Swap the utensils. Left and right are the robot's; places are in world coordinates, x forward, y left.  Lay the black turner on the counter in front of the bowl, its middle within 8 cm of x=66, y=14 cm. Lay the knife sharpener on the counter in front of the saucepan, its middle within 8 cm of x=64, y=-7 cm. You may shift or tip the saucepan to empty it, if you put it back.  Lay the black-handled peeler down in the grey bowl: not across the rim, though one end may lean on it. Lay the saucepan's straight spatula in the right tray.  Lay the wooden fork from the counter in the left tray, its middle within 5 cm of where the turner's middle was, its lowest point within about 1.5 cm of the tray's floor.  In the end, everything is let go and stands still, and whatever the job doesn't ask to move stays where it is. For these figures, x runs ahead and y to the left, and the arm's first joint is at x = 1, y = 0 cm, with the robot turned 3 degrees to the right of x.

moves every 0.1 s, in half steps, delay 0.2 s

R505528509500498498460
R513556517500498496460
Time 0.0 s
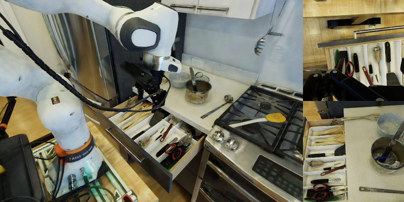C536 R498598373479598497438489578087e409493330

R514562519500498496460
R516578524498496496461
R520584528498496496472
R521592532499496494482
R518572526498496496492
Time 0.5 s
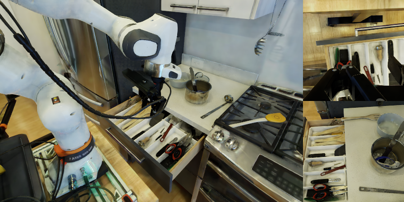C536 R500607375481598497437490577049e413491332

R518574528498496496500
R519578530499498494500
R521588534501498494500
R514570527
R516574528498498496500
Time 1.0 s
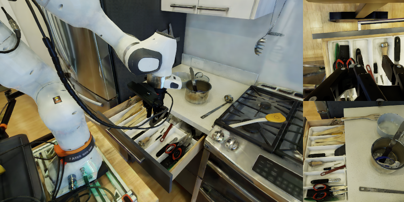C536 R504621380485599496434493575035e425488340

R519578532
R521588536501498494500
R515572531
R517578530500498496500
R521580532500498496500
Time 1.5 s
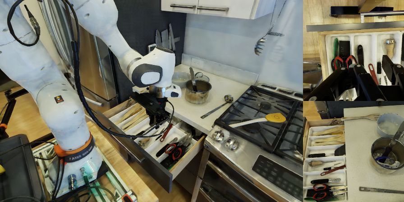C536 R506635384488599495432495573035e438487349

R527588537501498494500
R523572530
R524578528498496496500
R524584526
R526594528500496496500
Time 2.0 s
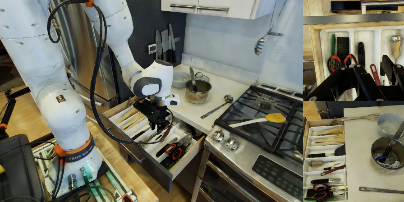C536 R508648388490599494432498573035e452491361

R522576522
R520582518
R519588516500496498500
R519592514
R517580510
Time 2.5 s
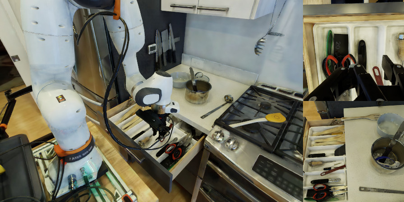C536 R510662391492599493431499572035e465498373

R515574507
R515564507
R515556507
R513548507
R513540507
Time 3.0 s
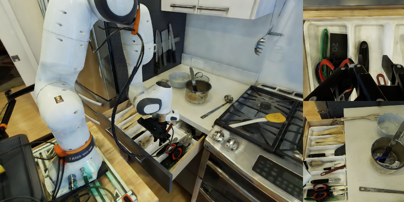C536 R510675392492599493430500572035e476507381

R512532505
R512528505
R510524505
R510524505
R509522507
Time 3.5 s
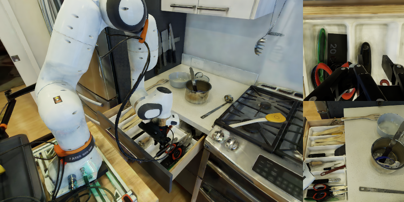C536 R511682392492599493430500572035e481513383

R509518507
R510512505
R510506505
R510504505
R508502505
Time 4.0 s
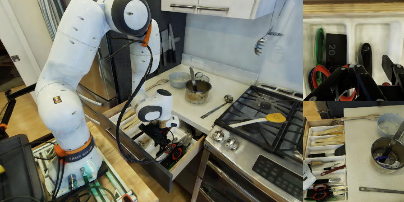C536 R511685392492599493430500572035e483515384

R508502505
R506502503
R504502502
hold
hold
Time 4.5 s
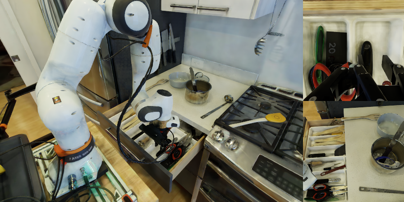C536 R512685392493600494430499571035e484516384

hold
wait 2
R493514493
R485532489
R487542489
R489548491
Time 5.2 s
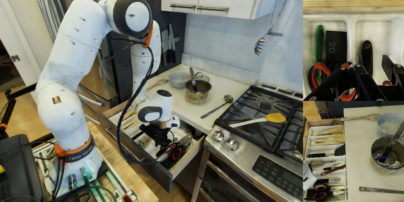C536 R512686392493600494430499571035e485517384

R497542494
R504534496
R506526499
R506520499
R506520499
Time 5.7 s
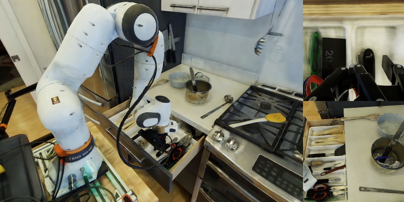C536 R510693391493600494430499571035e489523386

R504520498
R504522498
R504522496
R504520496
R504518496
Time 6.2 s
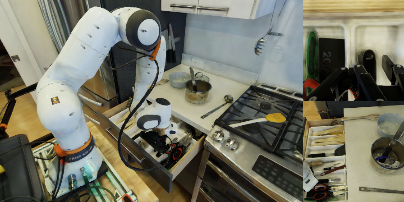C536 R510696391493600494430499572035e491526386

R504512496
R504508496
R502504500
R498504504
R493502507
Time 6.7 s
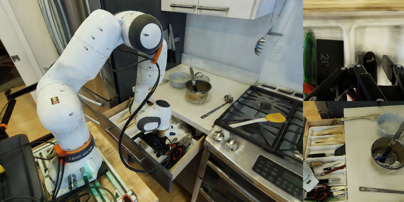C536 R510699391493600494430499572035e493528387

R491502511
R489502513
R489502513
R491502509
R493502505
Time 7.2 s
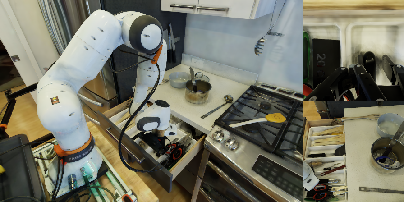C536 R509699392492600494430499571035e493529387

R496500504
R496500502
R498500502
R498500502
hold
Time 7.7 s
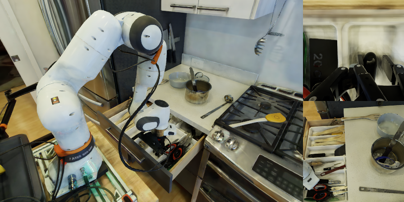C536 R509699393492600494429499571035e493529388

hold
hold
hold
R501498494
R501498494
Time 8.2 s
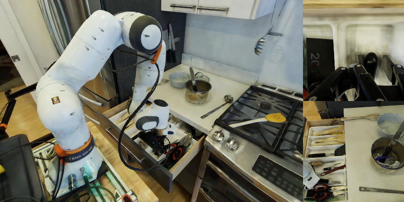C536 R508699394493600494430499571035e492529389

R500498496
hold
hold
hold
R498500500500498500464
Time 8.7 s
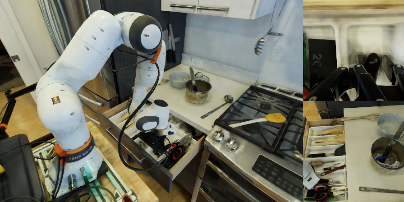C536 R508699393493600494430500572035e492529389

R498500500500498500464
R498500500500500500467
R498500500500500500474
R498500500500500500474
R498500500500500500474
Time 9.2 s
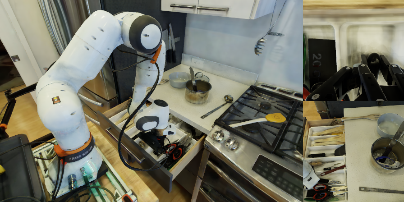C536 R508699393493600494430500571025e492529389

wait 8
R502490496
R505482490
R505462490
R505444490
R505426494
R502412498
R498390502504498498490
R496370504506496497490
R493348505510494495490
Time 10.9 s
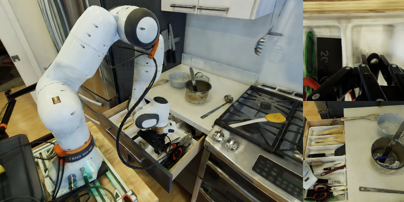C536 R510693392495600494431501572025e488523387

R491332505511492493490
R490322505513492491490
R488360499510494495490
R486360497510492495490
R486402495506492499490
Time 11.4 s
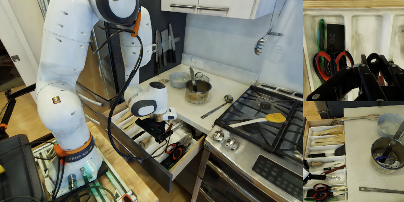C536 R511671395502600500430501571025e475505378

R489432493504492500490
R491458493502492500490
R495476493502494502490
R497484494500494502490
R498486496500494502490
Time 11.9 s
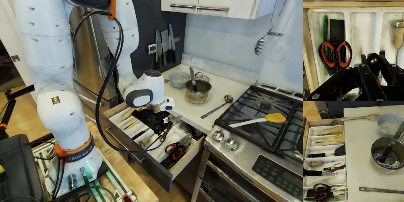C536 R510658395504600503429501571025e462495369

R500486496
R502486498
R500490498
R500496500
hold
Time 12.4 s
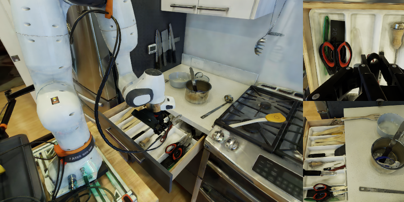C536 R510656394503600503428500569024e460494368

hold
hold
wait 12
R504500502
R504500502
R504500502
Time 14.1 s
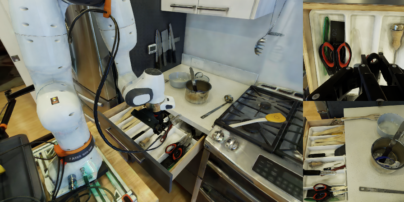C536 R509656394503600503427500568024e459494367

R504500502
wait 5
R508480527
R515460556
R524438591
R526420611
R526420611502500500490
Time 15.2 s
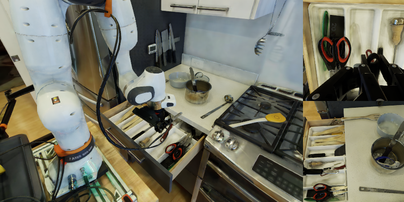C536 R512655399504600504427501568024e459494368

R523430598504498500490
R518444586504498498490
R509464557
R507474561502498500490
R508480569502496500490
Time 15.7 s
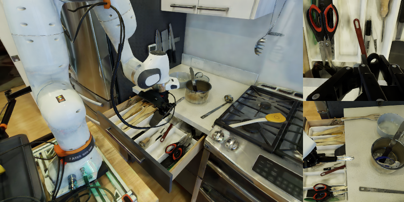C536 R518644419507600507426500567024e455493369

R513482583502496498490
R510490569
R512494571502496500490
R515496576502496500490
R520494586504494498490
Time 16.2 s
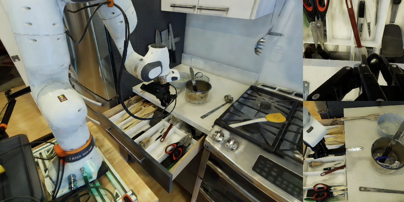C536 R521640432510599511424501566024e455494372

R514496572
R515496576502496498490
R517496580504496498490
R522494590504494496490
R516496572504496498490
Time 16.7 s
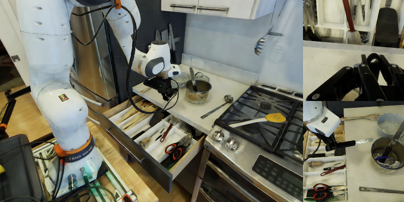C536 R525638445512598515422500563024e458496376

R517496576504496496490
R519496580504496496490
R524492593505494494490
R519494574504496496490
R521498578504496496490
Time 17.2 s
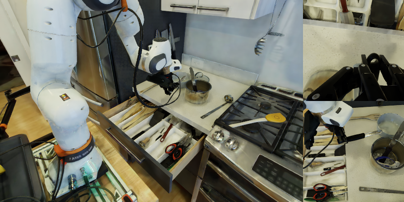C536 R529637459515597519420501561024e461499382

R523500580504496496490
R528498593505496494490
R521500574504496496490
R523502578502498496490
R527504581502498496490
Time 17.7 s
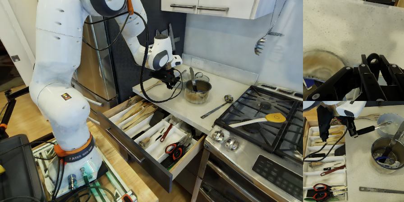C536 R533635473518596523419501558024e464504387

R527502577
R531506581502500496490
R535508583
R528510565500500498490
R532512571498500498490
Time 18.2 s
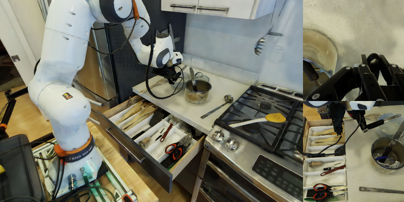C536 R537635487520594527418501557024e467510394

R535514575498502498490
R530510563
R534512571498502498490
R535514577498502496490
R530512563
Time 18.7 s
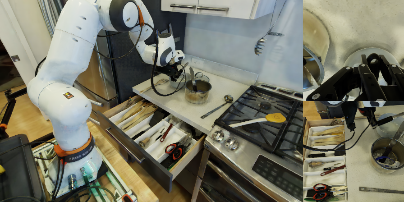C536 R543637500522593530418501557024e471518400

R534516571
R537518578496504498490
R532514565
R532522563
R529534559498504498490
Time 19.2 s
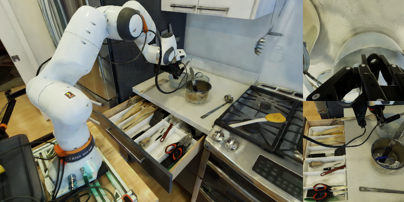C536 R548639512524592531419502558024e473527407

R528546549
R524554540
R519558530
R516552524494504499490
R512542519494504499490
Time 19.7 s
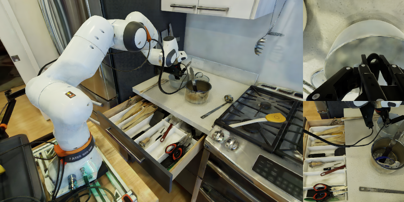C536 R552646520525592531420502559024e475539412

R509524515
R505516512
R505512510
R503514508
R503516506
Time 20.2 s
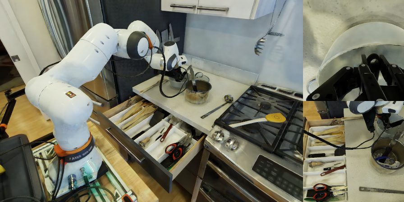C536 R554653522525592531420502560024e477547415

R503518506
R504520504
R502514504
R502508502
hold
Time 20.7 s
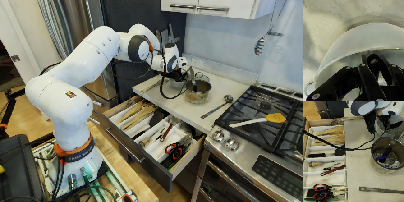C536 R555656523526592531420502560024e477550415

hold
hold
hold
hold
hold
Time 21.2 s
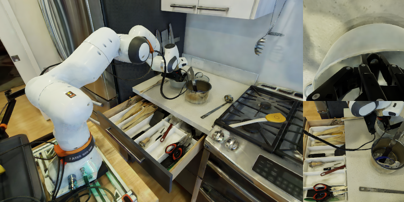C536 R555657524526592530420502560024e477552416

hold
hold
hold
hold
hold
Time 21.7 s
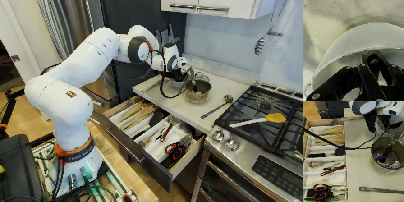C536 R555657524526592528421504561024e477552416

hold
hold
R498498502500500500514
R498498500500500500512
R498498500500500500512
R498500500500500502505
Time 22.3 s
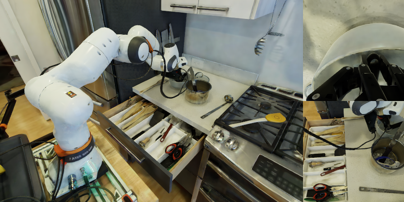C536 R555657524526592528421504561027e477552416

hold
hold
hold
hold
hold
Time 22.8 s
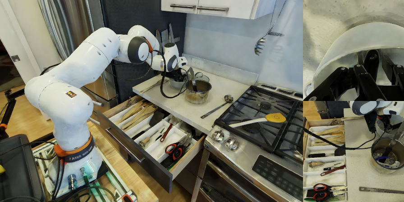C536 R555657524526592528421504561036e477552416

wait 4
R493474491
R488450481
R481422468
R474404453
R468396429495500506500
R466396411493498507500
R469402381487498515500
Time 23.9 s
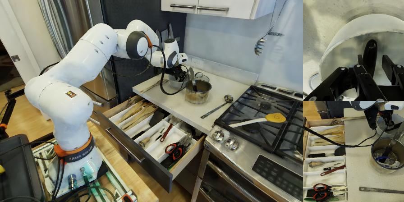C536 R555648523526592529421503561036e476545414

R470408361482494518500
R479422360482492520500
R486436366484490519500
R489450379484490517500
R502468390487490515500
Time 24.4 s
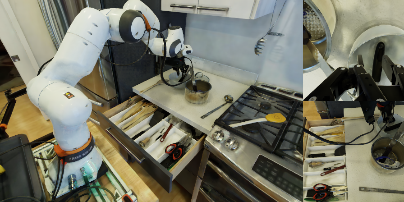C536 R555631506519596522422502562036e475527405

R513480399489492513500
R525488406489492511500
R536498413491492509500
R543504420491492509500
R546504430493492507500
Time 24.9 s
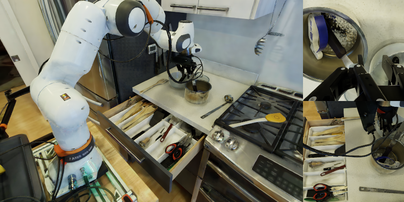C536 R561626488511598513420501560036e477520397

R536502453495492506500
R533508467498494504500
R530516479500494502500
R530522483500494502500
R528522484500494502500
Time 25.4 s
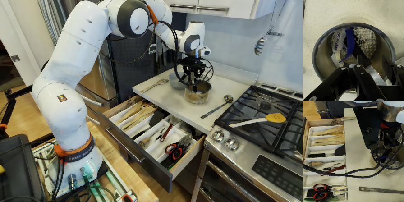C536 R569627475507599509420500560036e481520394

R527520486
R523516488
R521512490
R519510492
R519510492
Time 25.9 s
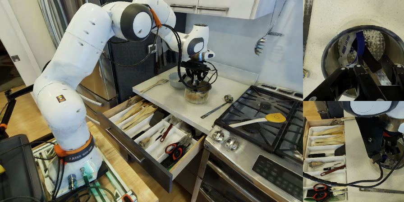C536 R573630472506599508419500559036e483522393

R519510492
R514508495
R510508497
R508506501
R506504503
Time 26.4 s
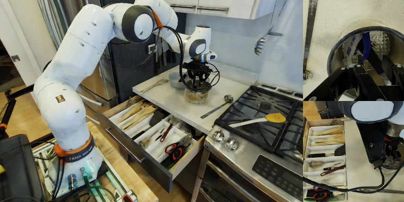C536 R575631470506600508419500559036e485523393

R506502503
R506502503
R506504501
R504504500
R504502500
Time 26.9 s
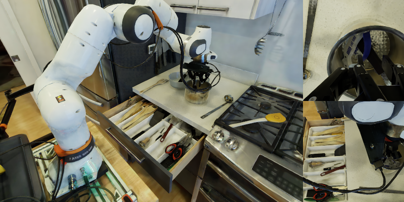C536 R575631470506599508419500558036e485524393

hold
hold
hold
hold
hold
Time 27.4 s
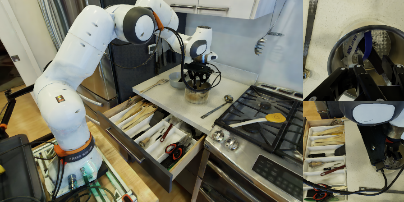C536 R576632470506599509418500557036e485525393

R504518504497508506489
R505536510497514510489
R507536509497514510491
R509542509497514508500
R508542505497514506500
R506538505498512504500
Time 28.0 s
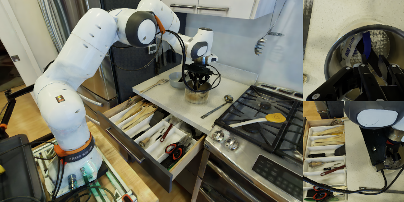C536 R575635471502600508420497559024e487528394

R504532502498512504500
R504526502498512502500
R504520500498510502500
R504518500498510502500
R504518500498510502500
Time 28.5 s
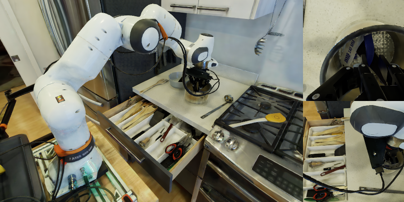C536 R576642472500600508422495562024e489533396

R504518500498510502500
R502514500498510502500
R502508498498508502500
R502502498498508500500
R500500498498508500500
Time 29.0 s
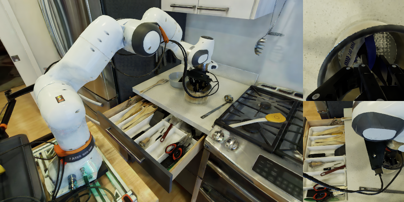C536 R576645472499600508423494563024e490536397

R500500498498508500500
R500500498498508500500
hold
R500500498498504500475
R500500498498502500475
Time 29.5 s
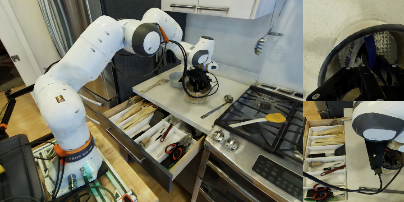C536 R576645472499600508424494565024e490536397

R500500498498500500478
R500502498498498500485
R500500500498498500485
R500500500498498500485
hold
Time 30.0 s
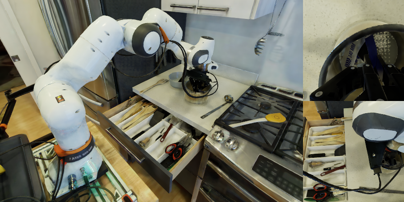C536 R576645472499600508425494566014e490536397

hold
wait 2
R495498506
R491496511
R484484519
R480476524
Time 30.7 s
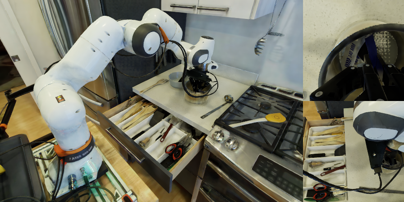C536 R576645472499600507425494566014e490536397

R478464524
R476456524
R477428512503502494490
R480402500503502490490
R479370488503504484490
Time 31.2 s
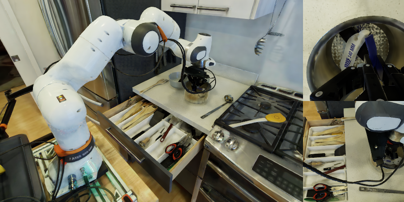C536 R574642478499600508424494565014e488535399

R476348474506504482495
R477382470503504486500
R477426468503504490500
R479470470501502494500
R482498474
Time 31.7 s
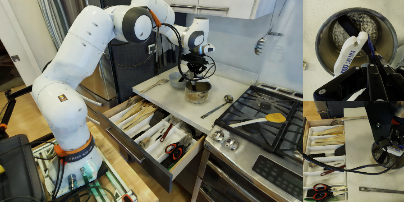C536 R573621480506599510424498565004e483525396

R488504481
R491500483
R489496483
R487498483
R485504487
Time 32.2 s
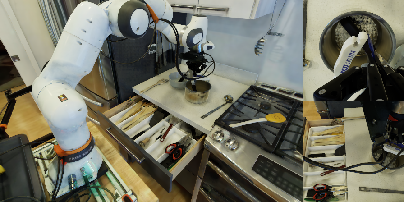C536 R572619478509599511424500566004e481521395

R489510491
R494512495
R500508500
R504504504
R506500505
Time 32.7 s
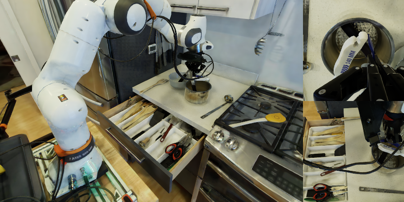C536 R570619476509599510425500566004e479518393

R505500507
R505500507
R506500505
R506500505
R506500505
R506500505
R504502504
R504504504
R502506502
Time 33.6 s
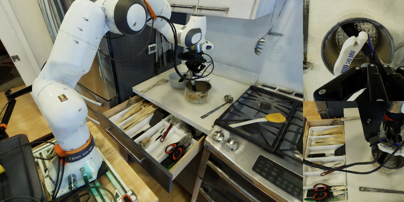C536 R570619476509599510425500566004e479518393

R502506502
R500504500
hold
hold
hold
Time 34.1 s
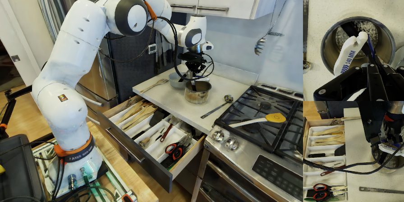C536 R571619476509599510425500566004e479518393

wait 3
R486502479502512500496
R474504459502524498496
R458508436504538496496
R443506417507546493496
R445498425507536495496
R435494418507538493496
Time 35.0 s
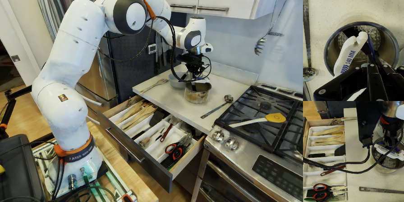C536 R570621473511599510433500575004e478517393

R432494411507542493496
R439494424507534493496
R435504420507534493496
R433512416509538493496
R443512425507534493496
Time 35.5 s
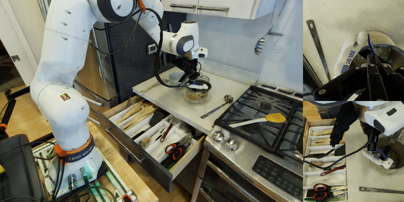C536 R563623462516598509453500588004e471508388

R447534437507526493496
R456552450507520491496
R462572458507518489496
R469558467507512491496
R480566478505508492496
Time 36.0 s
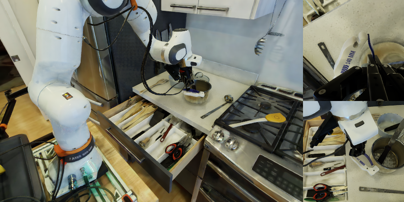C536 R557630452522597508470499595004e466504386

R491574489505504492496
R497584494505502490496
R499576494505500492496
R500572496503500494496
R504560498
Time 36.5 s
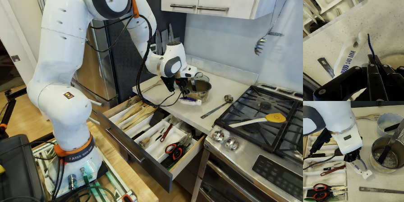C536 R554643450526596509474498596004e468507390

R506548503
R509538507
R509532509
R509528509
R507524509
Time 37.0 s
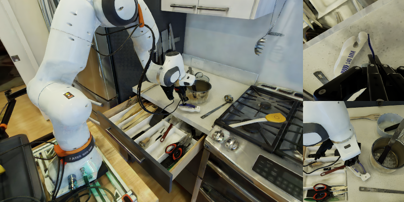C536 R554654450527596509473499596004e472513395

R505522507
R503520506
R501522506
R502522504
R500520502
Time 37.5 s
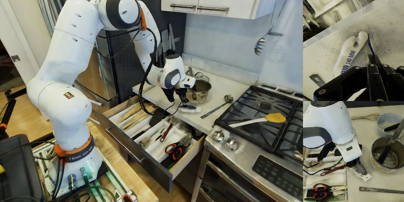C536 R555657451528596509473499596004e473516397

R498518502
R498516500
R496514500
R496512500
R496512500
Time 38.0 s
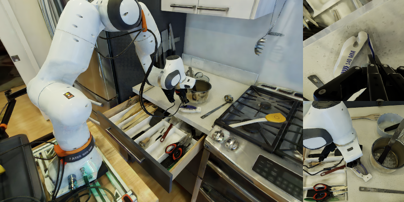C536 R556658451528595509473499596004e474517398

R494510497
R494508497
R494508497
R494508495
R494508495
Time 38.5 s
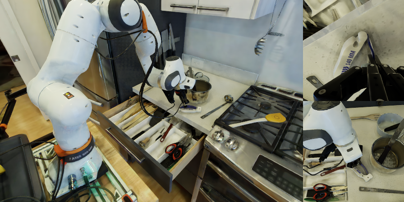C536 R556659452529595510473498596004e474518398

R492508495
R492508495500502500534
R492508495500502500534
R494506495500502500533
R498496500500500500523
R500500500500500500513
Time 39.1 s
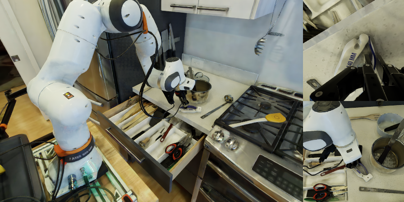C536 R556661451529595510474498596019e475518398

R500500500
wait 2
R490470499
R482440498
R478410500498488502500
R476380500496476502500
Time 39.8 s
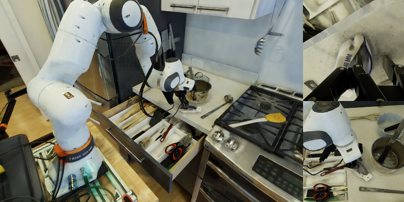C536 R555661452529595511473497596038e475518398

R480370496493462505500
R485370491491450507500
R493380485489444507500
R497388484490440505500
R501400488490438505500
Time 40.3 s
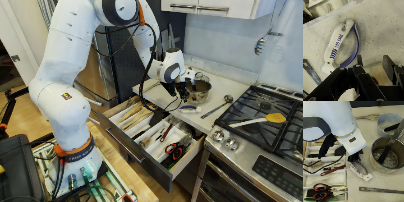C536 R554647456525596515459497591038e472511391

R502406496490438505500
R509416507491438505500
R517422514491438505500
R524434522492438503500
R530442527494438503500
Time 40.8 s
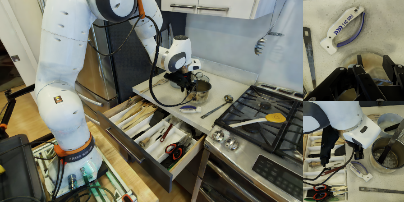C536 R555634456517597518430499571038e473506382

R539456534496438504500
R547470540496440502500
R556486549498440502500
R561496556498438502500
R563500556498440502500
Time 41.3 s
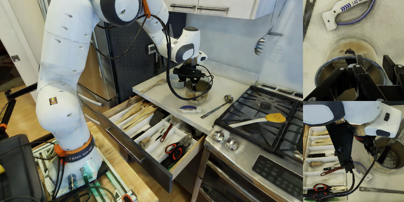C536 R560627461509598519409500542038e477508380

R562500552498446500500
R556496543498454500500
R544492528498468500500
R538488522498472498500
R535484515496474498500
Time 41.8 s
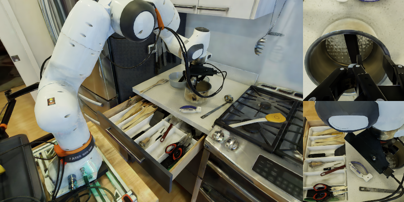C536 R568630470502598522401499513038e486518383

R531482513496474498500
R531482511496476498500
R529482509494476495500
R530484507494476495500
R530484507494478495500
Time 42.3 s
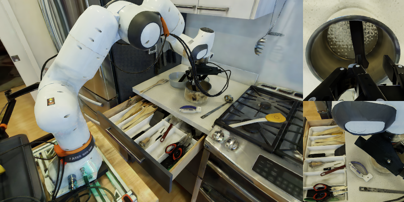C536 R572631475498597523400498502038e490523385

R526482504494482497500
R520482500494486497500
R516480495494488495500
R515480493494490495500
R511478491494490495500
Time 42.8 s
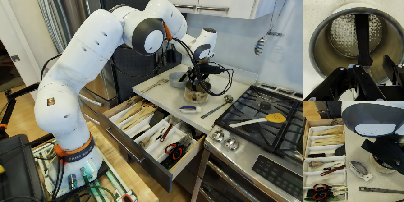C536 R574632477497597523400498496038e493527386

R511478491494490495500
R509480493496492498500
R505486494
R502492496
R498496496
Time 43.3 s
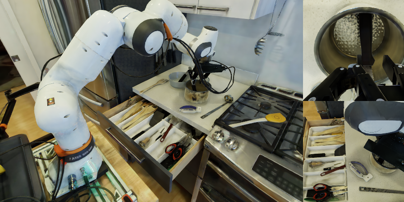C536 R575630476498598521400499492038e493528386

hold
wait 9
R498530502503494506500
R498556504507490511500
R501566508509488513500
R505576512511492513500
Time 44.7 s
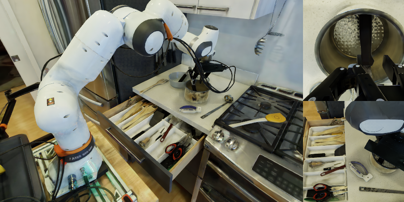C536 R575631475496598520401498489038e493528386

R508568519511494511500
R512558523511496509500
R512546527509498507500
R514536527510498505500
R514530525510500505500
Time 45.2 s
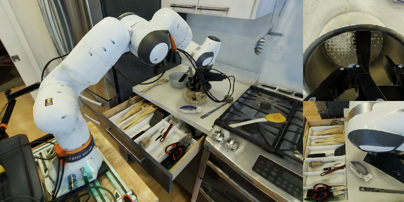C536 R574642473489597521402492484038e497534385

R512526523510500503500
R512526523510500503500
R512524521510500503500
R514526523510502503500
R514524523508502503500
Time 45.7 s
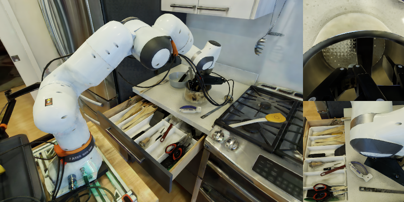C536 R573647474487597522402491482038e499538386

R512522523508502503500
R510520523508502503500
R508516523508502503500
R508514523508502503500
R508512521508502503500
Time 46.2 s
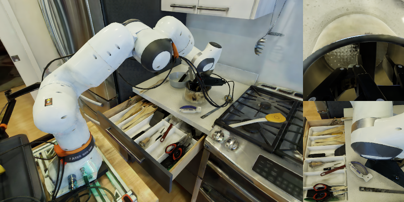C536 R574649474487597522402491482038e500540386

R511510517
R509506513
R507502511
R503498506
R500496504
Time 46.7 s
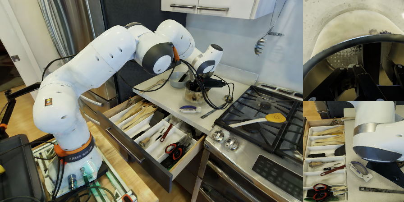C536 R575651476485595526402490482038e500543386

hold
R498498496
R499500494
R499500494
R499500494
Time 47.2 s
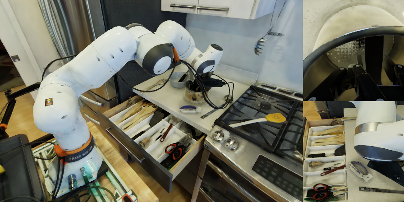C536 R575650477485595526402490482038e500543387

R499500494
R499500494
R499500494
R499500494
R498500496
R498498496
R496498498
R496498498
R496498498
R496498498
R498498498
R498496498
R500496498498500498462
R500496498498500498462
R500498498498500498464
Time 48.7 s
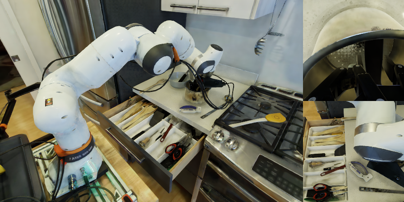C536 R575651477485595526402490482037e500543387

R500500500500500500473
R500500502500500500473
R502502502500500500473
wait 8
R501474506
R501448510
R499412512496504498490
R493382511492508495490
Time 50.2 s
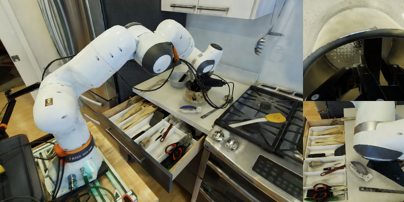C536 R575650477486596526402490482027e500542387

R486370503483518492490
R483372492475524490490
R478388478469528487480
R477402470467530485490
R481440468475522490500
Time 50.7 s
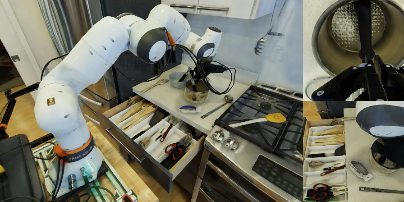C536 R576629481492597522401495490005e495533388

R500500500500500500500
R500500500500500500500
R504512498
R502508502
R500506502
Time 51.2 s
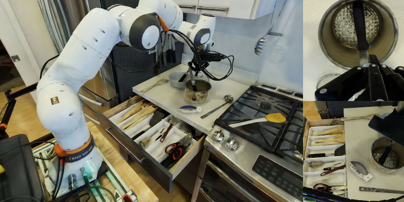C536 R574619480499599515400499499000e489527390

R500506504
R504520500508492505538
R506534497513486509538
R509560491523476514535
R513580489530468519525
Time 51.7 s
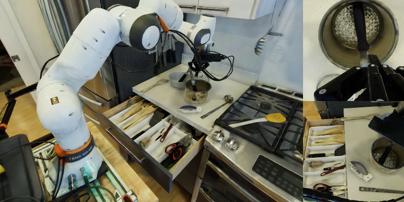C536 R574620480498599515400499498007e490527390

R513596493527472514516
R510602499521480512506
R503596510517486508500
R498566520514490505500
R500552524512492503500
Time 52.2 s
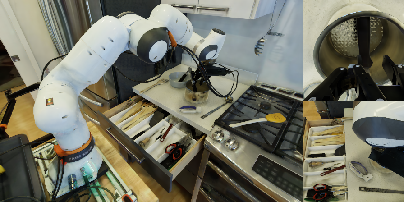C536 R576635475487596524402491484038e497534386

R502540520510494501500
R504534518510496501500
R505534516508498501500
R505530514508498501500
R505526514508498501500
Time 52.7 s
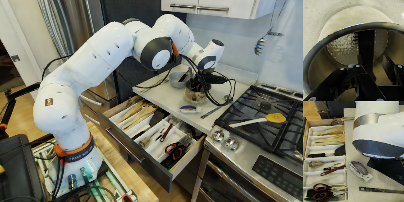C536 R575645476486596526402490481038e499539386

R505524514508496501500
R505522514506496501500
R505522514506496501500
R507520515506498501500
R507516515506498501500
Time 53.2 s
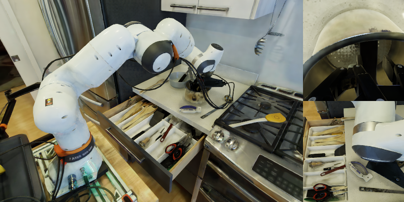C536 R575650476485595526402490481038e500542386

R507510515506498499500
R507506515506498499500
R507504515506496499500
R505502514506496501500
R505502514506496501500
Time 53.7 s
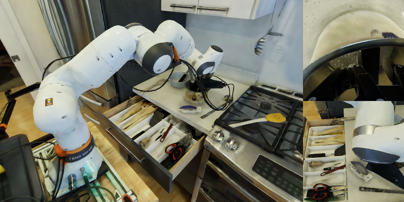C536 R575652476485595527402490482038e500543387

R505502512
R503504510
R501502506
hold
hold
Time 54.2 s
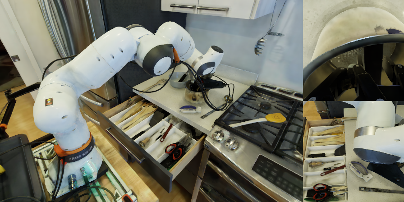C536 R576652477485595528402491480038e501544387

hold
R498498498
R498498496
R498498496
R498500496
R496500498
R496500498
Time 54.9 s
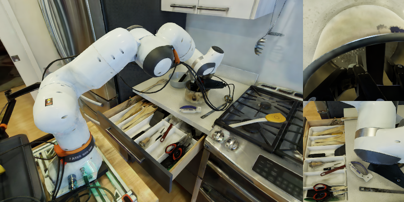C536 R576652478485594529402491480038e501545387

R496500498
R496500498
R496500498
R496500498
R496500498
R496500498
R496500498
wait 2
R498500498500500500462
R498498498500500500462
R500498498500500500465
R500498498500500500473
R500498498500500500473
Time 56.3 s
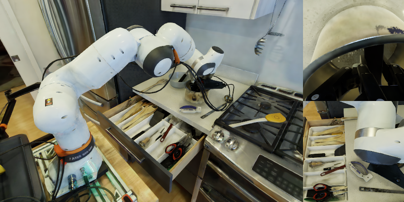C536 R576652478485594529403490480027e501545387

R500498498500500500473
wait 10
R498472504
R497444510
R495416512496504498490
R493398513494506497490
R490384505485518493490
R486380499475528488490
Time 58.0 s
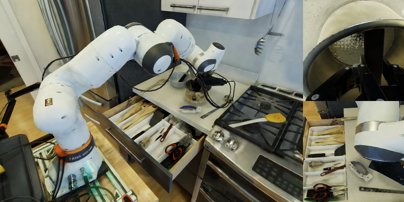C536 R576645478485594529403491479027e500541387

R485384489467534483490
R486390481462536478490
R492426481469528483490
R497460484479520488490
R507490485487512491490
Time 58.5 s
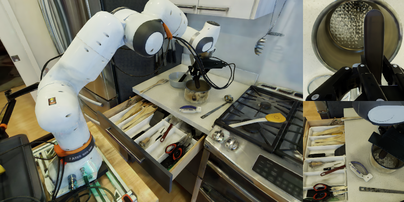C536 R573624479494598519400495493027e492529388

R513508485491508493490
R515510489491506493490
R512506497493506493490
R510502505495506493490
R505500509498504496490
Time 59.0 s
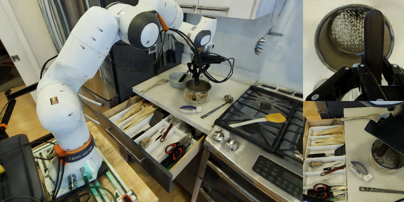C536 R573620477497599514400497498027e489525389

R505498509
R507498507
R510498505
R510498505
R508500505
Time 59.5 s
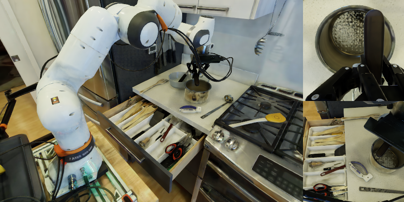C536 R573621477499599512400499501027e488525390

R504502504
R502504504
R502504502
R502504502
R500504502
R500504502
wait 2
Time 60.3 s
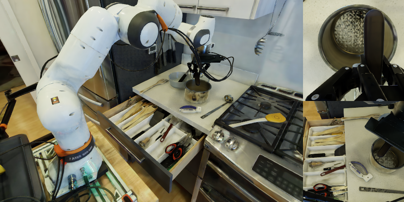C536 R574620477499599512400499501027e488525390

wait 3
R483502484494508501490
R467504469488518503490
R447506447479532506490
R426506425473540508490
R432498430475532506490
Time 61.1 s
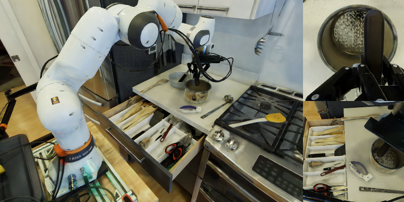C536 R573622477499599511400499505027e488525390

R427492419473534506490
R422490409473536506490
R430490411475532506490
R424494405475532506490
R421496400475534506490
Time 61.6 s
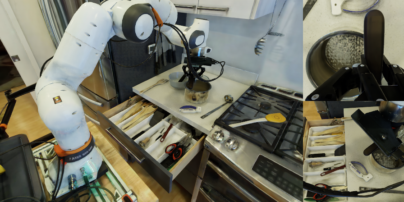C536 R564624469496600500404496526027e484520390

R419498398475534506490
R415500394475532506490
R413500392477530506490
R414502388480528504490
R424496403482522504490
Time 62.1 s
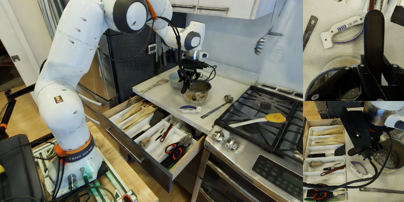C536 R554627457491599491411496545027e479514388

R426498403486520503490
R427502401488518503490
R423506397488518503490
R434504412492516501490
R434506412494516501490
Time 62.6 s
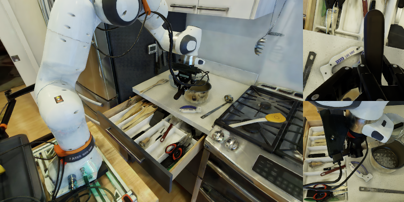C536 R545630443486598483417497555027e475508384

R432506410494516501490
R426510403494516503490
R435504418496514502490
R433506416498516502490
R430506413498516502490
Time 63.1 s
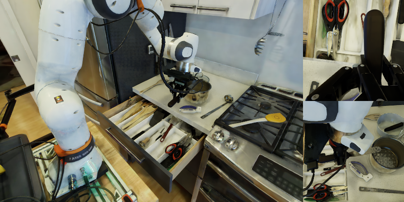C536 R537634430482596479421499561027e471504380

R424508407498518504490
R433504422498516504490
R431504421498518504490
R429506419498518504490
R424510413498520504490
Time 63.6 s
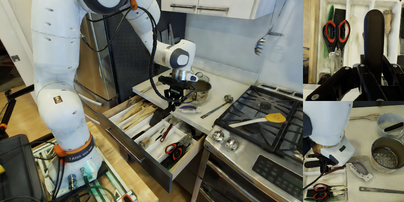C536 R529638417479595477425499566027e468500376

R432506426500518502490
R432510426500518502490
R430514425500518504490
R427520419498518504490
R436516434500516502490
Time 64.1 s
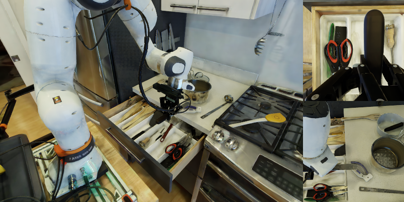C536 R521643405475594476430500572027e465498373

R443532445500514502490
R450546453500514502490
R455554460500512502490
R465572469500510502490
R472586479500510502490
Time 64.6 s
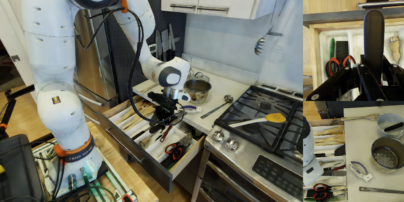C536 R514650395473593476434500576027e466498372

R477586486500508502490
R486592495500508500490
R494594501502508498490
R500578504502508498490
R513576517507508493490
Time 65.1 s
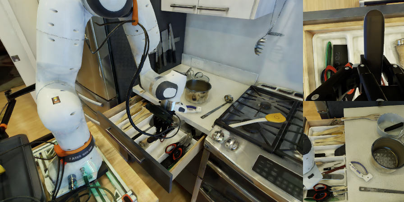C536 R511665392473594477435500576027e474504376

R524574528511508489490
R518556524509506491490
R510562519511506487490
R503564514513506485490
R497562512513506485490
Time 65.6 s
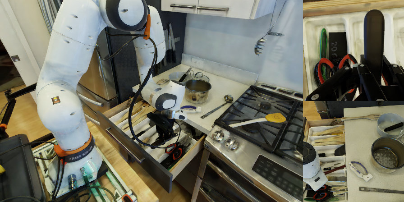C536 R516678396479596482436500577027e482513382

R486558505511506491490
R480550498509506495490
R478538496506506497490
R480530496504506498490
R482522496504506498490
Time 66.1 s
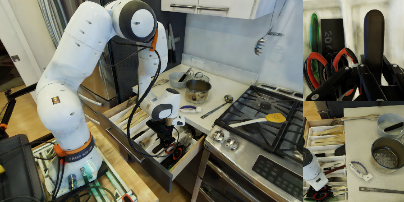C536 R518689398488599489436500576027e488521385

R484518497504506498490
R486516499504508498490
R486516497504508498490
R484516497502506500490
R486512497502506500490
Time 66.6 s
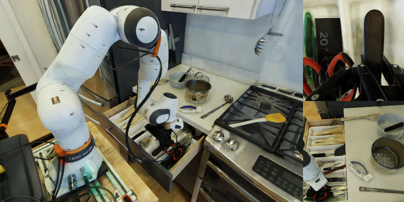C536 R517694398490599491436500577027e490525386

R486506497502506502490
R488502499502506502490
R488498499502506502490
R490498497500506502490
R488498497500506502490
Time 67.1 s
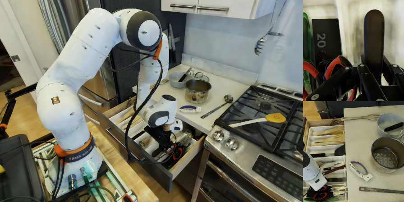C536 R517696398491599492436500577027e492527387

R488498497
R490498497
R490496495
R492496495
R494496495
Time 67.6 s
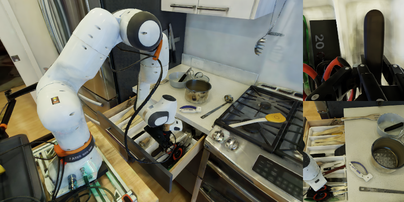C536 R516697398490599493438500578027e492527387

R496496498
R498494500
R500494500
R500494500
R502494500
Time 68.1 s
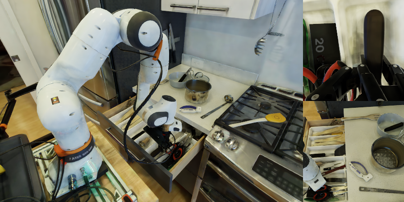C536 R515697398490599492438500578027e492527387

R502494500
R502494500
R500494500
hold
hold
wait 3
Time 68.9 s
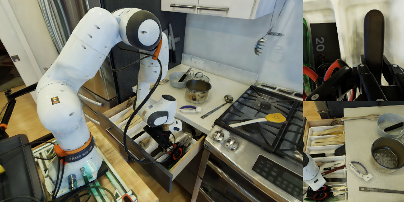C536 R515696398490599493438500578027e491526386

hold
R500502500500500500514
R500502500500500500510
R500502500500500500510
hold
hold
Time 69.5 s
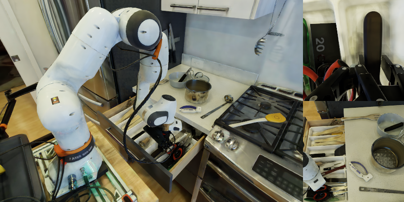C536 R515696398490599493438500578035e491526386

hold
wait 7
R500470500
R500440500
R495408506
R487384511500498500500
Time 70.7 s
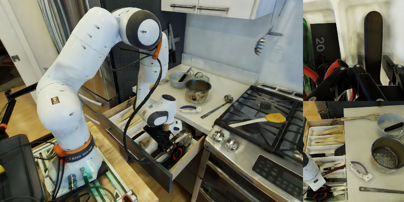C536 R515695398490599493438500578037e491525386

R467400533502496498500
R445424551504492496500
R430452564505490494500
R441474549502492496500
R447486551503492494500
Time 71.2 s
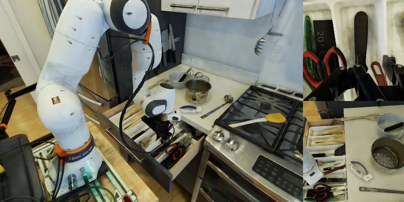C536 R512681403491599494436499577037e482514383

R453490556505494492500
R450492568507492491500
R459492555507494493500
R455492558507494493500
R454492562507492491500
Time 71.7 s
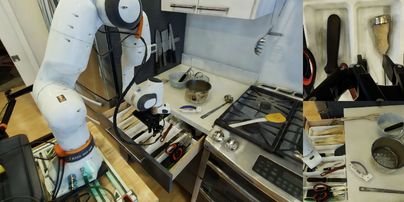C536 R501679414494600495432499573037e475511389

R452492566507492491500
R459492557507494493500
R466504547505496492500
R477512536505498494500
R481520530505498494500
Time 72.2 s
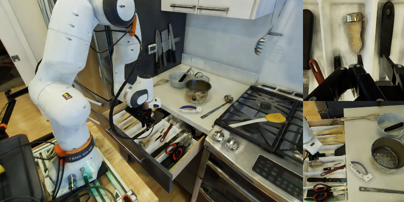C536 R491679425497600498429499570037e469511395

R486524527
R490528523
R492528521
R496526524
R500526524
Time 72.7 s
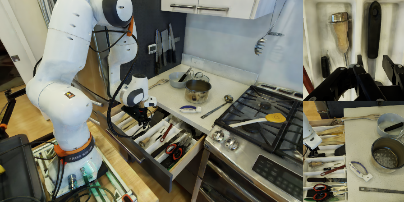C536 R486680429498600499428499569037e466512398

R500526526
R500526526
R502524524
R506520521
R509518517
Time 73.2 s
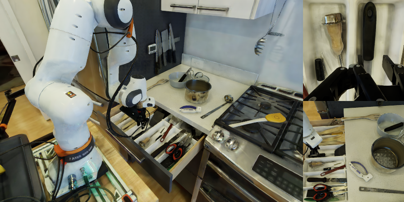C536 R484682431498600499428499569037e466514400

R511516515
R511514513
R511514513
R509514511
R507510507
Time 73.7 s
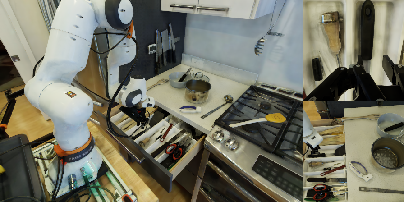C536 R484683432498600499428499569037e465515402

R506506503
R504502500
hold
R500496498
R500496498
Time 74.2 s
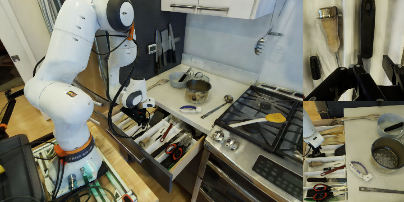C536 R485685433499600500428500569037e466517403

R498496498
R498496498
R498496498
R498496498
R498496498
R498496498
R498496498
R498496498
R498496498
R498496498
R498496498
R498496498
R498496498
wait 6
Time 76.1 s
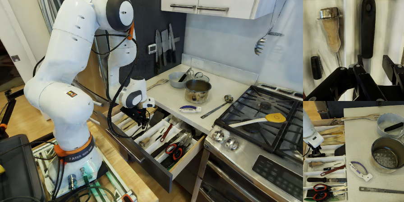C536 R485684433499600500428500569037e466517403

R498520502
R498540504
R498556504
R498568504
R499572508
R503568512
R503562514
R505554514
R503548514
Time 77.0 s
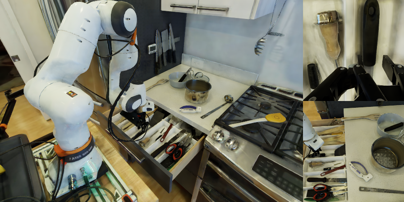C536 R484691432499600499428500569037e468522407

R503542512
R503540510
R503534510
R503530510
R499528512
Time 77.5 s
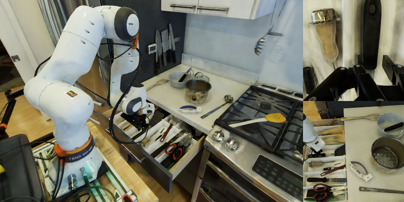C536 R484695432499600499428500569037e469526409

R497528516
R495526514
R495522512
R495520510
R497516508
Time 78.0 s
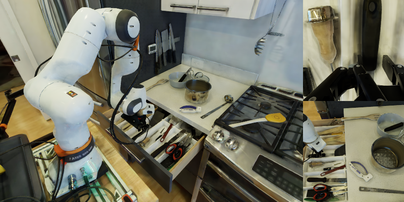C536 R484697433499600499427500569037e469528410

R497516508
R497514508
R497510506
R498506504
hold
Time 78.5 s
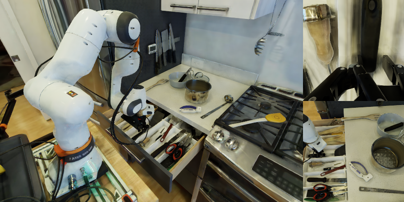C536 R484698434499600500427500569037e470530411

hold
hold
hold
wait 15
R500496498500500500463
R500498498500500500463
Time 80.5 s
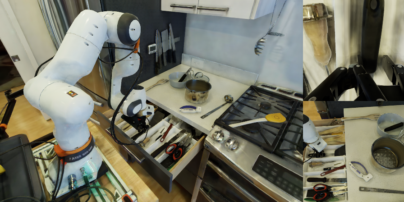C536 R484699434499600500428500569037e470531412

R500498496500500500466
R498498496500500500473
R500498496500500500473
R500498498500500500473
hold
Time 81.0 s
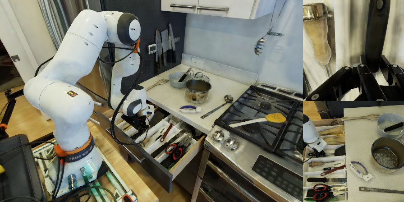C536 R484699434499600500428499569027e470530411

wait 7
R502478496493496505490
R503456494487492511490
R503432492480490516490
R503414490478486522490
R499400488471486528490
R493392487469488531490
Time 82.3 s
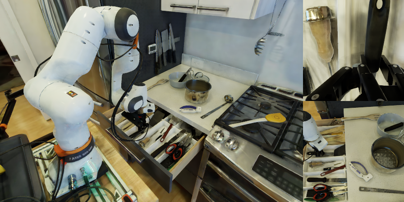C536 R483694434495600494428500569027e468525408

R480382476469490529490
R467378467471490528490
R471368467487486515490
R478358474500482502490
R490346479513478493490
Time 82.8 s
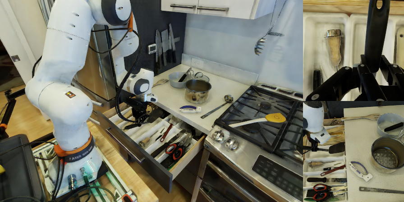C536 R480675429479595476426500567026e463510396

R498336480519476486490
R502374482515480487490
R504418482509486493490
R503460484502488496490
R505486490500490500490
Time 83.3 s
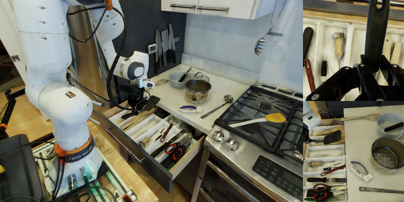C536 R478651428485597482421499561026e451495379

R507498495498490500490
R510500501498492500490
R510498503498494500490
R508498505
R505498507
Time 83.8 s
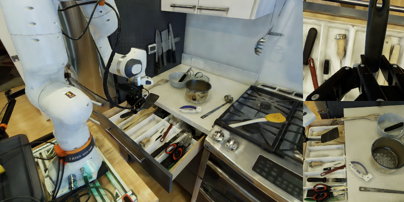C536 R477648426486597482419499559026e447492374

R505498507
R503500506
R502502504
R500504502
R500504500
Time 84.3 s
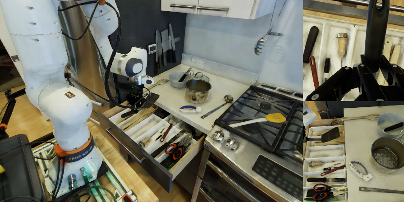C536 R478647426487597482418500558026e448492374

R500504500
R500504500
hold
hold
hold
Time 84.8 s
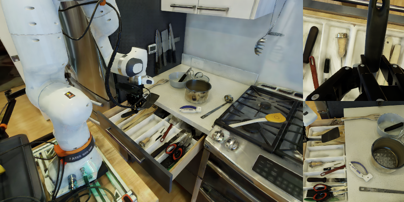C536 R478647426486597481418500558026e448493375

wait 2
R522498520504490500490
R545498540506478499490
R565498556508470499490
R576500565510466499490
R573504561508466499490
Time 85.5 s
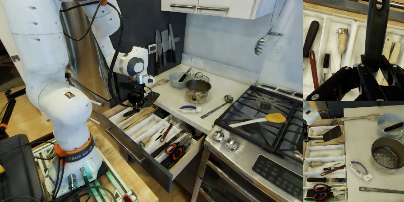C536 R481647429488598482415499553026e449493376

R573506561508466499490
R573506561508464499490
R569506558508466501490
R573506561508466499490
R575504563508464499490
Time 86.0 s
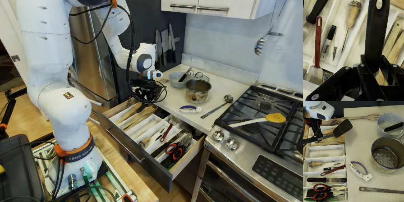C536 R494646441493599486406498534026e454496380

R569504560508466499490
R570504565508466499490
R570504567508464499490
R566504564506466499490
R568504566508464501490
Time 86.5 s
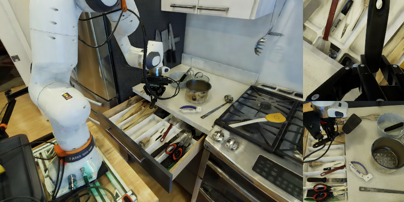C536 R508645451496600491401498513026e460501385

R568504568508464501490
R566504564508466501490
R566518564506466501490
R564528564506466499490
R561536564506468499490
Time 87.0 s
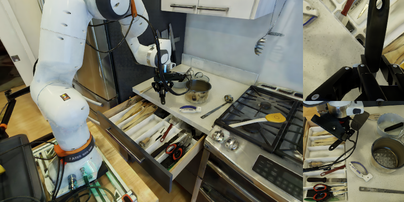C536 R521645462499600496400498492026e467507389

R542532550504478500490
R529540539504486500490
R517544530502492500490
R512546523502494500490
R510542521502494500490
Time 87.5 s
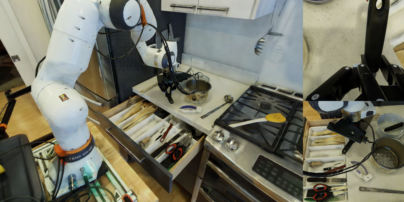C536 R530650470500600498402499478026e474514394

R508536521504494500490
R508530521504496498490
R508524519504496498490
R508522519504496498490
R508522519504496496490
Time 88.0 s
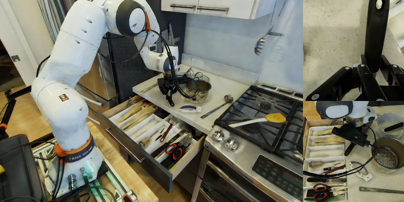C536 R531657471498600497403498476026e477519397

R509522517506496497490
R507518517506496497490
R505512512
R503508512
R503504512
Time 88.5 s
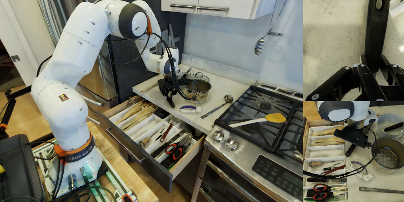C536 R532660472499600498403498476026e478521398

R503502512
R503504510
R501504508
R499504506
R498502504
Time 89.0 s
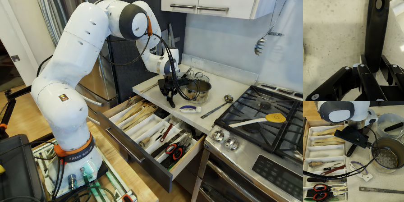C536 R532660473499600499403499475026e478522398

hold
hold
hold
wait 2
R498500498498500500515
R498500498498500500515
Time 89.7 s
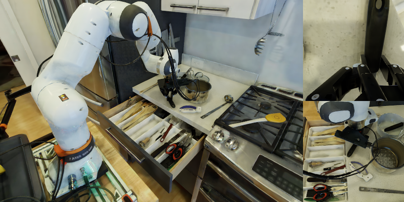C536 R532660474500600500403500474026e478522398

R498500498498502500515
R500500498498502500509
hold
hold
hold
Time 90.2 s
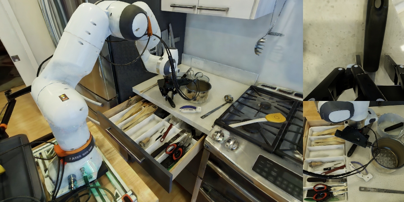C536 R532661474500600500403500474042e478522399

hold
hold
hold
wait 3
R500470500
R500440500
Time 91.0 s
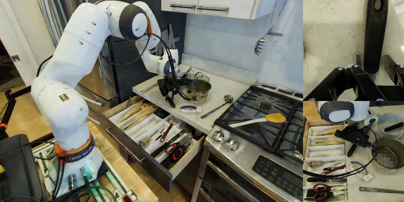C536 R532661474500600499403500475042e478522399

R491410505500506502500
R479388508500512502500
R456400520502526504500
R435420530501538506500
R422452537501548508500
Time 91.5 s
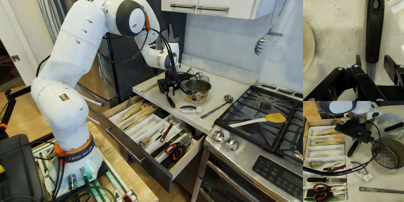C536 R533651475501600498402500479042e475519397

R418474539501552508500
R422486539499552508500
R428490540499554508500
R434488540499554508500
R436486542501554508500
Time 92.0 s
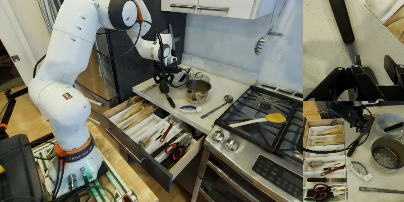C536 R521643483498600498400498508042e469515398

R438488543501554508500
R436490544501554508500
R436490544499554508500
R436492546499554510500
R435500552499554510500
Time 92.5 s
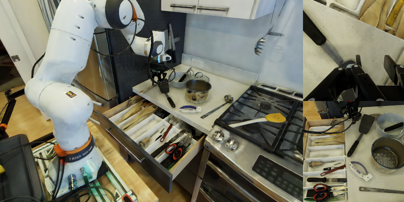C536 R509641491495600498409496541042e464515402

R437506555499552510500
R454512542499538508500
R464522539501526506500
R475528536501518506500
R481532534501514506500
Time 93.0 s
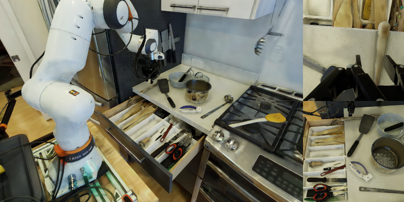C536 R498640500492600499425495565042e460516406

R485530533501510506500
R485528531502508504500
R488522527504506504500
R488518523504506504500
R488516521504506504500
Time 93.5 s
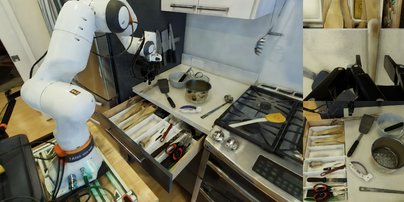C536 R494645504492600499429495570042e460520409

R490516521504506504500
R490516521504506504500
R492514517504504504500
R495510514504504504500
R495508512504504504500
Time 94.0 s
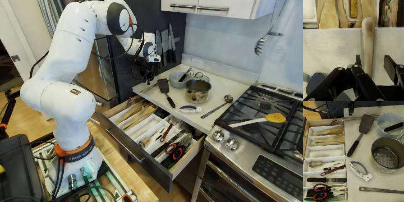C536 R493647507492600499431495572042e459522411

R497506510504502504500
R495506508503502506500
R495506508503502506500
R497504506
R500504504
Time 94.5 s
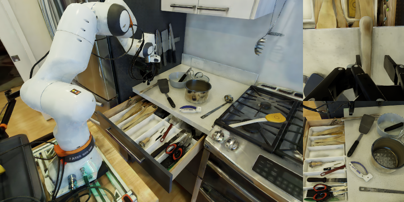C536 R492648508491600499432494573042e459523412

hold
hold
hold
hold
hold
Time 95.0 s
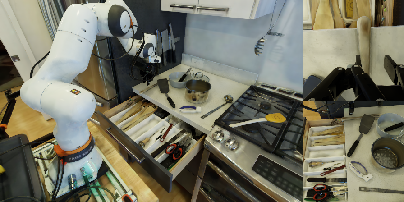C536 R492648509489599500432493573042e460524412

hold
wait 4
R500520502500498500500
R502536502500496500500
R502538504
R502542504
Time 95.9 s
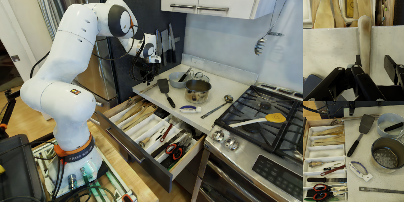C536 R492649508489599500431493572042e460524412

R502538504
R502534504
R502530504500498498500
R502524504
R502522504
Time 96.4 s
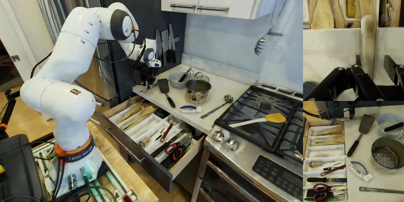C536 R492656508489599500431493572042e461528414

R502520504
R502520504
R502516502
R502512502
R502506502
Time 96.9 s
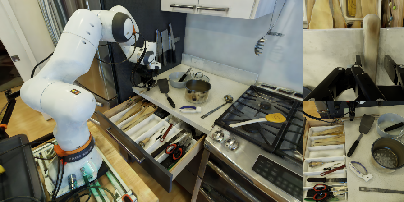C536 R492660508489599500430493571042e461530416

R502502504
hold
hold
hold
hold
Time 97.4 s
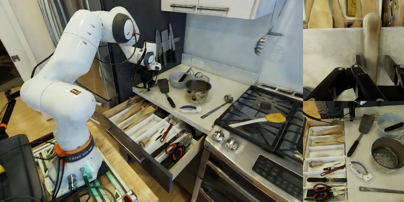C536 R492661509489599500430492571042e462531416

hold
hold
hold
hold
hold
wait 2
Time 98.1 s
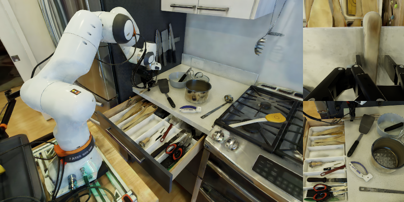C536 R493661509490599500430493571042e462531416

hold
R500502498500500500460
R500502498500500500460
R498502498500500502461
R498502498500500502471
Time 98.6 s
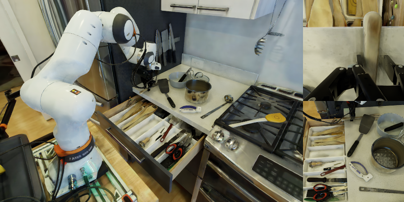C536 R493661509490600500429493571034e462531416

R498504498500500502477
R498504498500500502477
R498502498500500502477
R498502498
R491484491
R483466486500498500490
R476436476502496498490
R471406463502496496490
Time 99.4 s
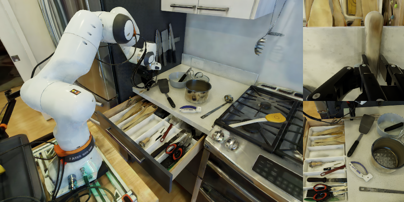C536 R492661509490599500429493571023e462530416

R467374447505496494490
R466354435507496491490
R472382437505496492490
R479420446503498492490
R488456459
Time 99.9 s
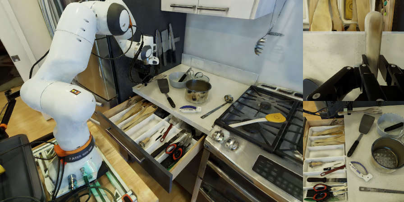C536 R488648507490600502428491569023e459522411

R493482469
R498490478
R499488484
R501484488
R501482492
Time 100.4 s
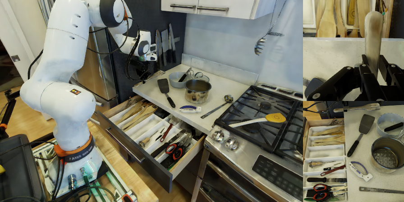C536 R486642502492600502427492568023e456514406

R503486494
R502494496
hold
R502506502
R502506504
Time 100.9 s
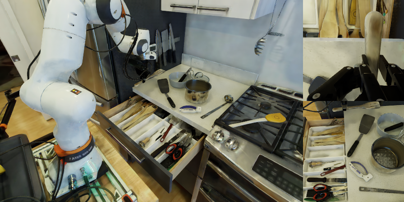C536 R486639501493600503427493568023e455512404

R502504504
R501504506
R501504506
R501504506
R501504506
R501504506
R501504506
R501504506
R501502506
R501502506
R502500504
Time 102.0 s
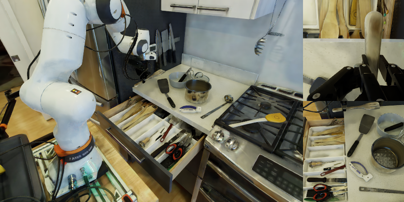C536 R486640500494600503427493568023e455512404

hold
hold
hold
hold
hold
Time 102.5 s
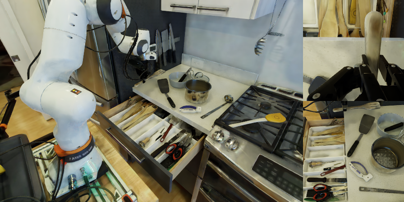C536 R486640501494600503427493568023e455512404

R487498471498496502490
R473496443498492504490
R470494433498492504490
R460488414498488504490
R454478404498486504490
R450474391499484506490
R456474408500486504490
R460476404501488506490
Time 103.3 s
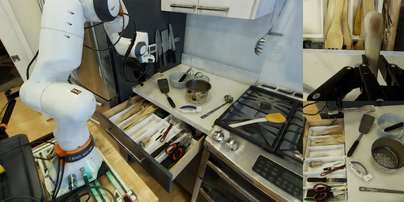C536 R482642492492600499425495566023e453509401

R461478398501490506490
R460482388501490506490
R464482406501492506490
R466484405501496506490
R467486401503498508490
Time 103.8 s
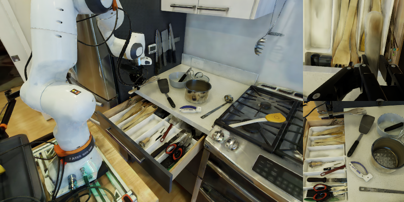C536 R477641477491600496422496563023e451502393

R468488391503498508490
R472488409503498508490
R478490406503502506490
R481492404503504506490
R481496394503506506490
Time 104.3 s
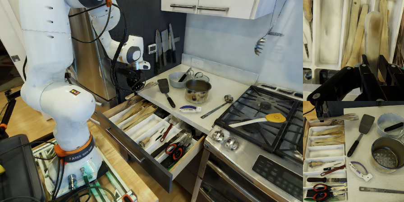C536 R474641463489599493422496563023e448497386

R484494410503504506490
R486494408503504506490
R489496405503506506490
R489498395503508506490
R492496411504506504490
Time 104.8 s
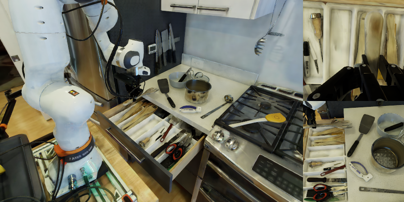C536 R473643448486599491425495566023e447494379

R492506413506506505490
R492518415506506505490
R492528411504508504490
R493550423504506502490
R493566439504504502490
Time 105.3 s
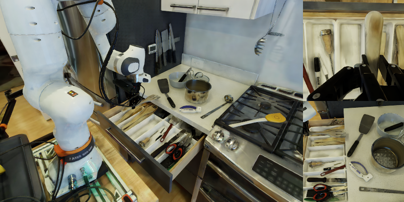C536 R473647434484598491429495570023e446493375

R494570457
R496584474
R499592484
R499588492
R509590507506498501490
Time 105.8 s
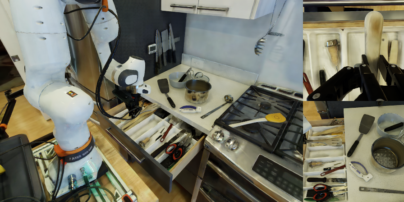C536 R473658425484598492431495572023e450495380

R520590524510498497490
R520570524510500497490
R527570531512500495490
R535568535515500491490
R528552529513498493490
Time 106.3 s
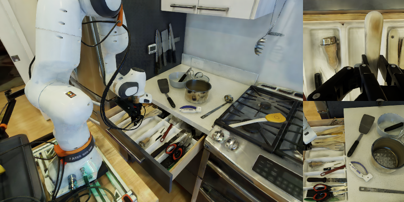C536 R475672427486599494431494572023e459505393

R520560520515498489490
R513564513517498486490
R507564509519500486490
R502562500515500489490
R500554496511500493490
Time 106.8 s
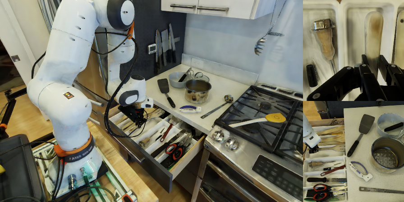C536 R480683432494600504430494571023e467515400

R502544496507498495490
R504534498507498495490
R502526500504496496490
R502522498504496496490
R502518498504496496490
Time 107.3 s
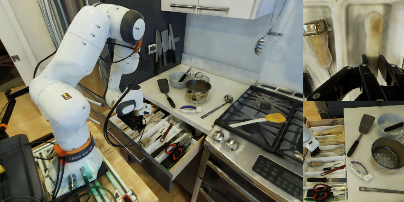C536 R480692432499600509431493572023e475526405

R502518498504498496490
R500516496504498496490
R500512496
R500506496
R501502494
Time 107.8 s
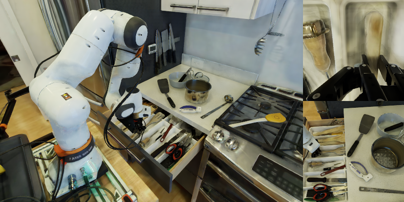C536 R480696432501599510430493572023e477531407

R501500494
R501500494
R501500494
R501500494
R499498494
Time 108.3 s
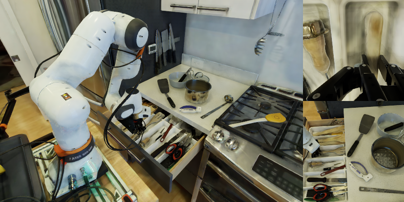C536 R480697432502599511430493571023e477532407

R499498494
R499498494
R499498494
R499498494
R498498496
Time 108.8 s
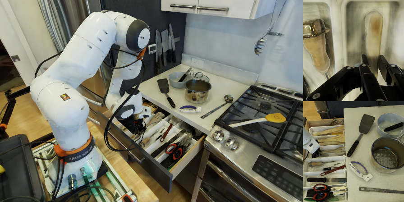C536 R480697432501599512429492570023e479532406

hold
hold
hold
hold
hold
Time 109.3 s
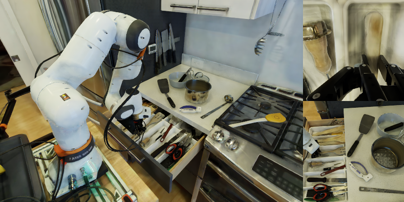C536 R480697432501599512430493571023e479532406

R498498502500498500519
R498498502500498500519
R500498500500498500519
R500498500500500500512
hold
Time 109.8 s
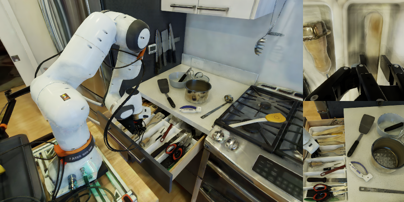C536 R480697432501599512429493571035e479532406

hold
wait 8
R502468500
R502436500
R500402498
R494380495
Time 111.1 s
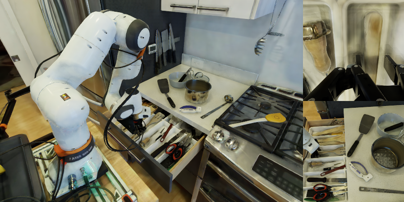C536 R480696432502599512429493570042e478530405

R485358487
R478344478
R471334467
R468326459
R466322455
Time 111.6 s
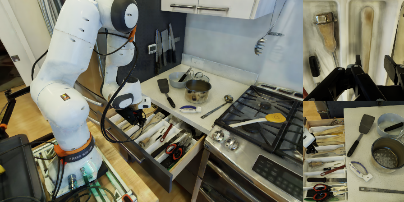C536 R481676431502599512428493569042e468512395

R473366463
R478366460
R483410468
R490442479
R493468489
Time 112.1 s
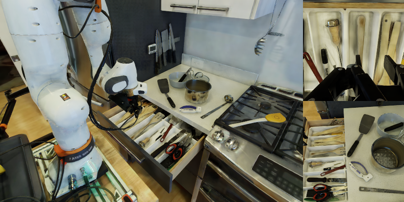C536 R477652426501599512428493569042e446492374

R494486495
R496496502
R497498506
R497496508
R499496508
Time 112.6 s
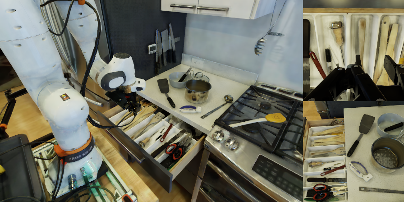C536 R476646423502599512429493570042e438489366

R501496508
R503496508
R501498506
hold
hold
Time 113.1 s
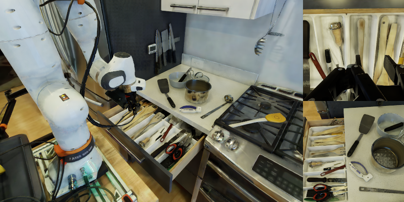C536 R476646424502599512430493571042e438489366

hold
hold
hold
hold
hold
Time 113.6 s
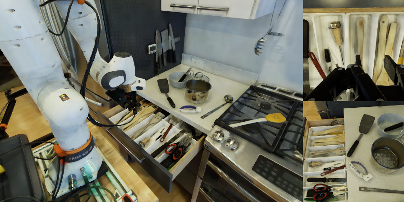C536 R476646424502599512430493571042e438489366

hold
hold
hold
hold
hold
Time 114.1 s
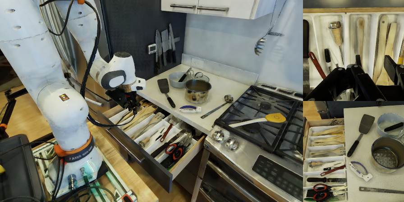C536 R476646424502599512430493571042e438489366

hold
hold
hold
hold
hold
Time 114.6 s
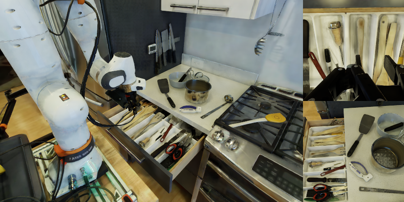C536 R476646424502599512430493571042e438489366

done
